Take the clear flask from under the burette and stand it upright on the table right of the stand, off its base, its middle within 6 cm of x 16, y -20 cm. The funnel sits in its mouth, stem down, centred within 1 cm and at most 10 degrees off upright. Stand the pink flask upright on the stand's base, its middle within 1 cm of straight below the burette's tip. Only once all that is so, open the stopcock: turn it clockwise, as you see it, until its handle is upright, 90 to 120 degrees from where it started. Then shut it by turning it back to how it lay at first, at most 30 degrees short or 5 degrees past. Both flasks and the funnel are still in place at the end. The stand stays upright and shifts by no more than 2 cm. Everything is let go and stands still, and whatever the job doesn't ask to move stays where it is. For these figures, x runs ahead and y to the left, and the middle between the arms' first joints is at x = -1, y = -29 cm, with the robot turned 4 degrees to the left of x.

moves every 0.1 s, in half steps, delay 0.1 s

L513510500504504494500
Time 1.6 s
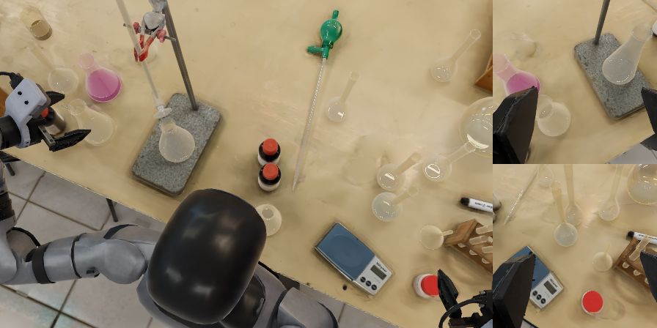C574 R586682257493557582600503506080e553674201 L425686325562561549564498423080e408676261

L529520499507506487500
L553532498514512479494
L569540495517516476494
L558532496513516480500
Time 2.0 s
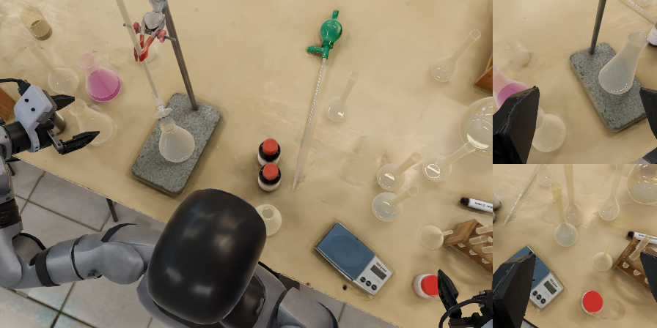C574 R586682257493557582600503506080e553674201 L429690325569551552562497421076e409681259

L563534491512518483492
L566536489513518482492e514542484
L565534488515518481500e516542483
L559528488514518484500
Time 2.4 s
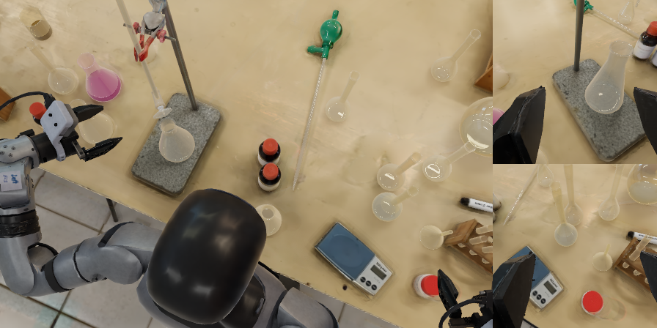C574 R586682257493557582600503506080e553674201 L439697324578538550555497416068e411690256

L551522490513516485500
L545520491510512488500
L538518492507510492500
L531514491508510494500
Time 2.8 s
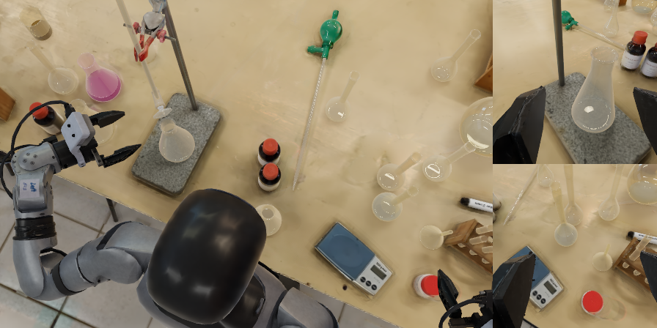C574 R586682257493557582600503506080e553674201 L447701323585527546549497413068e414696255

L521506494505508497500
L520504495504506498500
L520504495503506496500
L520504495504508496500
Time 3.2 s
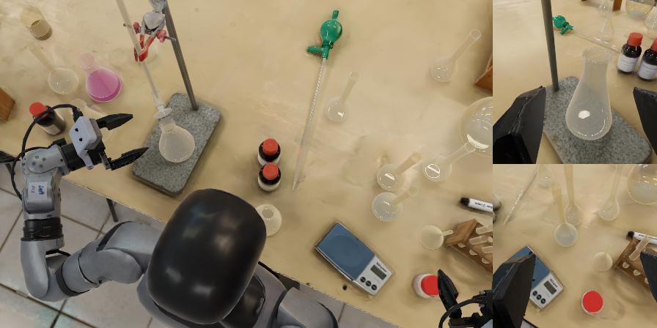C574 R586682257493557582600503506080e553674201 L449702322586523545546498411068e416699255

L518506496504506496500
L518506496504506496500
L518506496503506496500
L515504495504506498500
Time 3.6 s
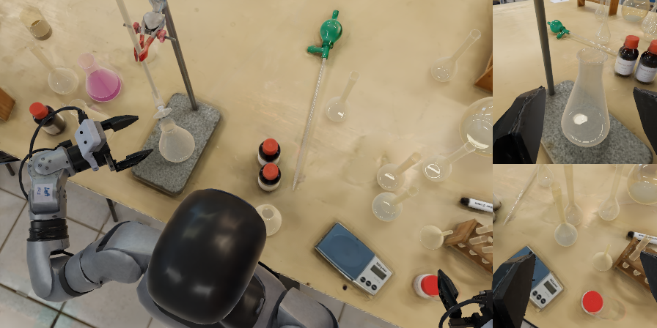C574 R586682257493557582600503506080e553674201 L452704322588520544545498411068e417701254

L511502495
L507500496
L507498496
L505498497
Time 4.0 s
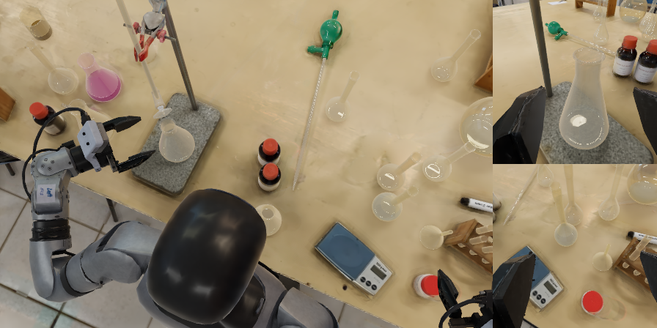C574 R586682257493557582600503506080e553674201 L453704321588519543544499410068e417702254

L505498497
L505498497
L504498498
hold
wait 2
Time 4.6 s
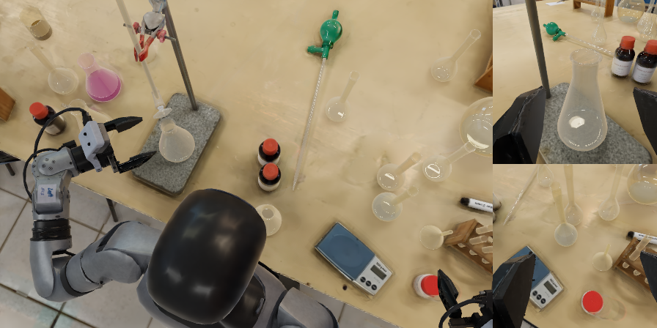C574 R586682257493557582600503506080e553674201 L453704321589519542543499410068e417702255

L514502506500500500494
L529506513500500500494
L544512521498500501492
L552516523498500501495
L546516520496500502495
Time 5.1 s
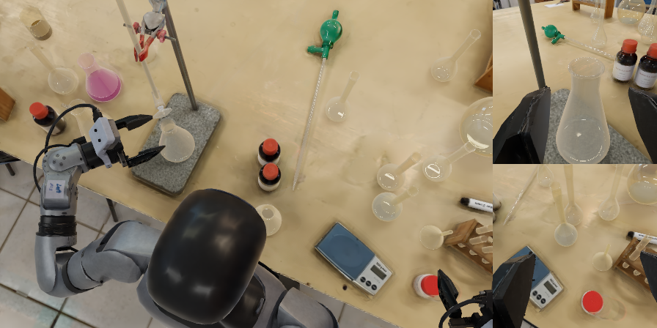C574 R586682257493557582600503506080e553674201 L459704324589518541542500409059e418703257

L538514517
L522510509496498502460
L511506504498498501460
L503504501500498500460
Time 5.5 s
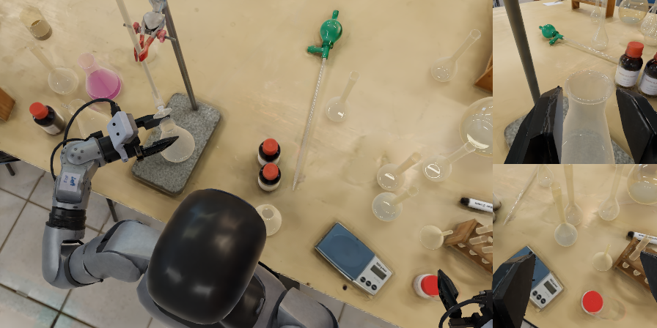C574 R586682257493557582600503506080e553674201 L465706326589519541542499409034e419705260

L500504500500500500473
L500504500499500498473
L500504500497500499473
L509492487497504499490
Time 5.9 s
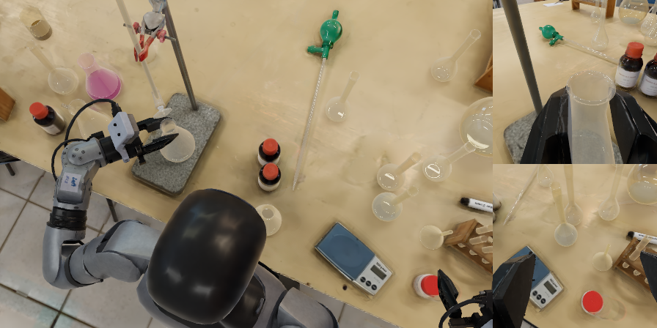C574 R586682257493557582600503506080e553674201 L465706326589518541542500409028e419705260

L519480470498510501490
L538480450500520500490
L550482439504526498490
L553488436503528496490
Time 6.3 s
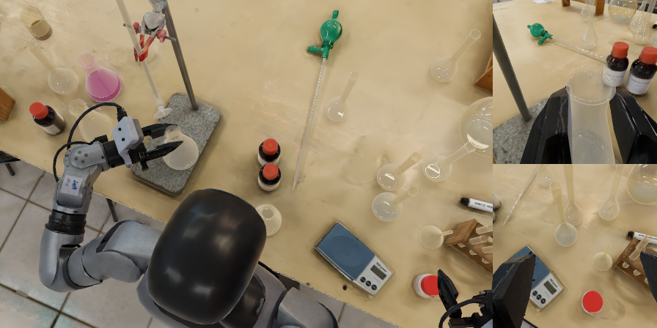C574 R586682257493557582600503506080e553674201 L469705321591520535536499407028e418704259

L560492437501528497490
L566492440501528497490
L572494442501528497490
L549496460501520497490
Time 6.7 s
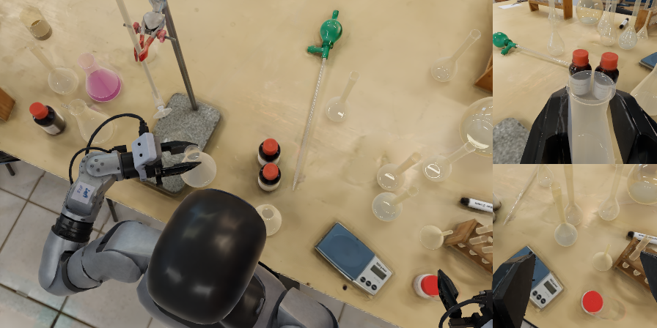C574 R586682257493557582600503506080e553674201 L479704310596519520521499402024e418704257

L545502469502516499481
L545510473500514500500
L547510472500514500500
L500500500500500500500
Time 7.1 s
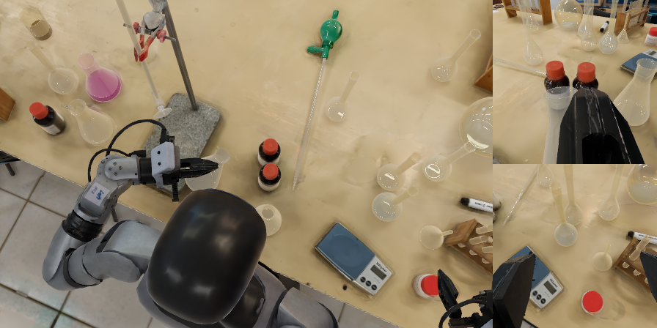C574 R586682257493557582600503506080e553674201 L487704305598518510511500401000e419705260

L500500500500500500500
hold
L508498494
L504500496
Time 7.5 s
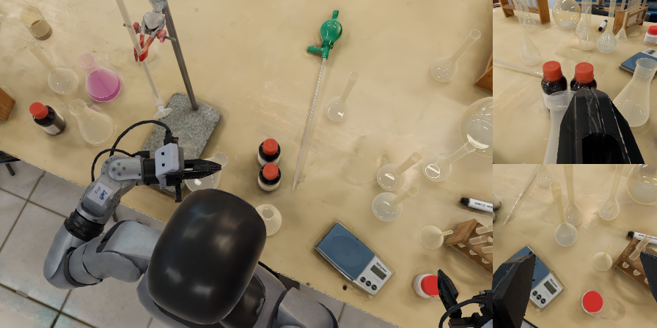C574 R586682257493557582600503506080e553674201 L488704305598519510510500401000e419705260

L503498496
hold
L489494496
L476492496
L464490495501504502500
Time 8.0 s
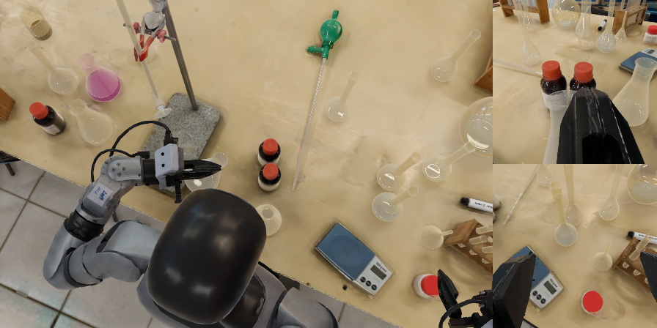C574 R586682257493557582600503506080e553674201 L487704305598519510510500401000e419705260

L462490499499504503500
L460494500498504505522
L462496499499504507522
L473498500500504504514e485476496
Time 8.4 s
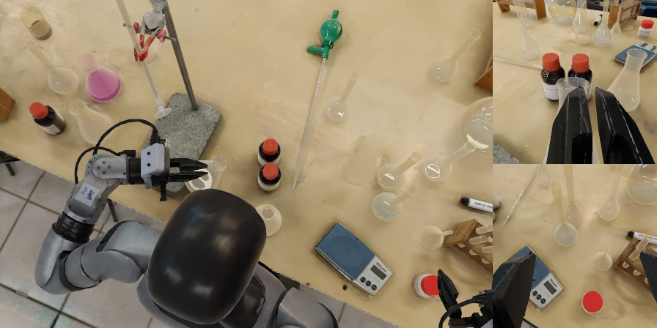C574 R586682257493557582600503506080e553674201 L481704304597523507507500400014e417702258

L478500500500504504528e487478500
L479500502498504505527
L479502502498504505514
L481502503500504504500
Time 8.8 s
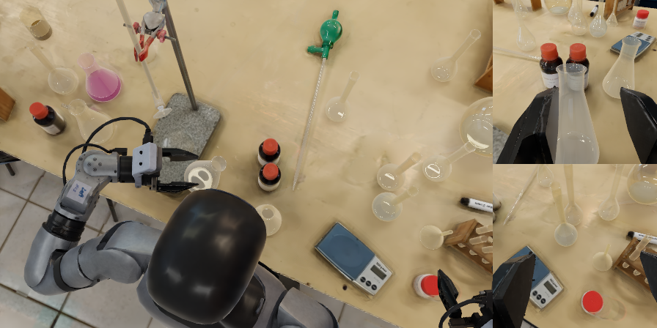C574 R586682257493557582600503506080e553674201 L477704304596527504504500400047e415698258

L483502502500502504510
L485504501499502507510
L484506504499502507505
L484506504499502507500
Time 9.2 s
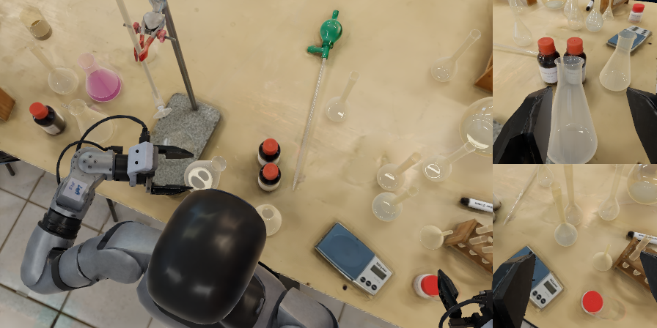C574 R586682257493557582600503506080e553674201 L475705303595530501501499400057e414697258

L484506504
L490502503
L493500504
L496500504
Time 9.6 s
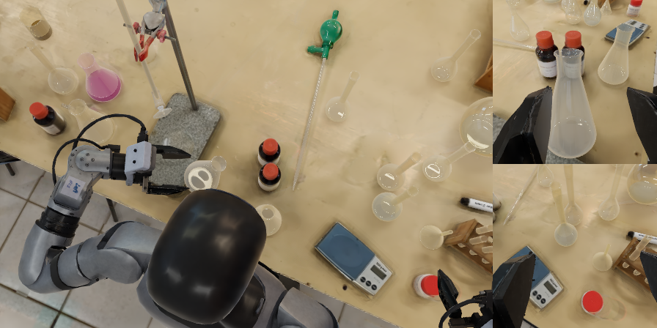C574 R586682257493557582600503506080e553674201 L473705303595532500500499400057e413696258

L496500504
L496500504
hold
hold
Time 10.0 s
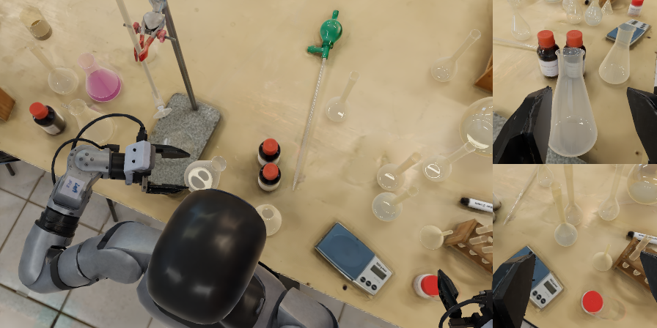C574 R586682257493557582600503506080e553674201 L473705304595532500501499400057e413696258

hold
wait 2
L515504504499502503500
L529508508500502504500
L543514510499502507500
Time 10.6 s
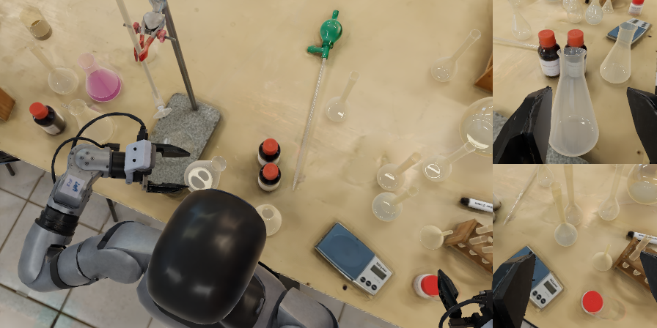C574 R586682257493557582600503506080e553674201 L474706304594534500500500400057e413696260

L549518509499502507500
L553522507498502505494
L554522505497500504494
L547522501497500504495
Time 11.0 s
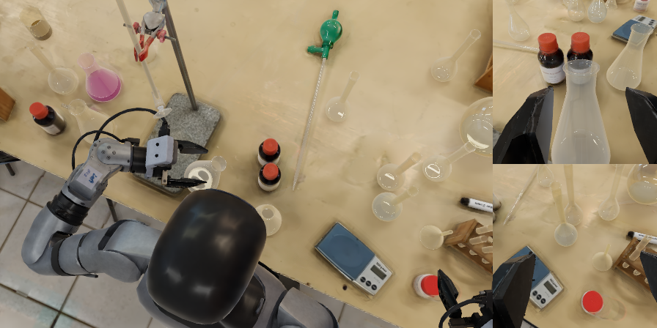C574 R586682257493557582600503506080e553674201 L482708307593536500499500400054e414697267

L541520497
L525514496497502504460
L512508496499502503460
L505504497498500501465
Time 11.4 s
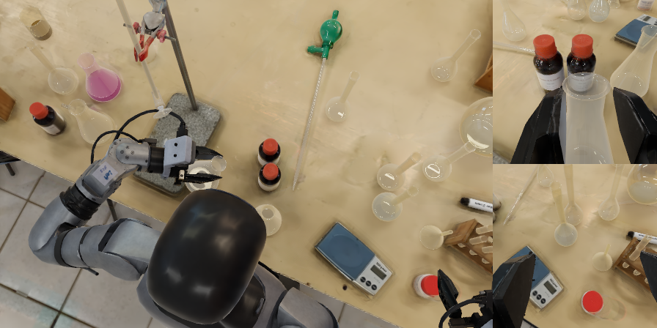C574 R586682257493557582600503506080e553674201 L488710307593538499499499400032e415698271

L504502498500500500473
L504502498500500500473
L504502498500500500473
L506488495500500496490
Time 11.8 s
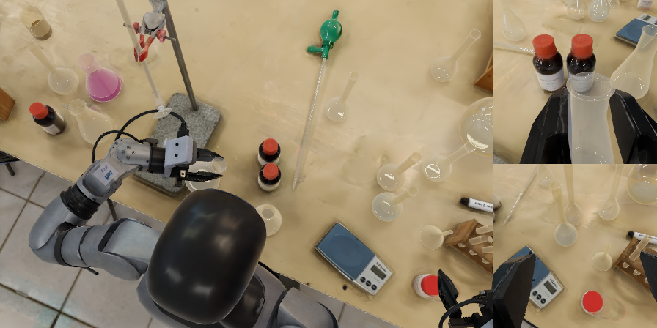C574 R586682257493557582600503506080e553674201 L489711307593538499499499400029e415698272

L510476493498500492490
L511470490499498480490
L510466488502498468490e504514471
L507472487503498461490e508522458
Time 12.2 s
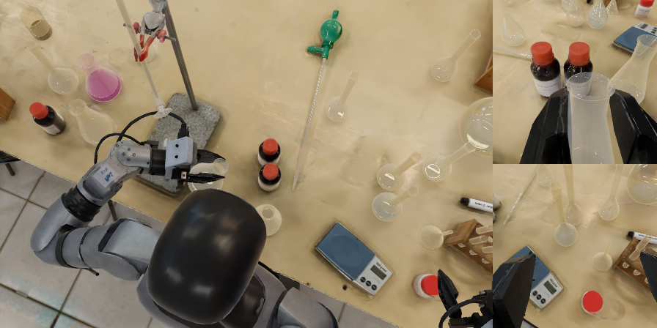C574 R586682257493557582600503506080e553674201 L490708305595532500501497400029e416700270

L506478486505498460490
L507490487505498464490
L510498484505500470490
L513506485506502481490
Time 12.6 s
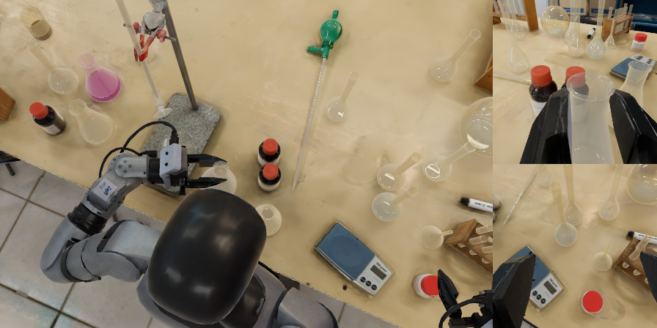C574 R586682257493557582600503506080e553674201 L490706304599510503503497400029e419705262

L513510487504502489490
L513510489502502495490
L512504492
L508502494
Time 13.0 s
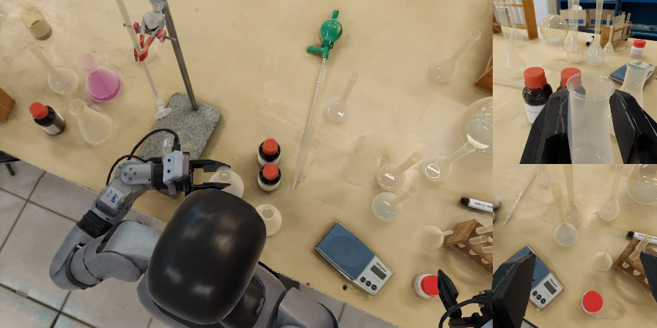C574 R586682257493557582600503506080e553674201 L492709302600505503503498400029e421707260

L506502495
L507504496
L507504496
L504504496
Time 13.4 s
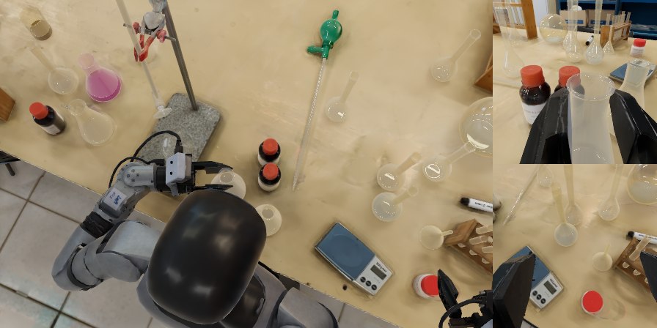C574 R586682257493557582600503506080e553674201 L493710302600504503503498400029e422708259

L503502496
L503502496
L503502496
L503502496
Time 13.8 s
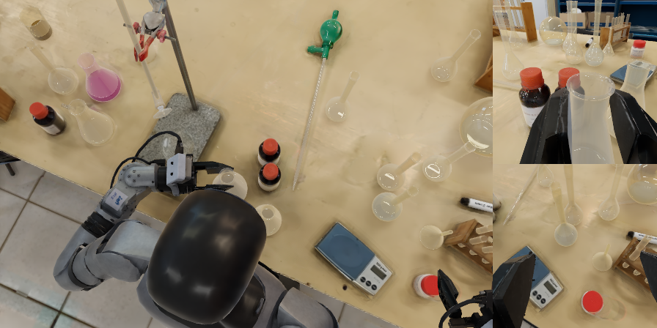C574 R586682257493557582600503506080e553674201 L494710302600503503503499400029e422709259

L503502496
L501502497
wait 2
L499502498500500500537
L499502498500500500537
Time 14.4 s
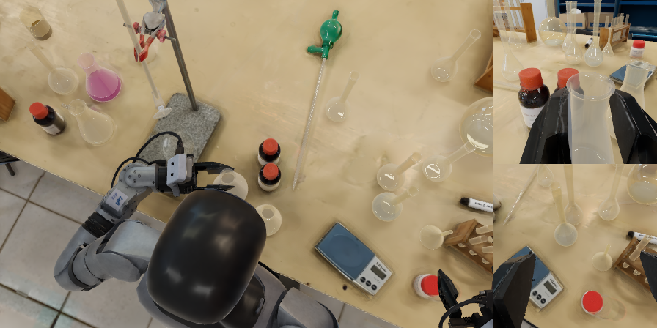C574 R586682257493557582600503506080e553674201 L494710301600503502502499400032e423709259

L500498500502500499529
L500494500504500498509
L500494500
L500494500
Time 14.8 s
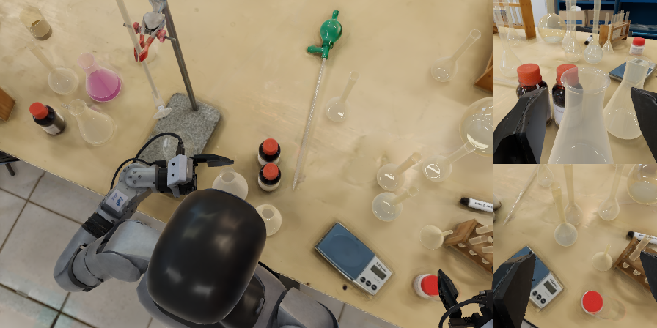C574 R586682257493557582600503506080e553674201 L494711301600504502502499400064e423709259

hold
R504520507501506502500 L477494503500496500500
R507538514503514501500 L455494504498490501500
R508562521504524500500 L436486514494478501500
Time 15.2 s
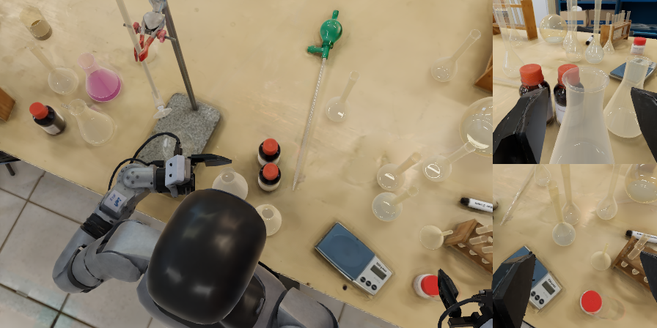C574 R587684257496557582600503503080e552675201 L491711301600505504504499400064e422708258

R506574526505530502500 L428480525495468503500
R501552520503518501500 L450480521498476501500
R501548520502520499492 L453478526498472501500
R505552520504528496492 L448480530495466503500
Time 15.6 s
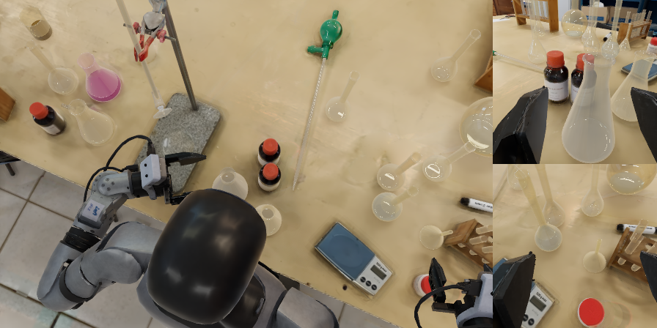C574 R589694260510553584599502487079e549685200 L481709304598507519519496402064e419702250

R504558521508536494483 L439480539493458504500
R502554521507536492486 L441480543493456504500
R499550521506536490481 L443484546493456504500
R499548521506534490487e459554516 L445486546493454504500
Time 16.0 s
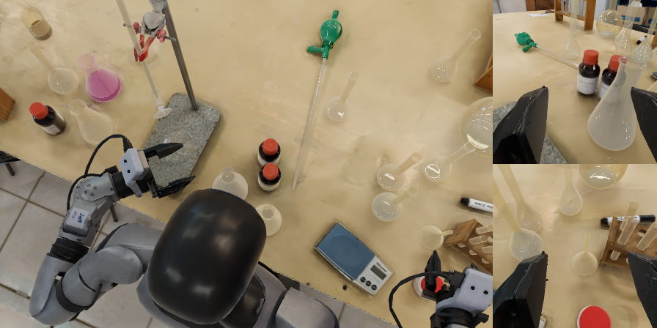C574 R591704263531548582594500465058e543696202 L471706310591511541542493410064e418698245

R499548521504536491482e457552521 L446488549493454504500
R501548524507536492488 L446490549493454504500
R496544529508532494491 L447494551493454504500
R499544525508530494500 L449496550493454504500
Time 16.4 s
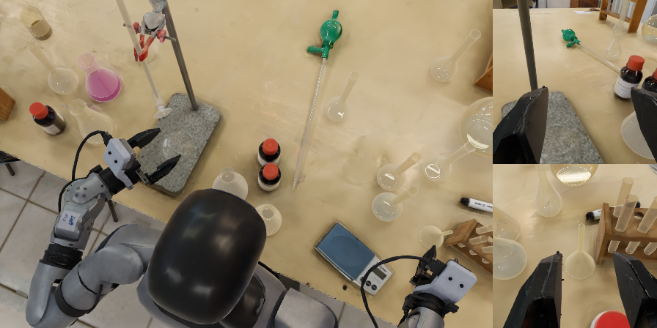C574 R591713266552543574582500443037e535706207 L462704319576514564565491425064e418696243

R496534524506522495500 L450498552493454504500
R496526522504516496500 L453500553493454504500
R494508519502506495500 L453502555494454505500
R493500513 L454504552494454505500e487502529
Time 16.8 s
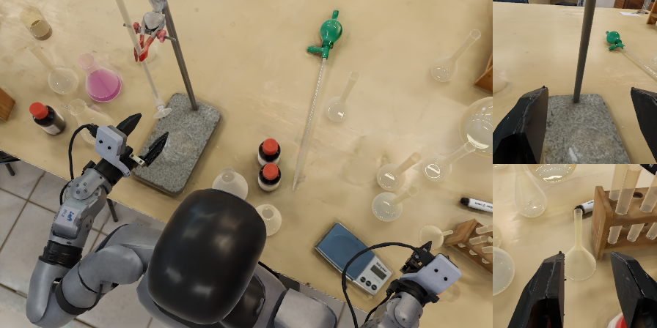C574 R592720268563540566572501431034e529712212 L454703328555517582583490446064e418697244

R492496511 L454506552494454505500e488504535
R492496511 L458508550495454503500
R492496511 L458512550495454503500
R492496511 L457516548496454504500
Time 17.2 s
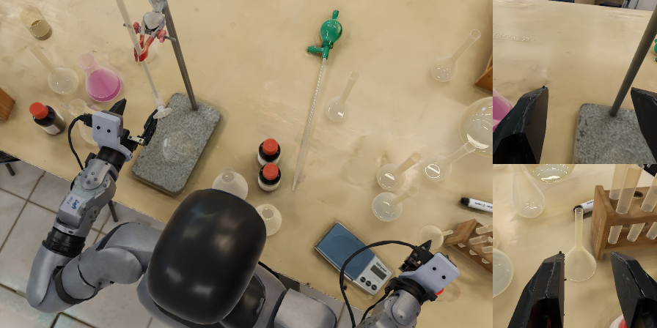C574 R592720268564539566572500430034e528712212 L447703337531520593595491471064e417699251

R493496508 L456520546494452505500
R496498504e502494490 L457520544494452505500
Re504494489 L460520540495454507500
L462522539496454506500
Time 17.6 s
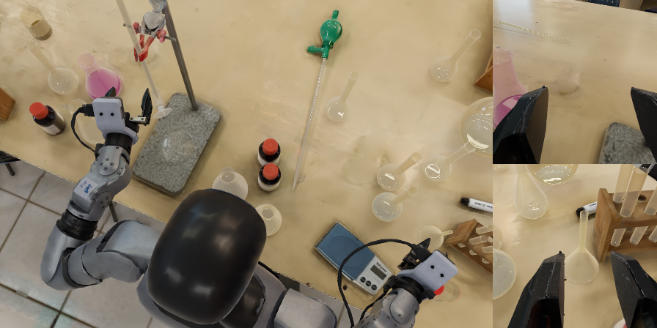C574 R591720269564538566572499431034e528712212 L442704346504521598600491498064e419705261

L462522537498452510500
L463522534498452510500
L465522529499452512500
L465520524499452512500
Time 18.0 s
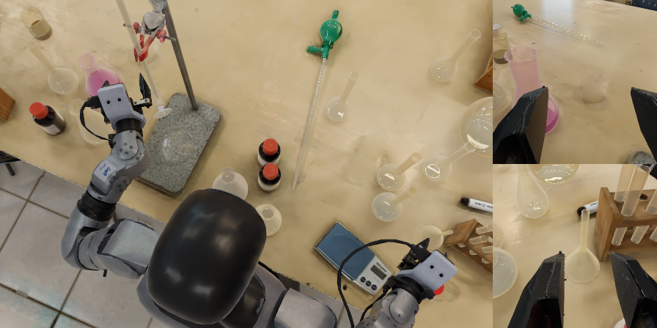C574 R591720269564539567572500431034e529712211 L437707352477521595597493525064e425710271

L468516521501454511500
L469514518504454512500
L471512514504454512500
L474510511504454513500
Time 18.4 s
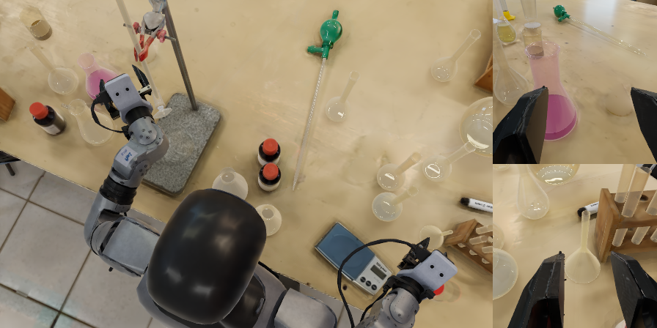C574 R591720269564538567572500431034e529712211 L433710356451519585586496550064e432714278

L482504504503470510500
L485502501504472509500
L487498500504470509500
Re504494491 L488498504506472508500
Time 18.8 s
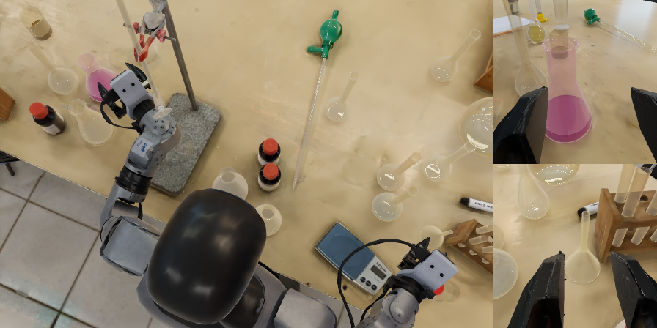C574 R591720269564538567572500431034e529711211 L430712357434516574575499567064e439716283

Re504492489 L487498502505472511500e545508518
L488498499505470511500e551508517
L487496497506470513500
L485492496506472513500
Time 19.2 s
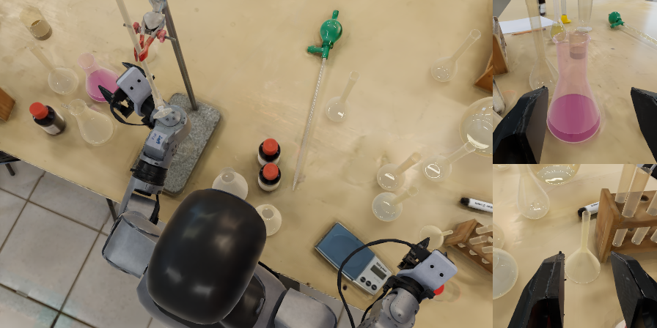C574 R591720269564538567573499431034e529711210 L428714357422512562562500578064e447717286

L493492499504484509500
L501488502504492504500e517500507
L504488503e513500503
L504486504
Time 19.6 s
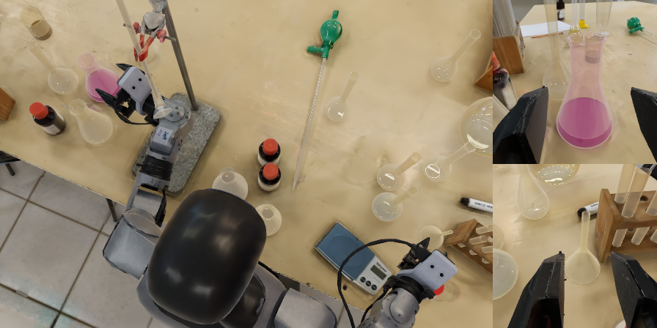C574 R591719269564538567572500431034e529711210 L426714356416509553554501584064e450717287

L503486505503502505500
L505486506
L507490505
L504492504
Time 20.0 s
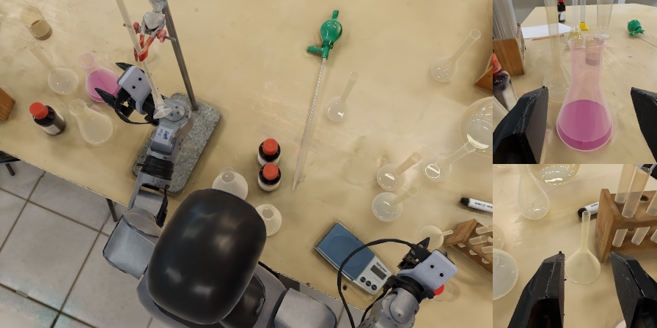C574 R591719269564538567572500431034e529711210 L426713356416508553553501584064e450717288

L503496501
hold
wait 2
R511504513500500500490 L487500509
R521510523500500500490 L473500518
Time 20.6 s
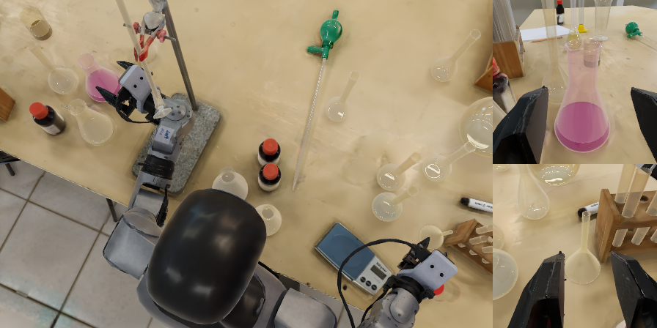C574 R591720270564538567572500431032e530711210 L427713356416507554554501584064e450717288

R532516533500500500491 L456502529499498498493
R539522534499502498495 L449508532498498496493
R537522529 L453510528498500496494e497488517
R529520523 L462512521e500492513
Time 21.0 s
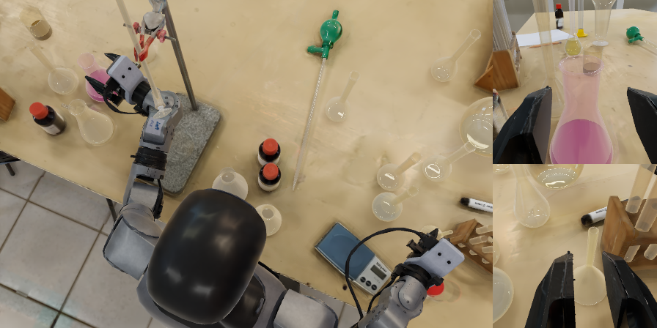C574 R596722276563538568573501432021e534712215 L420712362416506554554501584057e449715291

R518510513497500499480 L476506510501498497460
R510502506497500499480 L487502504502498499460
R503498501499500498493 L494500501502498499460
R501498502499500498495 L498500501500500500469
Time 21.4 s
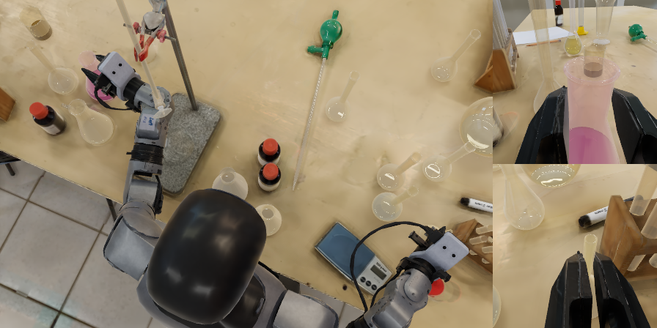C574 R599724278563539567573501431006e537712217 L416713363416507554554501584032e449714292

R501498502499500498495 L498500501500500500469
R501498502499500498495 L498500501500500500469
R484484499500498496495 L504480500500506500490
R464470495499496494495 L511460499500510500490
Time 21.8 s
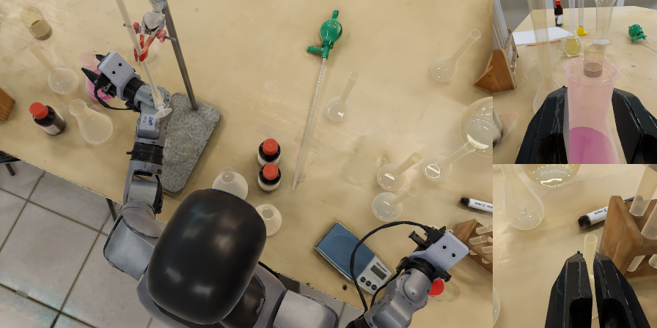C574 R599724278563539567573500431006e536712216 L416713364416507554554501584032e448714292

R441460494497490481495 L528454497502524499490
R430458495496484473495 L541458497504534498490
R447468502498486479495 L535474498504528498490
R454470507500484473495 L538482496504532498490
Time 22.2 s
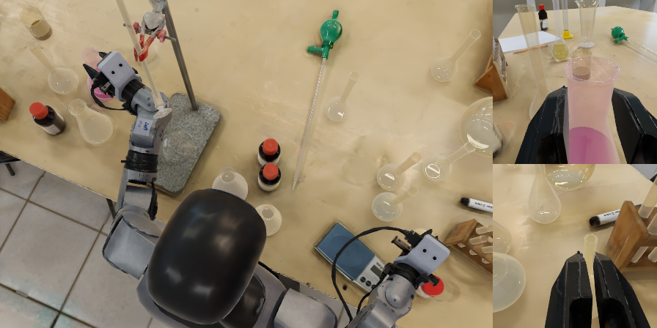C574 R589719276563535570576490436006e531711211 L420708363424508565565502576032e445715289

R449476505497480468495 L542490490504538498490
R442476504494476461495 L550494484504544498490
R444472508496476460495 L556490483503546496490
R445474510496476460495 L555488477503548496490
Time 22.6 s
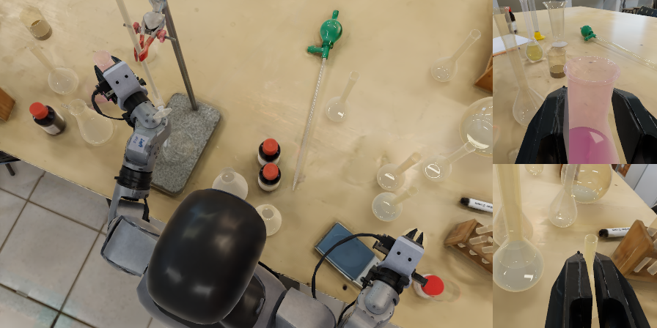C574 R581716276560526576580473446006e526707205 L427707361441508580580502559032e441717282

R446480509496476460495 L555488472503548496490
R449480510496474460495 L555488466504548496490
R451484509496474460495 L555488462504546496490
R452486506494476461495 L554486455506546495490
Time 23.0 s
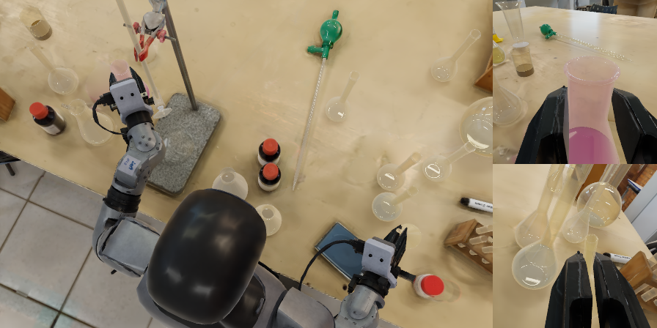C574 R572712277553515583578453459006e522703200 L437708355466510594594503534032e434717272

R452488506494476461495 L553484454506546495490
R453488505496476460495 L555482448506546495490
R454488507496476460495 L555482444506544495490
R456490506496478462495 L556482441506544495490
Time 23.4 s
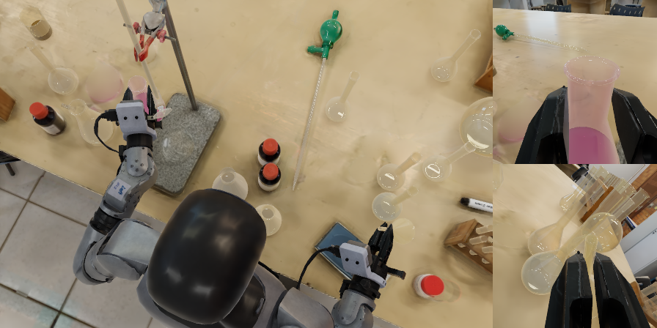C574 R565710279543506590569433472006e521700197 L446708347494510599600502505032e428713261

R458490505497480463495 L556482438506544495490
R470496502496486475495 L539482458506530495490
R470496502498484474495 L538482456507526496490
R465494502498482470495 L542484450505528497490
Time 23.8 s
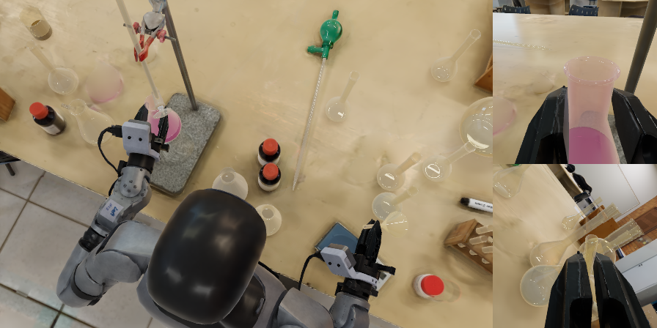C574 R559708280533499594556419480006e522698196 L455707338518509598598499482032e424708251

R461494502497480463495 L541494448504528498490
R459492503499480462495 L534494461505522497490
R462492504499478462495 L522502473505514497490
R462492504499478462495 L514510479503508496490e496486487
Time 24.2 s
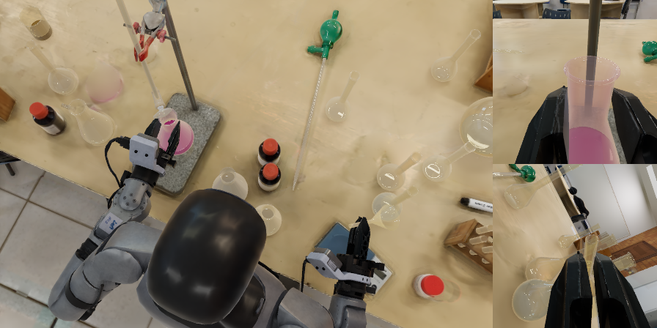C574 R552706281520494598539409487006e524697195 L463707330534508594594500466032e423705247

R464490504501478462495 L503510487e492486493
R464490504503478461495 L498504492
R464490504504478462495 L492498497
R464490504504478462495 L492498497
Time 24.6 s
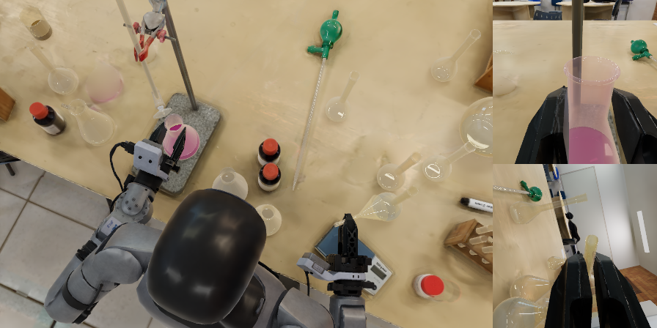C574 R545704282503490599517402490006e527697196 L465709328538507592593499462032e422704246

R466490504506478463495 L490498498
R464488504506476463495 L492498497
R464490504506476463495 L493498499e490490503
R464488504509476464495 L496498500e487490506
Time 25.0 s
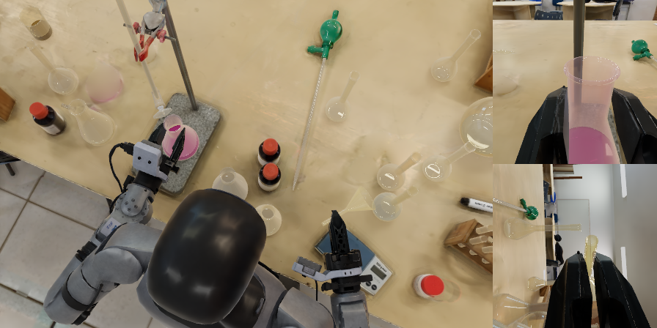C574 R539702284485489598495401488006e530698197 L464709328537507593593499463032e422703246

R464488504510476466495
R464488504510476466495
R466490504510476466495
R466490504510476466495
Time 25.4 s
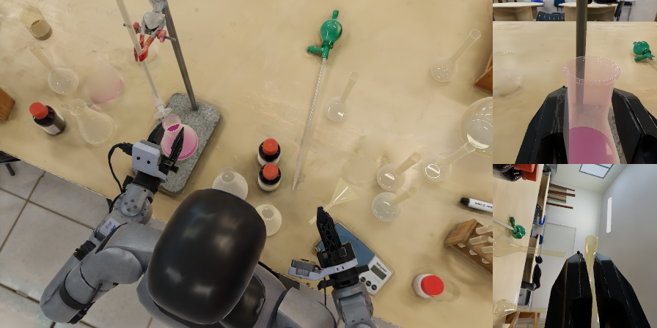C574 R532700285467488594476405480006e535698199 L464708328536506593593499464032e421702246

R466490504511474468495
R464488504512474470495
R464490504513474469495 Le489490510
R463490503512472470495 Le487490511
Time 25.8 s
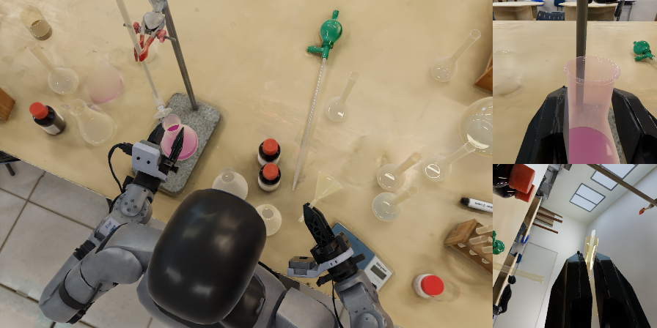C574 R525699286450491586461414468006e541699202 L464708328536506593593499464032e421702246

R463492503512472470495
R461492502511470472495
R461494502512470474495
R461496502512470474495
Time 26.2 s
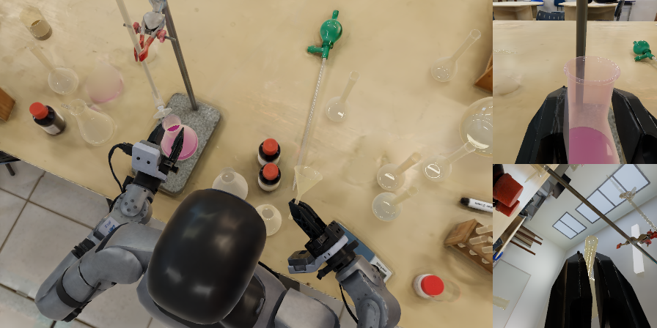C574 R518697287433497574451426453006e547699208 L464709328536507593593499464032e419701247

R461498502512470474495
R458498501512470474495
R458498501510470475495 Le489490510
R460500500507472479495 Le487490511
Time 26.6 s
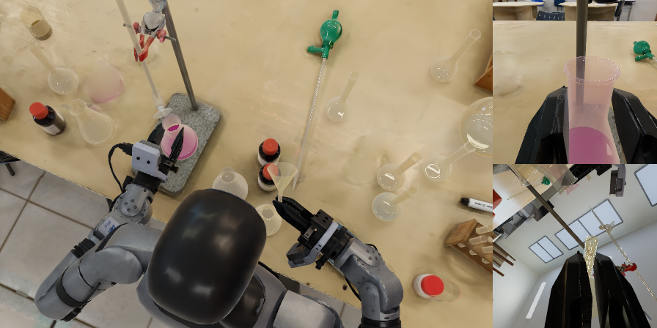C574 R511696288420504560450440438006e554699216 L464708328536506593593499464032e419701248

R473502500504480485495
R478504500501484488495
R482504500502488490495
R482502500502488490495
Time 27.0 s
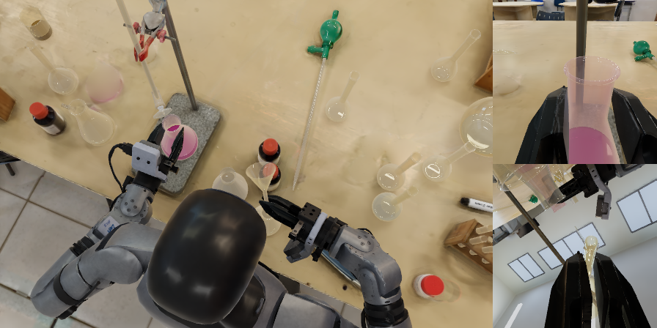C574 R505696287413511549453448429006e558698223 L464708328536506593593499464032e418700249

R485502501503490492495
R489500501502492495495
R490500503502494495495 Le491490509
R490500503502494495495 Le490490512
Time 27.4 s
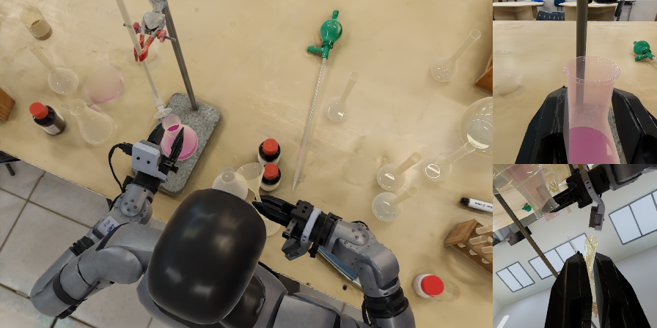C574 R503696287411516543455452425006e559698227 L464708328536506593593499464032e418700249

R490500503502494495495
R492500502500494496495
R497498504
hold
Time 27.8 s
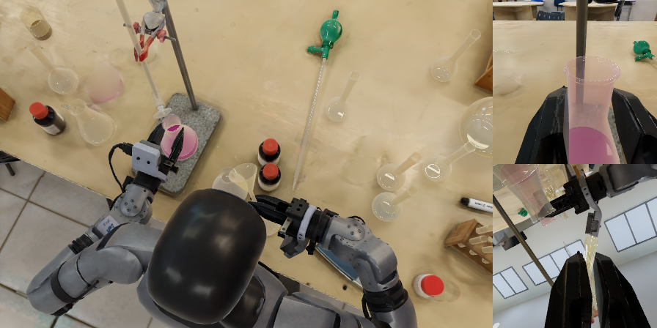C574 R501696287410519540456455422006e560698230 L464709328536506593593499464032e417699250

R502496504
R502496504
R502496504
R501496502
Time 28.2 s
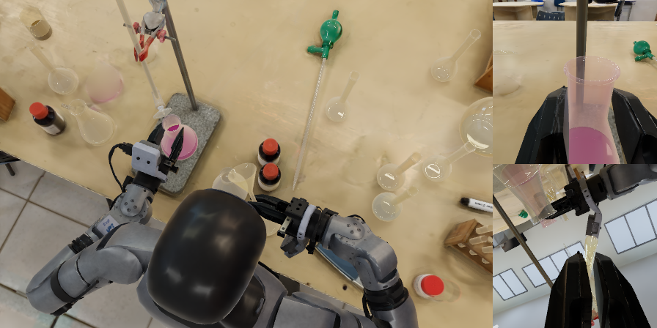C574 R501697287410520539456455422006e561697231 L464708328536506593593499464032e417699250

R500496500
hold
hold
hold
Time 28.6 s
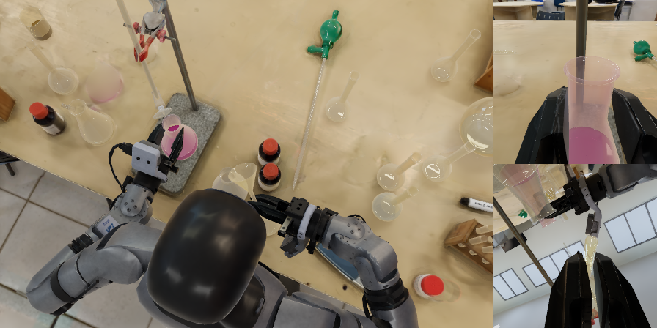C574 R501696287410519539456454423006e561697231 L464708328536506593593499464032e417698250

L500492500
L500482500
L499478498
L496480497
L496488496
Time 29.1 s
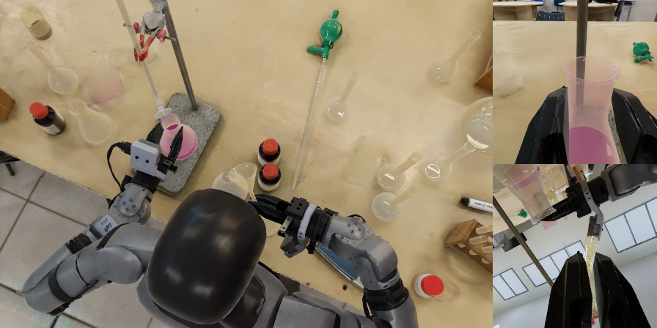C574 R501696287410519539456454422006e561697231 L463707328536507593593499464032e416697251

L496492496e490484503
L498498496e492488506
L500502500
L498508501
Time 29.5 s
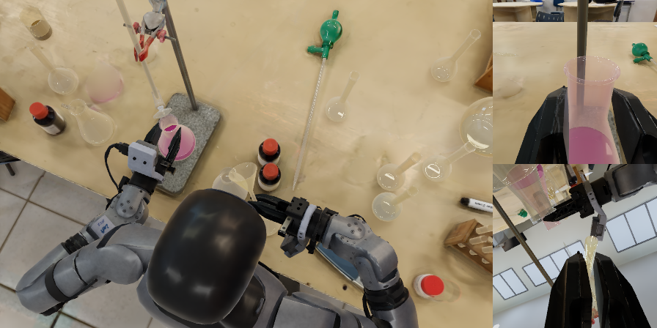C574 R501696287410519539456454422006e561697231 L463706327536507593593499464032e414695251

L498508501
L500506500
L500510500
L503506501
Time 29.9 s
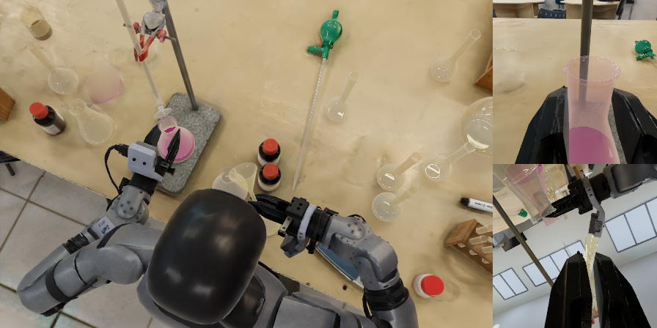C574 R501696287410519539456454422006e561697231 L462708327535508593594498465032e415695251

Le497498508
Le496496509
hold
hold
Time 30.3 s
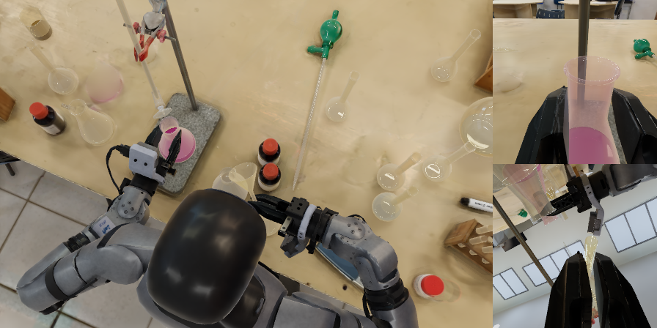C574 R501696287410519539456454422006e561697231 L463709327536507593593498464032e414695251

hold
hold
L500498500501500502533
L500498500501500502533
L500500500501500502526
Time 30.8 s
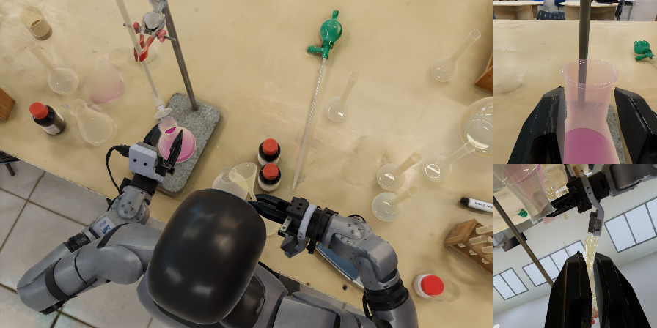C574 R501696287410519539456454422006e561697231 L463708327536506593593498464048e414695251

L500502500500500500507
hold
L499504498
L499504498
L493502477497504499500
L488500454497508495500
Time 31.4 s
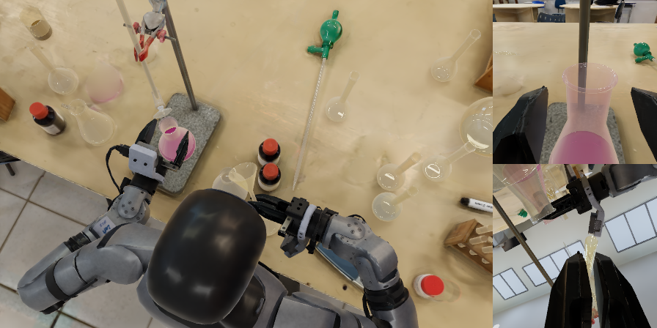C574 R501696287410519539456454422006e561697231 L462708327536506593593499464064e415694250

L493488441497518486500
L502476441497526477500
L508476449496532473500
L512478456492534470500
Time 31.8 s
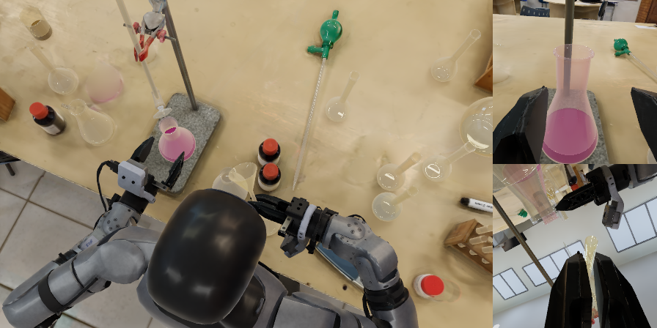C574 R501696287410519539456454422006e561697231 L462707316548507588588490453064e414686244

L518480464492534470500
L518484469488532472500
L521484474488534472500
L523488475487534473500
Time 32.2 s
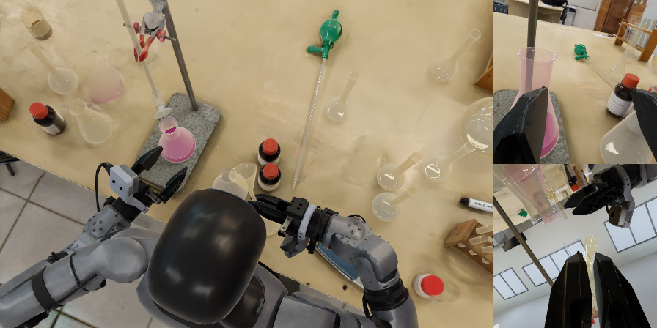C574 R501696287410519539456454422006e561697231 L466704310567501574572475435064e412680246

L526488480487534473505
L527488482487534475505
L530486485488534477505
L531484487488534477500
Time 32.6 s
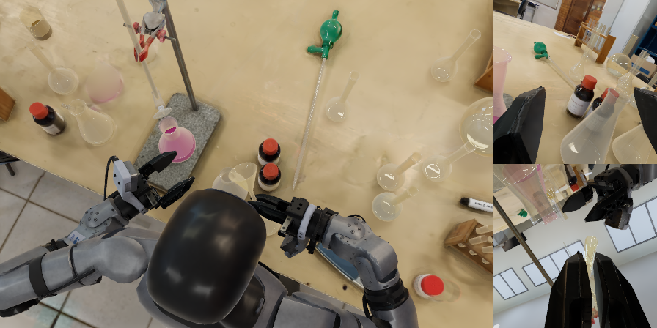C574 R501696287410519539456454422006e561697231 L471701306583494556550461423069e409678253

L534484488488536477500
L534482488491536478500
L531480487491536478505
L530478485489536479505
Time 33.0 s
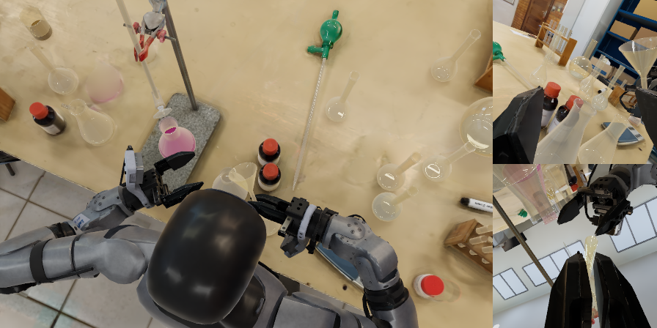C574 R501696287410519539456454422006e561697231 L478697303592483535524454415072e409680261

L528474484487536479500
L524472481487536479500
L520470481488536481500
L515470481487534482500
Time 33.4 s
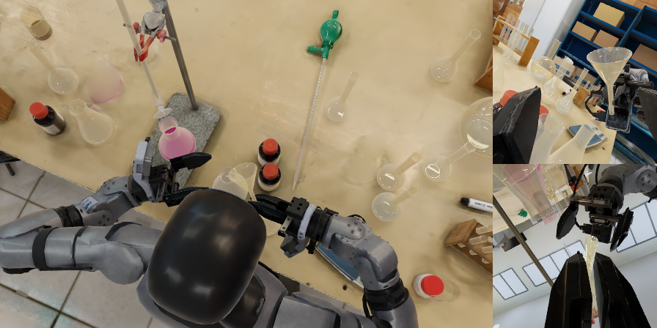C574 R501696287410519539456454422006e561697231 L484692300595472514498449414075e409681268

L510474484488528486500
L507480487490520489500
L504488494493512495500
L502494499495504498500
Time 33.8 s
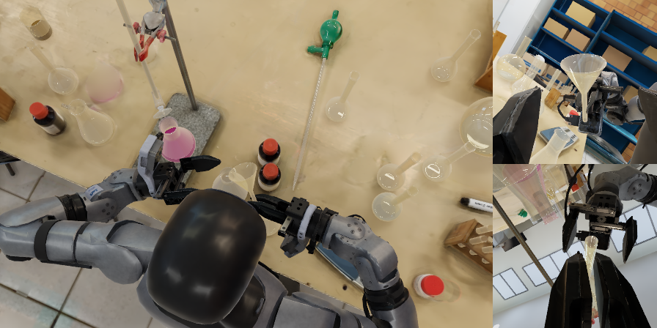C574 R501696287410519539456454422006e561697231 L486688297594466500480445419075e410681272

L499496503
L499496503
L499496503
L499496503
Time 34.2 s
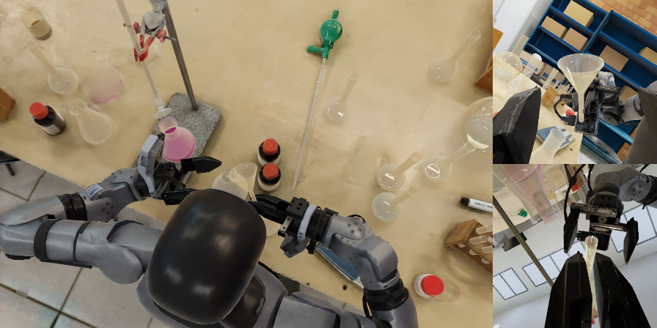C574 R501696287410519539456454422006e561697231 L486688296594465499479444420075e410680273

hold
hold
hold
hold
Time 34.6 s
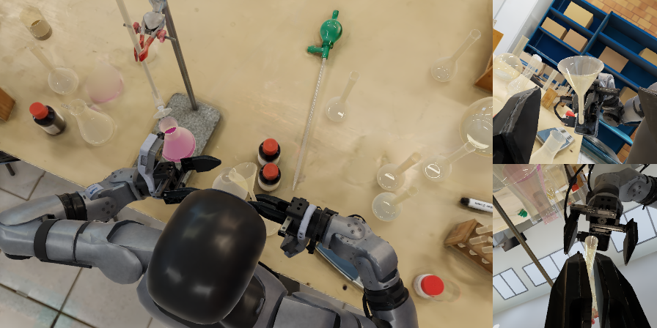C574 R501696287410519539456454422006e561697231 L486687297594465500479444420075e410681273

L521494501499500498500
L540486500496500497500
L552486496493500499500
L547494495492500502500
L540496496495500503500
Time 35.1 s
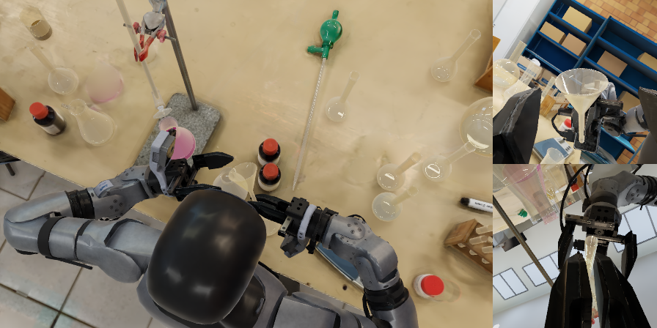C574 R501696287410519539456454422006e561697231 L492684298593463501478444420075e411685275

L533498495
L521500494
L518500496
L516498496
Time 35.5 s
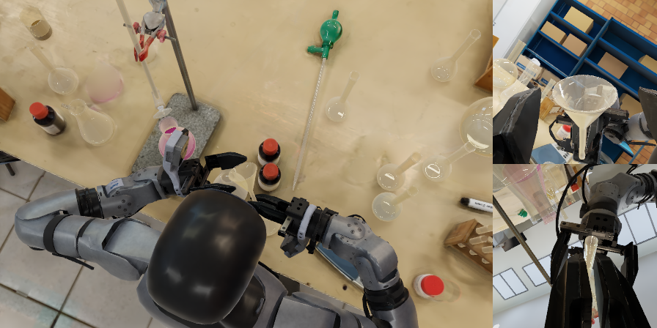C574 R501696287410519539456454422006e561697231 L498683297593463502478442422075e413690277

L516496496
L513498496
L513496496
L513496496
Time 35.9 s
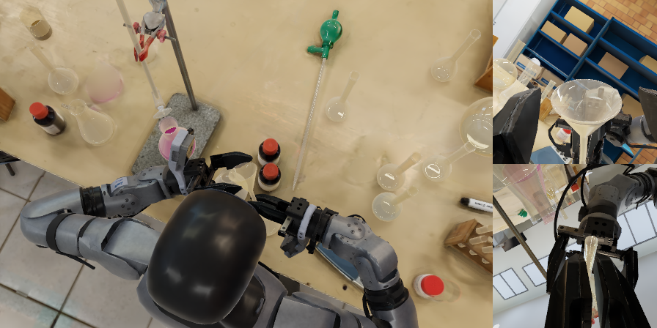C574 R501696287410519539456454422006e561697231 L500682297593463502479441422075e414692279

L514496497
L510498497
L505500497500502500460
L503500496500500500460
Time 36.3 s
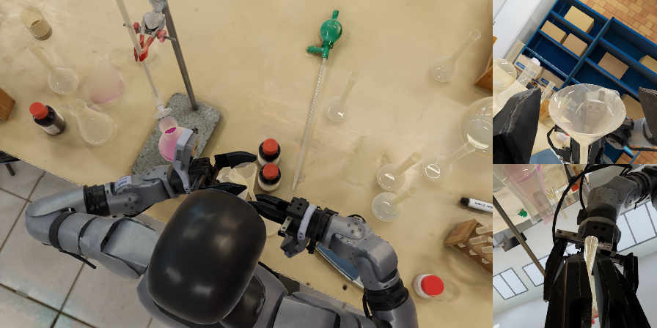C574 R501696287410519539456454422006e561697231 L502682297593464502478441422068e415693280

L501500497500500500460
L500498496500502500460
L500498496502502499460
L501498497502502499460
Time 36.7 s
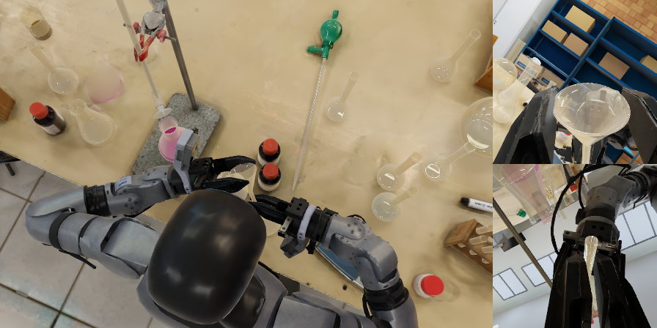C574 R501696287410518539457454422006e561697231 L502682297593464502479441422049e415693280

hold
hold
hold
hold
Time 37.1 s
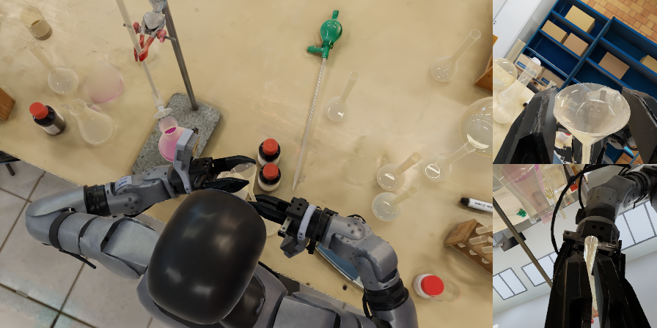C574 R501696287410518539457454422006e560697231 L502682297593464502479441422049e415693280

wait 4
R500500500500500500527
R500500500500500500527
R500500500500500500518
L501502506
L501502506
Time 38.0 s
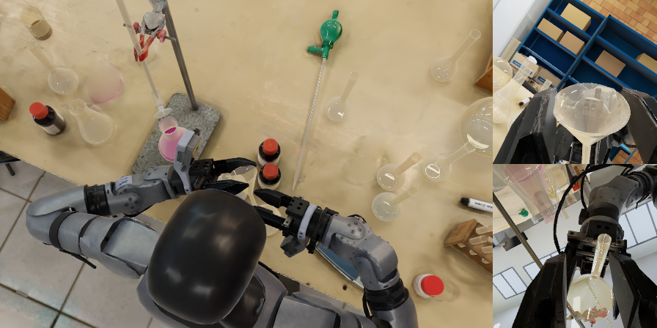C574 R501696288410519540456454423031e560697231 L502682296593463500477442422049e415693280

L500502504
hold
R516496492
R531494487
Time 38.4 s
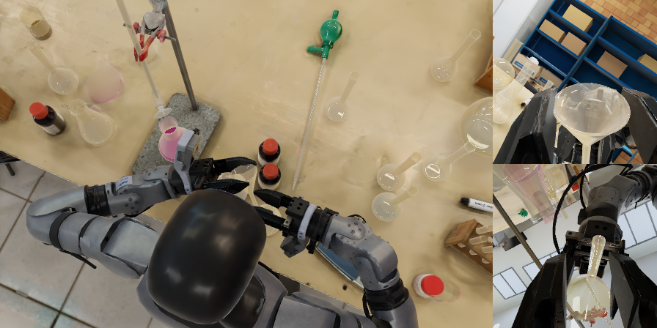C574 R501696287410519539457454422031e561697230 L502682297593463501478442422049e415694280

R553488480
R565484479
R560484481505502497500 L498498501504498504490
R552486488505502497500 L498494501509498509490
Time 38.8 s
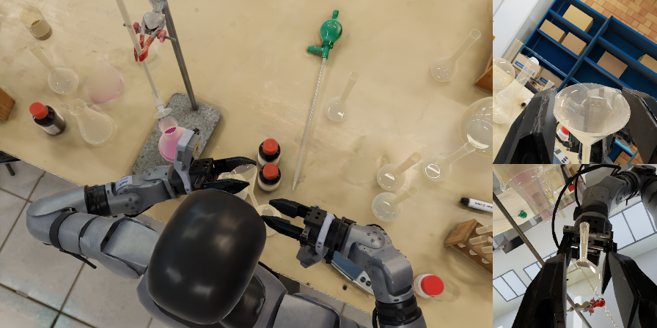C574 R509695282409518538458452423031e561693223 L502682297593464501478442422049e415693280

R531490496505502497500 L497488499517500516490
R516496501 L498482496522502518490
R506498504 L499480498528504520490
R505500502e504486494 L498480501531504518490
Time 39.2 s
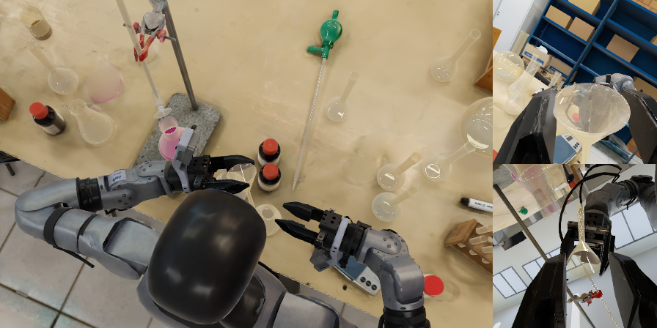C574 R514693281410517539458453422031e561690220 L502681297597475497484449416049e413685282

R505502502e504484494 L498482505533504517490
L498480505535506512490
L492478511538502510490e496482493
L488484517540496509490
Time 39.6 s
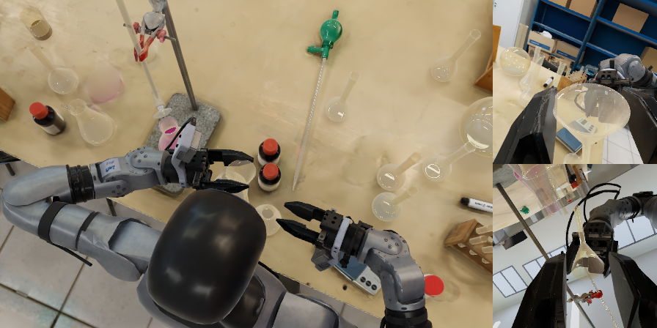C574 R514693281410518540457454422031e562689219 L501679297599487490486464408049e413676283

L480486519541490511490
L478486518541488511490
L483490515529490508490
L487492509521492507490
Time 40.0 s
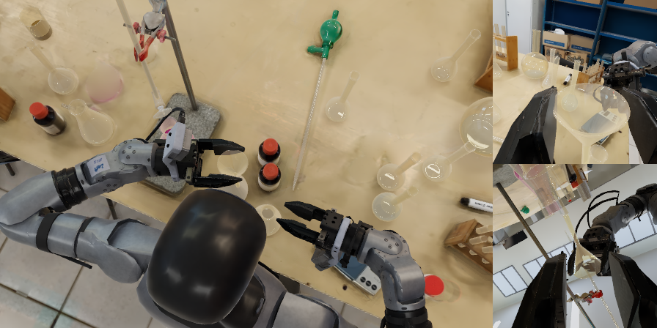C574 R514693281410518540457454422031e562689219 L498677299600494494494484402049e411677278

L487498509517490507490
L485498510517488507490
Re503488496 L490498507514492506490
Re503486496 L493504508509494504490
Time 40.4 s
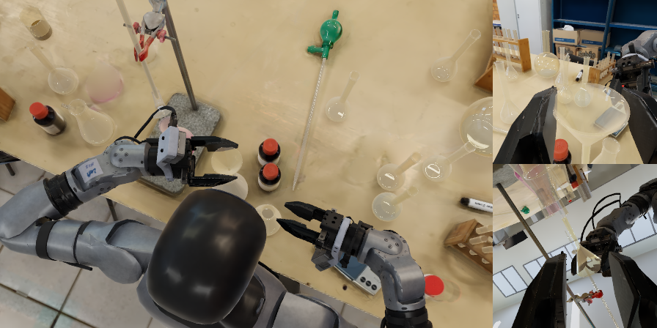C574 R514694281410518540456454422031e562688219 L496676300600498499499494400049e410679275

L493508508506494504490
R498496501 L493512508504494503490
L492512506504496503490
L496508504
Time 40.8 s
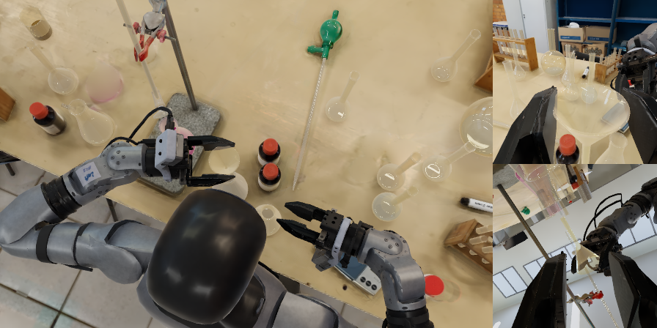C574 R514694281410519540456454423031e562687219 L495677301600500502502498400049e410680273

L497504504
L498500505
L497500504
L497500504
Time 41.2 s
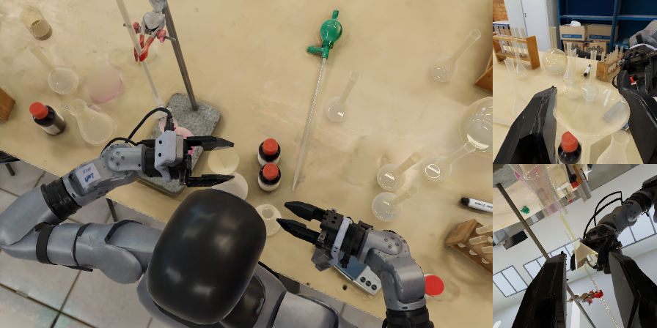C574 R514693281410518540456454423031e562687219 L494678301600501502502499400049e410681272

L498500505
L498500505
hold
hold
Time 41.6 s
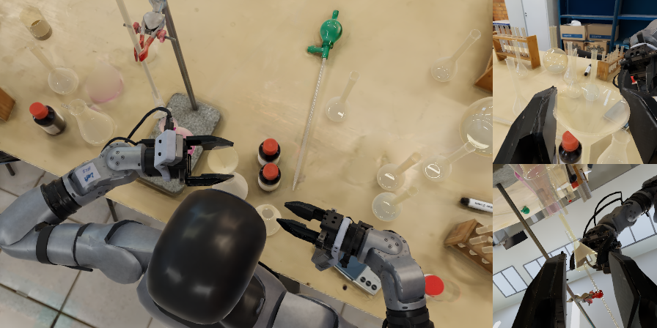C574 R514693281410518540456454422031e562687219 L494678301600501503503499400049e410681272

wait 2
L502522499499500503490
L505544497
L508570498498502505490
L508580498
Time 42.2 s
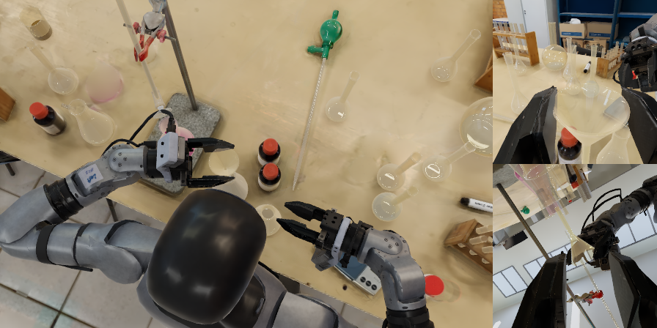C574 R514693281410518540456454422031e562687219 L495682301600502502502499400049e410682273

L505560497
L502558495
L502560495496502502490e506524499
L502554495e507526501
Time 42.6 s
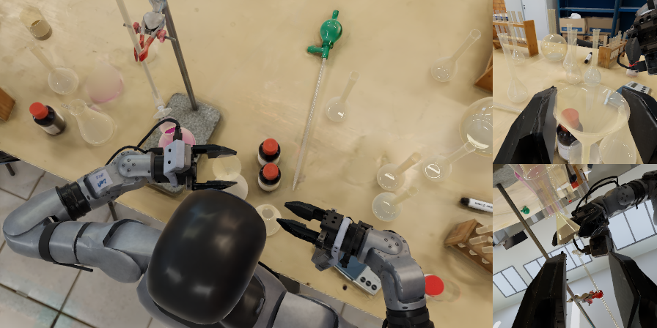C574 R514693281410518540456454422031e562687219 L495693302600503503503498400049e411686273

L502544490
L503522492
Re503490496 L503510492
Re503490496 L503500492500502500528
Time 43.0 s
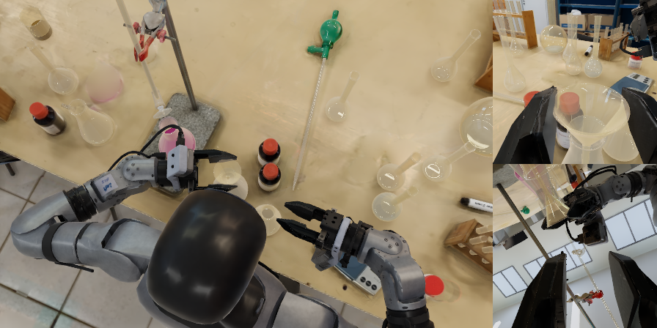C574 R514693281410518540456454422031e562687219 L495700302600504503503497400049e412690273

L504500494500502500528
L504498494500502500522
L504498494
L502500495
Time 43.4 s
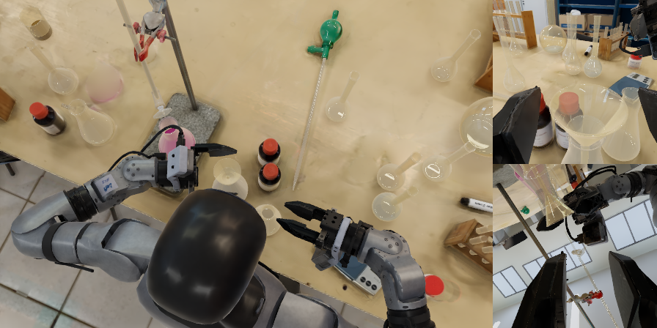C574 R514693281410518540456454422031e563686219 L495700302600504502502498400075e412690273

L502500495
hold
R497490508492498502500 L479500497
R496480515485498505500 L456504497502498499500
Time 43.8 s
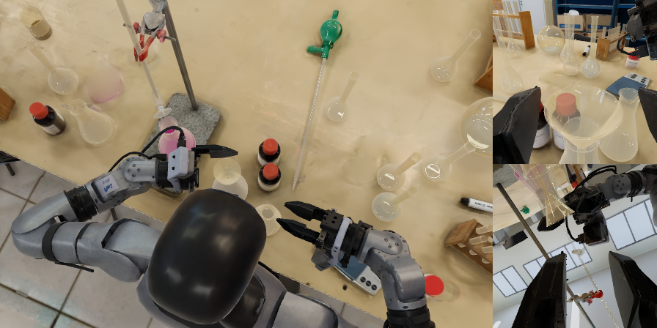C574 R514693282410518540457454423031e563685220 L495700301600504501501497400075e412689272

R492474520477496507500 L435508499504498496500
R490472521470496508500 L428510498508498494500
R492474520470496506500 L429516497508498494500
R487474520465498506500 L432526494508496494500
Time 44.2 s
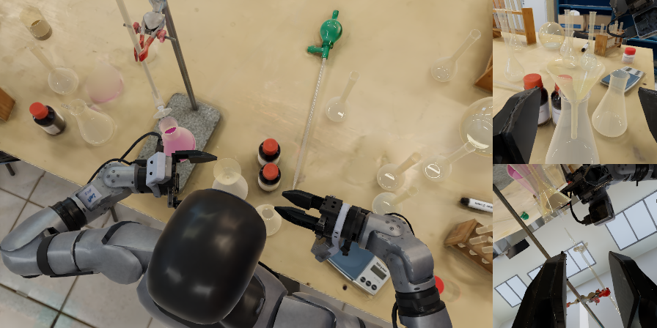C574 R513688286409520535460445427031e566680227 L484703299600502502502496400075e410687265

R485472523462498505500 L432536489505496493500
R485474519464498504500 L440540487504496494500
R481472521460502504500 L448534490501496493500
R474464524454502503500 L452528493500494491500
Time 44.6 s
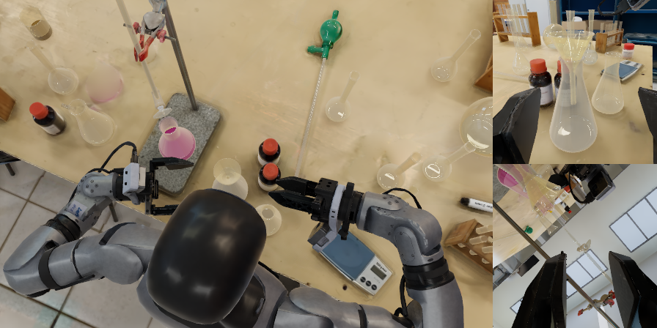C574 R510682290408525530461433437031e568674238 L474709297600498504504500400075e411690258

R462456528450504503500 L466514499499494494500
R458460528447506502500 L482506500
R453464530447512502500 L494502501
R447462533451516500500 L495502503
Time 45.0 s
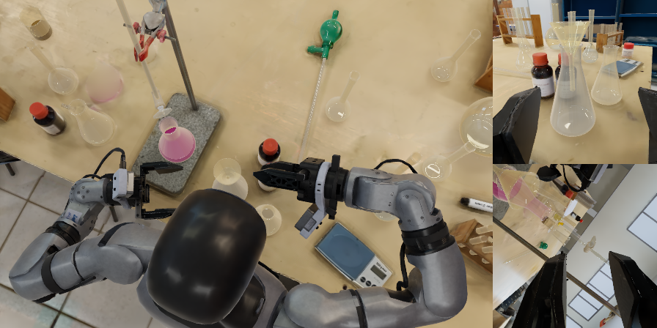C574 R503674295409534525458420457031e567666250 L469711297600495506506500400075e412692256

R442466536454522503500 L495502503
R436468537459524503500 L496500502
R454478525470518504500
R451482527479522506500
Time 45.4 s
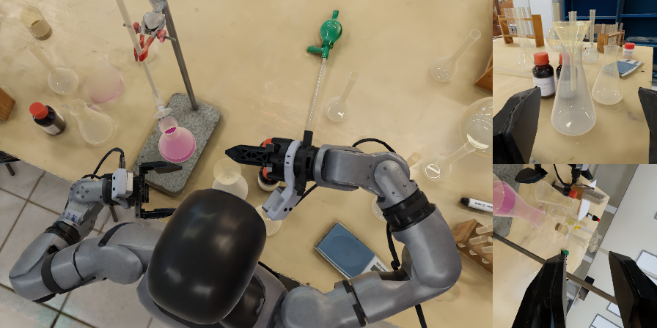C574 R493668301412541525455413483031e563659259 L469711297600495506506500400075e412692256

R443486533483528511500
R445486528488522508500e481498534
R453494530496524511500e482504531
R455492531504526513500
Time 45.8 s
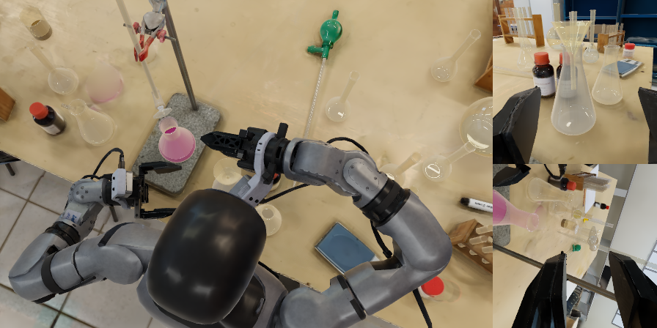C574 R483668306415541532457410500031e560657264 L469711297600494506506500400075e412692256

R457492530509526513500
R473492522508518507500
R481494521510514506500
R480494519514512506500
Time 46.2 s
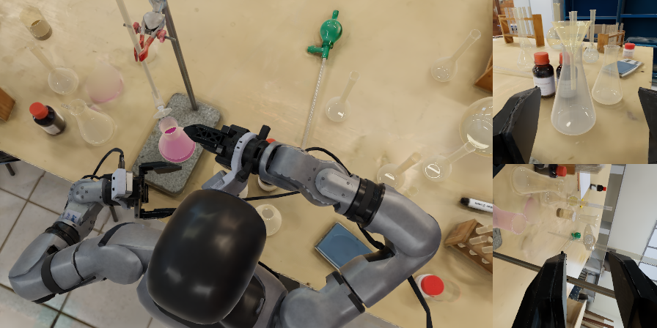C574 R477669309417535543464407507031e557658268 L469711297600494506506500400075e412692256

R479496517515512508500
R483494515515512508500
R487490513514510506500
R489490510513506503500
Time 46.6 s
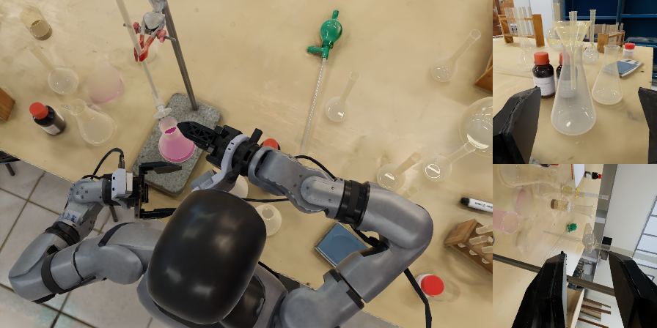C574 R474671311419530550469405506031e555659271 L469711297600494506506500400075e412692256

R492490511513506503500
R489490510513506504500
R487490509513506504500
R488488508513506504500
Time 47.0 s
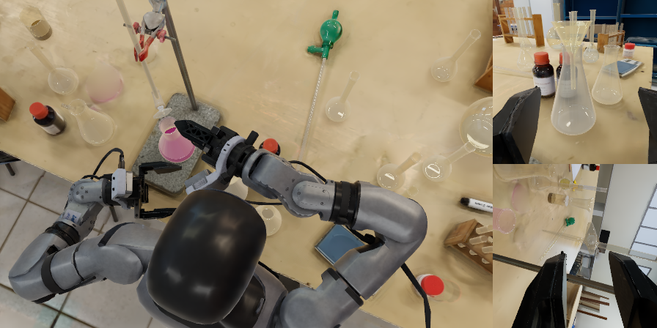C574 R473672313420528554471405506031e554660273 L469711297600494506506500400075e412692256

R493486508513502503500
R496484504513500503500e496508506
R495484503510498502500
R494480501510498502500
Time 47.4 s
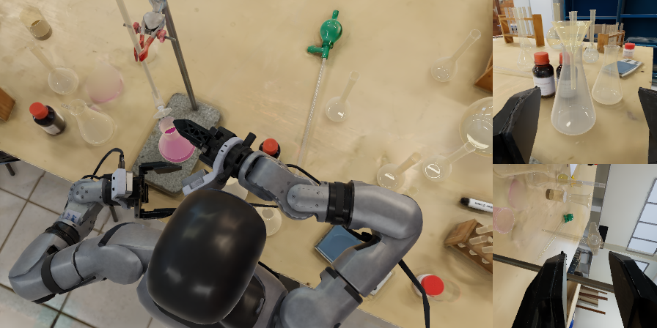C574 R472673314421526556472404505031e553661274 L469711297600494506506500400075e412692256

R494476501512498501500
R496482502509500500500
R498490501
R500494500
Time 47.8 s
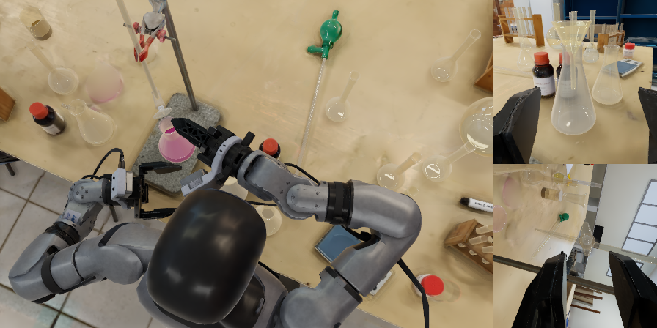C574 R472671314421524557472404501031e552661274 L469711297600494506506500400075e412692256

hold
hold
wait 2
R487506509500500500494
R477510516500500500494
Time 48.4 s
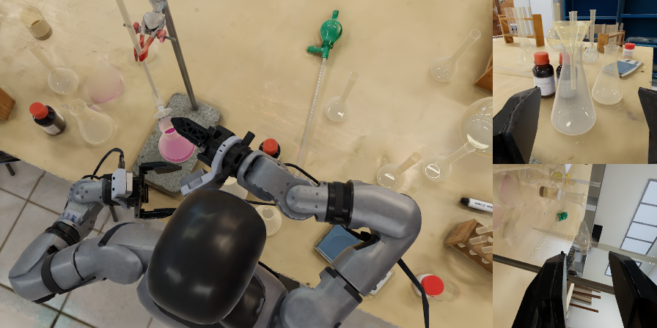C574 R471671314421523557472404500030e552661275 L469711297600494506506500400075e412692256

R476514523500500500491
R492510520500502500493
R492508515
R487506511
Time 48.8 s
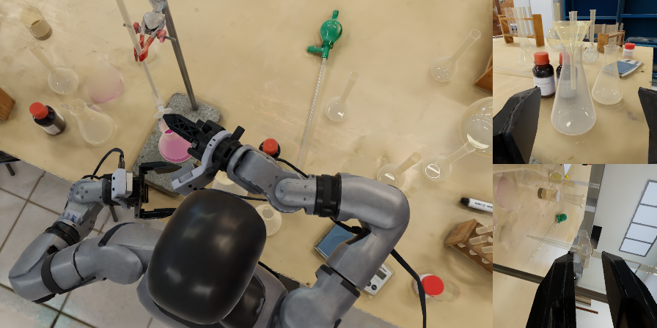C574 R467672316421523556472404500020e548662278 L469711297600494506506500400075e412692256

R487508513
R491506513
R493506513
R491506509
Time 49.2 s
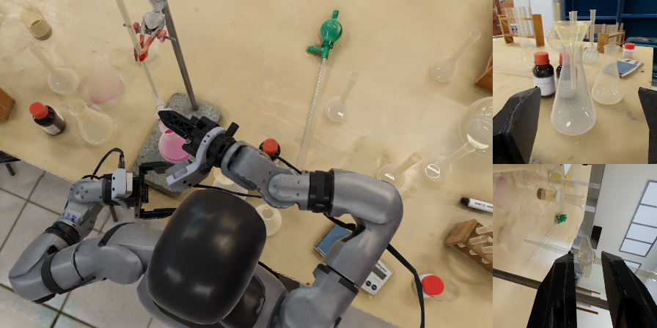C574 R465673318421523556472404500020e546662279 L469711297600494506506500400075e412692256

R494504505
R497504504500500500494
R500502500500500500494
R500502500500500500491
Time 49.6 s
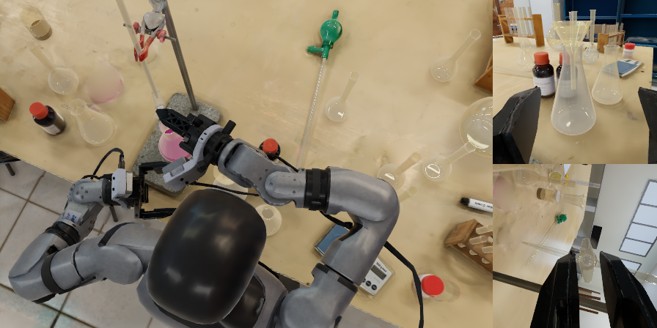C574 R464673319421523557473404500016e545663280 L469711297600494506506500400075e412692256

R500502500499500498492
R500502500500500500493
R500502500500500500495
R500502500500500500495
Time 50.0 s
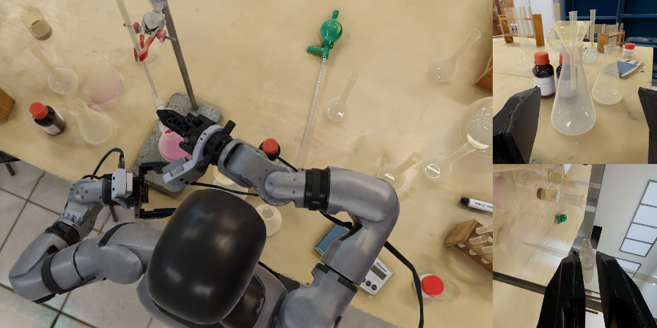C574 R464673319421523557472404500012e545663280 L469711297600494506506500400075e412692256

R500502500495500507504
R500502500491500513500
R500500500483498524500
R500500500479496529500
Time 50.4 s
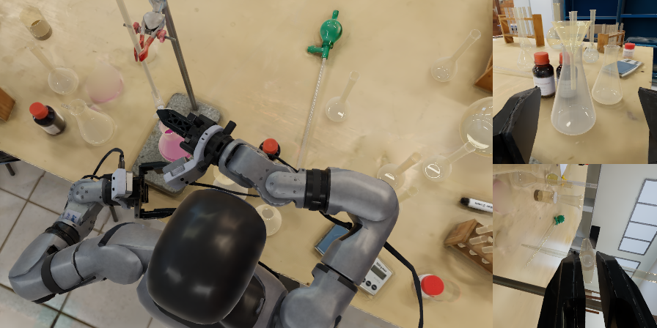C574 R464673319420520556477403502012e546665280 L469711297600494506506500400075e412692256

R500500500474496533500
R500498500473498536500
R500498500471498537500
R499498498471498537500e499556494
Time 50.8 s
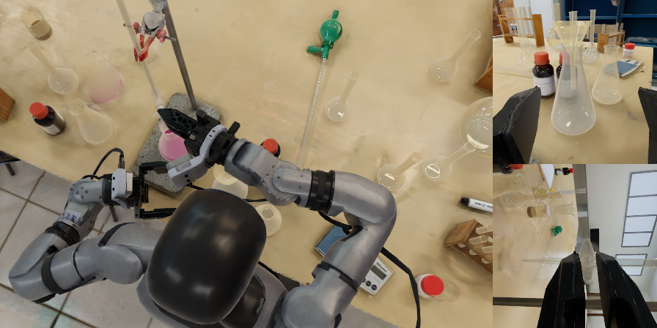C574 R464673319415510552497401515012e547672279 L469711297600494506506500400075e412692256

R500498500471498537500e498556492
R503498501471498537500
R502498499470498535500
R503500501469498536500
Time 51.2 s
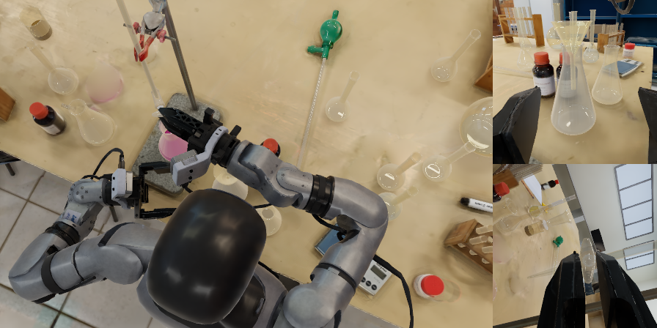C574 R464673319414499551519407530012e546681278 L469711297600494506506500400075e412692256

R503500501469498536500
R503500501470498538500
R503500501470500538500
R504500503469500536500
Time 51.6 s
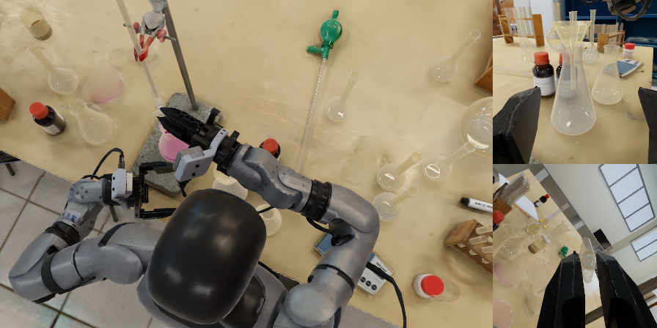C574 R464672319415488551538419545012e545689276 L469711297600494506506500400075e412692256

R504500503469502536500
R503502501469502536500e478546482
R504502503469504536500
R504502503470504535500
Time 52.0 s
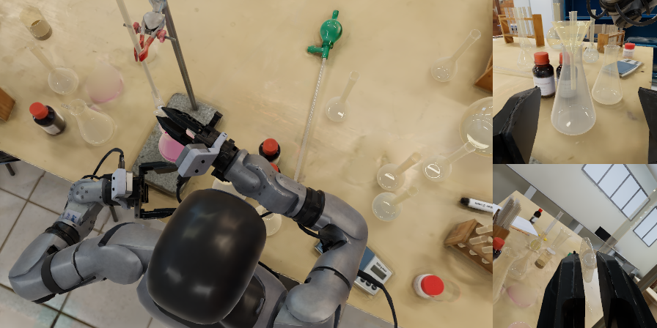C574 R464672319419479554554439557012e541696274 L469711297600494506506500400075e412692256

R503502501470506533500
R504502503468508534500
R504502503468510534500
R504502503468510534500
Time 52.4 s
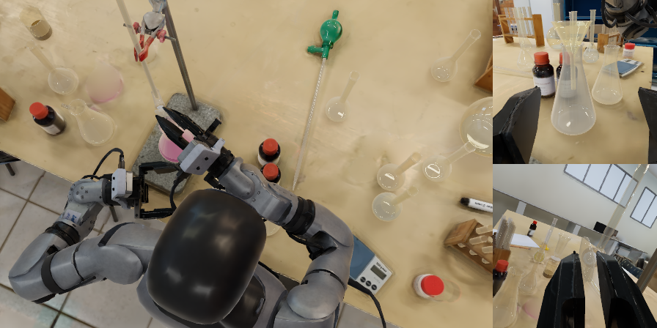C574 R464672319426473561567462563012e537702271 L469711297600494506506500400075e412692256

R504504500468512534500
R504504500468512534500
R504504500470512530500
R504502500471512528500
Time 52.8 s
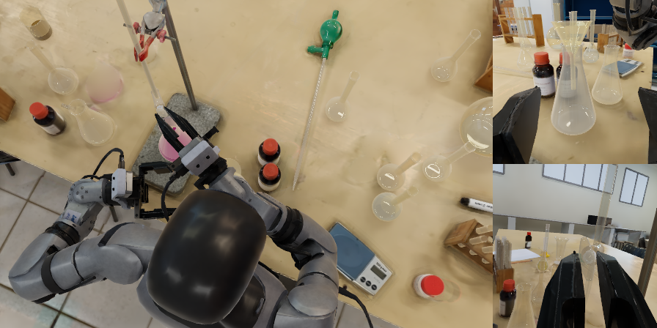C574 R464672320436470571577488563012e530707268 L469711297600494506506500400075e412692256

R504504500478510522500e461520479
R504504498480508519500e468518480
R504504498489506510500
R503504496495504503500
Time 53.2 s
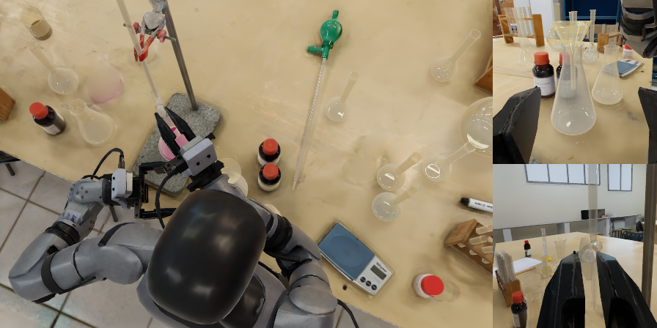C574 R464672320444472578580506560012e524710265 L469711297600494506506500400075e412692256

R503504496
R501504497
R501504497
R501504497
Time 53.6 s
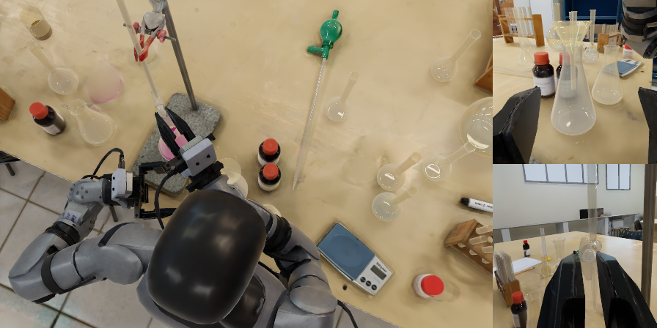C574 R464672320444472578580507559012e524711265 L469711297600494506506500400075e412692256

R501504497
hold
hold
hold
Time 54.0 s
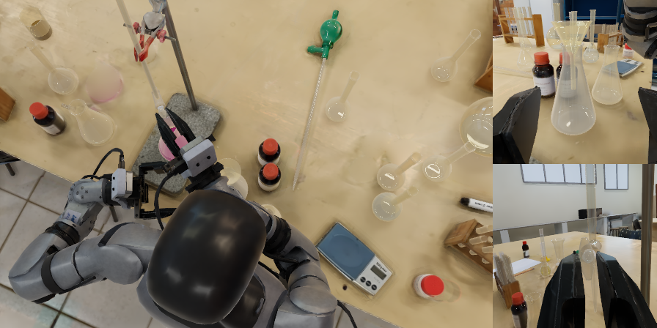C574 R465672320445472579581508559012e524711264 L469711297600494506506500400075e412692256

hold
R500502500504496494500
R500502500510494488500
R497500499519490479500
R497502499523488475500
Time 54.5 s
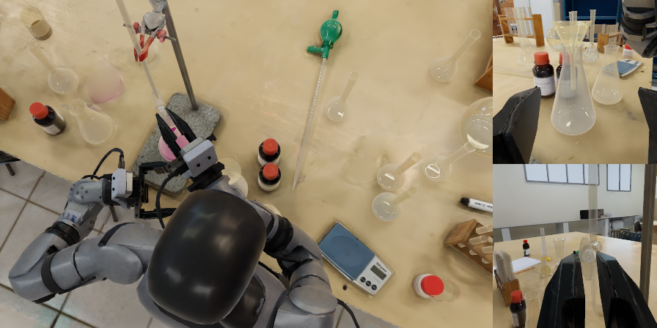C574 R465672319443471577580503560012e526710265 L469711297600494506506500400075e412692256

R497502499527488469500
R497500499529488468500
R496500500528488466500
R496502502528488466500
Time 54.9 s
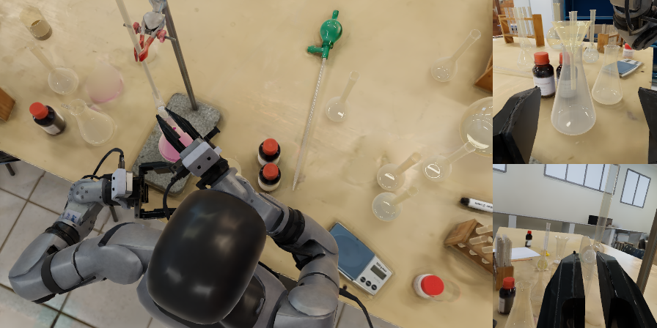C574 R465672319433471568574479564012e532707268 L469711297600494506506500400075e412692256

R498502501528488466500
R498500501529490463500
R498500501529492463500
R498502501529494463500e519472515
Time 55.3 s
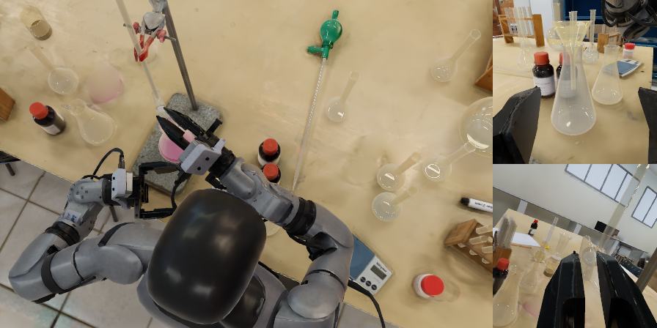C574 R465672319423475559563455563012e538701271 L469711297600494506506500400075e412692256

R498500501529496463500
R498500501528496462500
R498502501527498460500
R498502501528498462500
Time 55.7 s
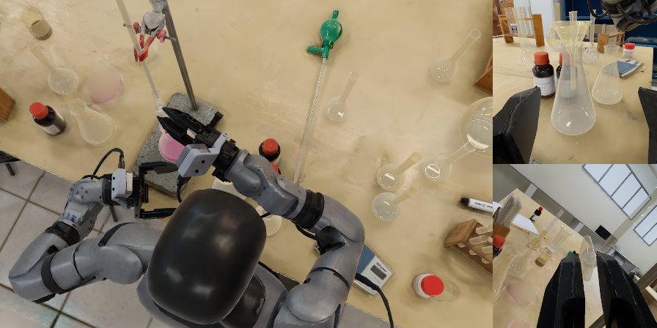C574 R464672319418482554550433555012e541696274 L469711297600494506506500400075e412692256

R498502501528498462500
R498500501528498462500
R498502501527500460500
R500502500527500460500
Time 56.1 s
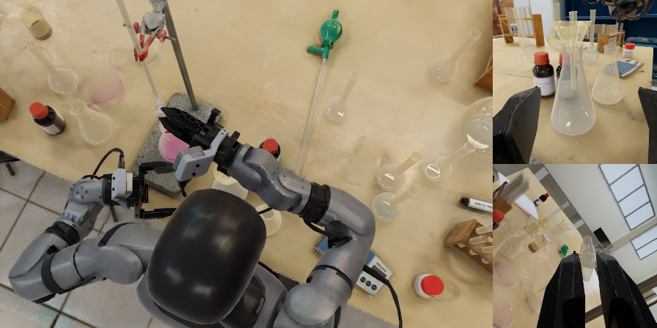C574 R464673319415492551534416542012e544689276 L469711297600494506506500400075e412692256

R500502500527500460500
R500500500527500460500
R500500500527502460500
R500502500527502460500e500466509
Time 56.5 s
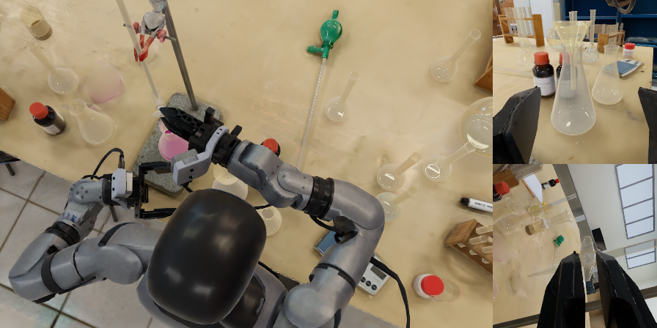C574 R464673319414502552514405527012e546682278 L469711297600494506506500400075e412692256

R501502502526502458500e497466508
R501500502526502458500
R500502500524502459500
R500502500523502462500
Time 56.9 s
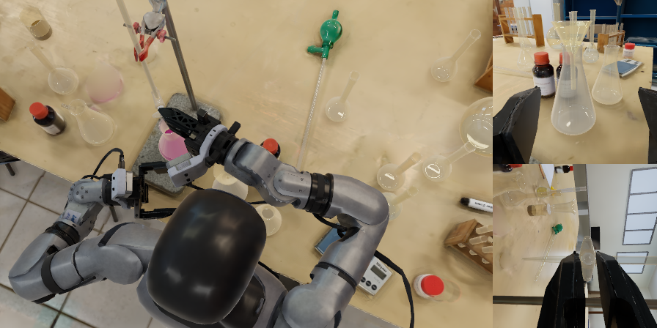C574 R464673319417513554492401512012e546676280 L469711297600494506506500400075e412692256

R500502500518502469500
R500502500513502473500
R499500498507500483500
R499500498504498489500
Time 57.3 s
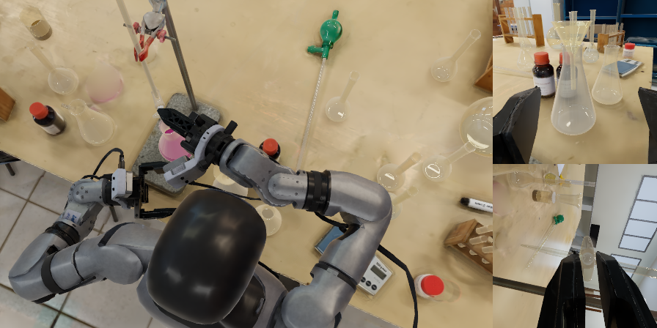C574 R464673319420520557478403502012e545671280 L469711297600494506506500400075e412692256

R499500498501498493516
R500500500501500493516
R500496500502500495510
R501490502
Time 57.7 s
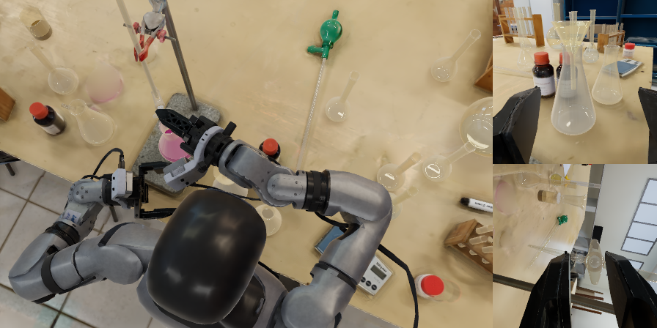C574 R464675319421523556474403503026e545670280 L469711297600494506506500400075e412692256

R498488501
R498488501
R501492502
R512494492
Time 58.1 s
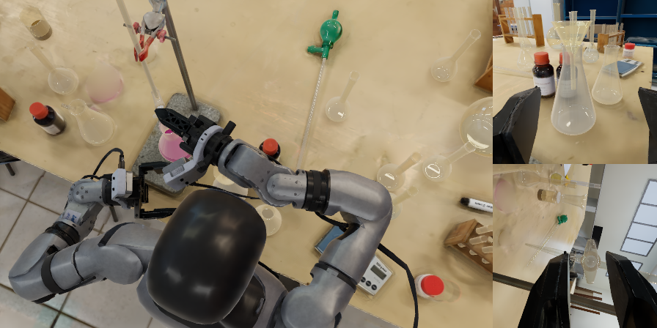C574 R464674319421523556473404501027e545670280 L469711297600494506506500400075e412692256

R522492482
R530492476
R528494475
R523498479
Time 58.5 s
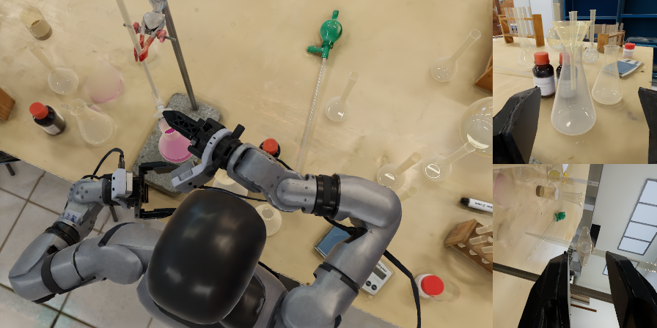C574 R468671317421522557473404499027e549669278 L469711297600494506506500400075e412692256

R517500480
R511502486
R510502488
R509504491
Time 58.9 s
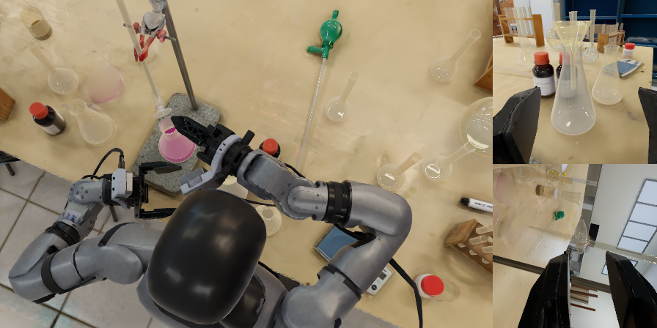C574 R472670314421521557473404499027e552669276 L469711297600494506506500400075e412692256

R511504490
R511504490
R511504490
R507506492
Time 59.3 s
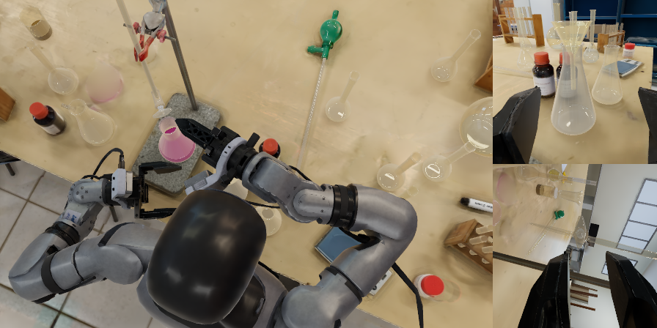C574 R473669313421521557473404499027e554669274 L469711297600494506506500400075e412692256

R504508494
R501508497
R502508499
R503508501
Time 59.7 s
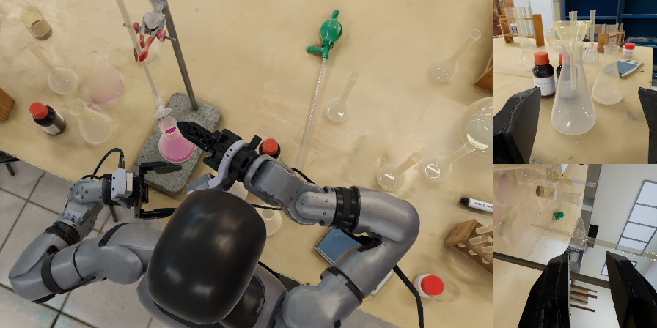C574 R474669312420521557473404498027e554669273 L469711297600494506506500400075e412692256

R503508501
R500506500
R500504500
hold
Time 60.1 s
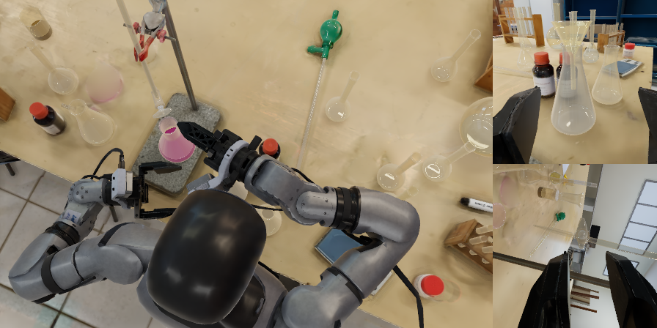C574 R474670312420522557473404500027e554669273 L469711297600494506506500400075e412692256

hold
hold
hold
hold
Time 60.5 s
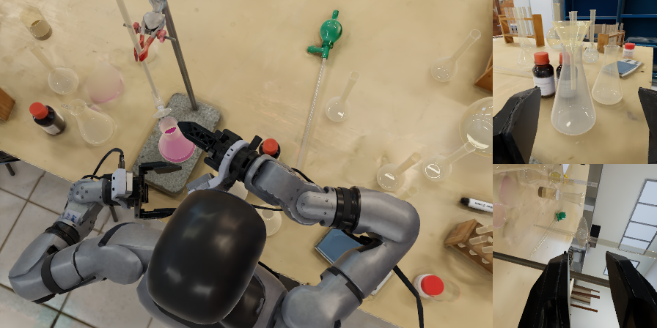C574 R474670312421522557474404500027e554669273 L469711297600494506506500400075e412692256

hold
hold
hold
hold
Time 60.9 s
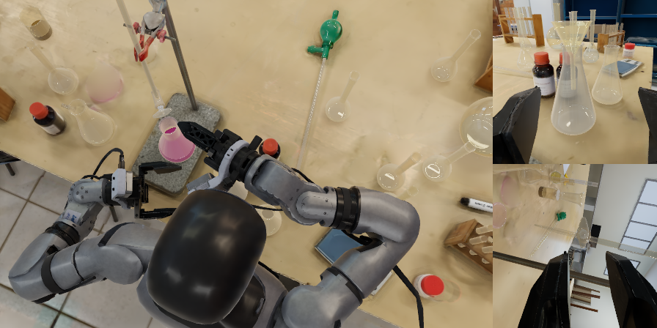C574 R474670312421522557473404500027e554669273 L469711297600494506506500400075e412692256

hold
hold
hold
hold
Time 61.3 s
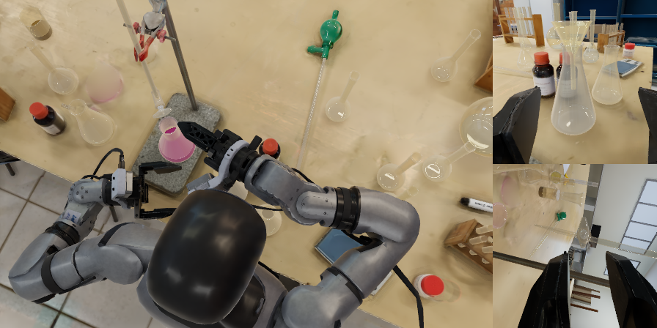C574 R474670312421522557473404500027e554669273 L469711297600494506506500400075e412692256

done
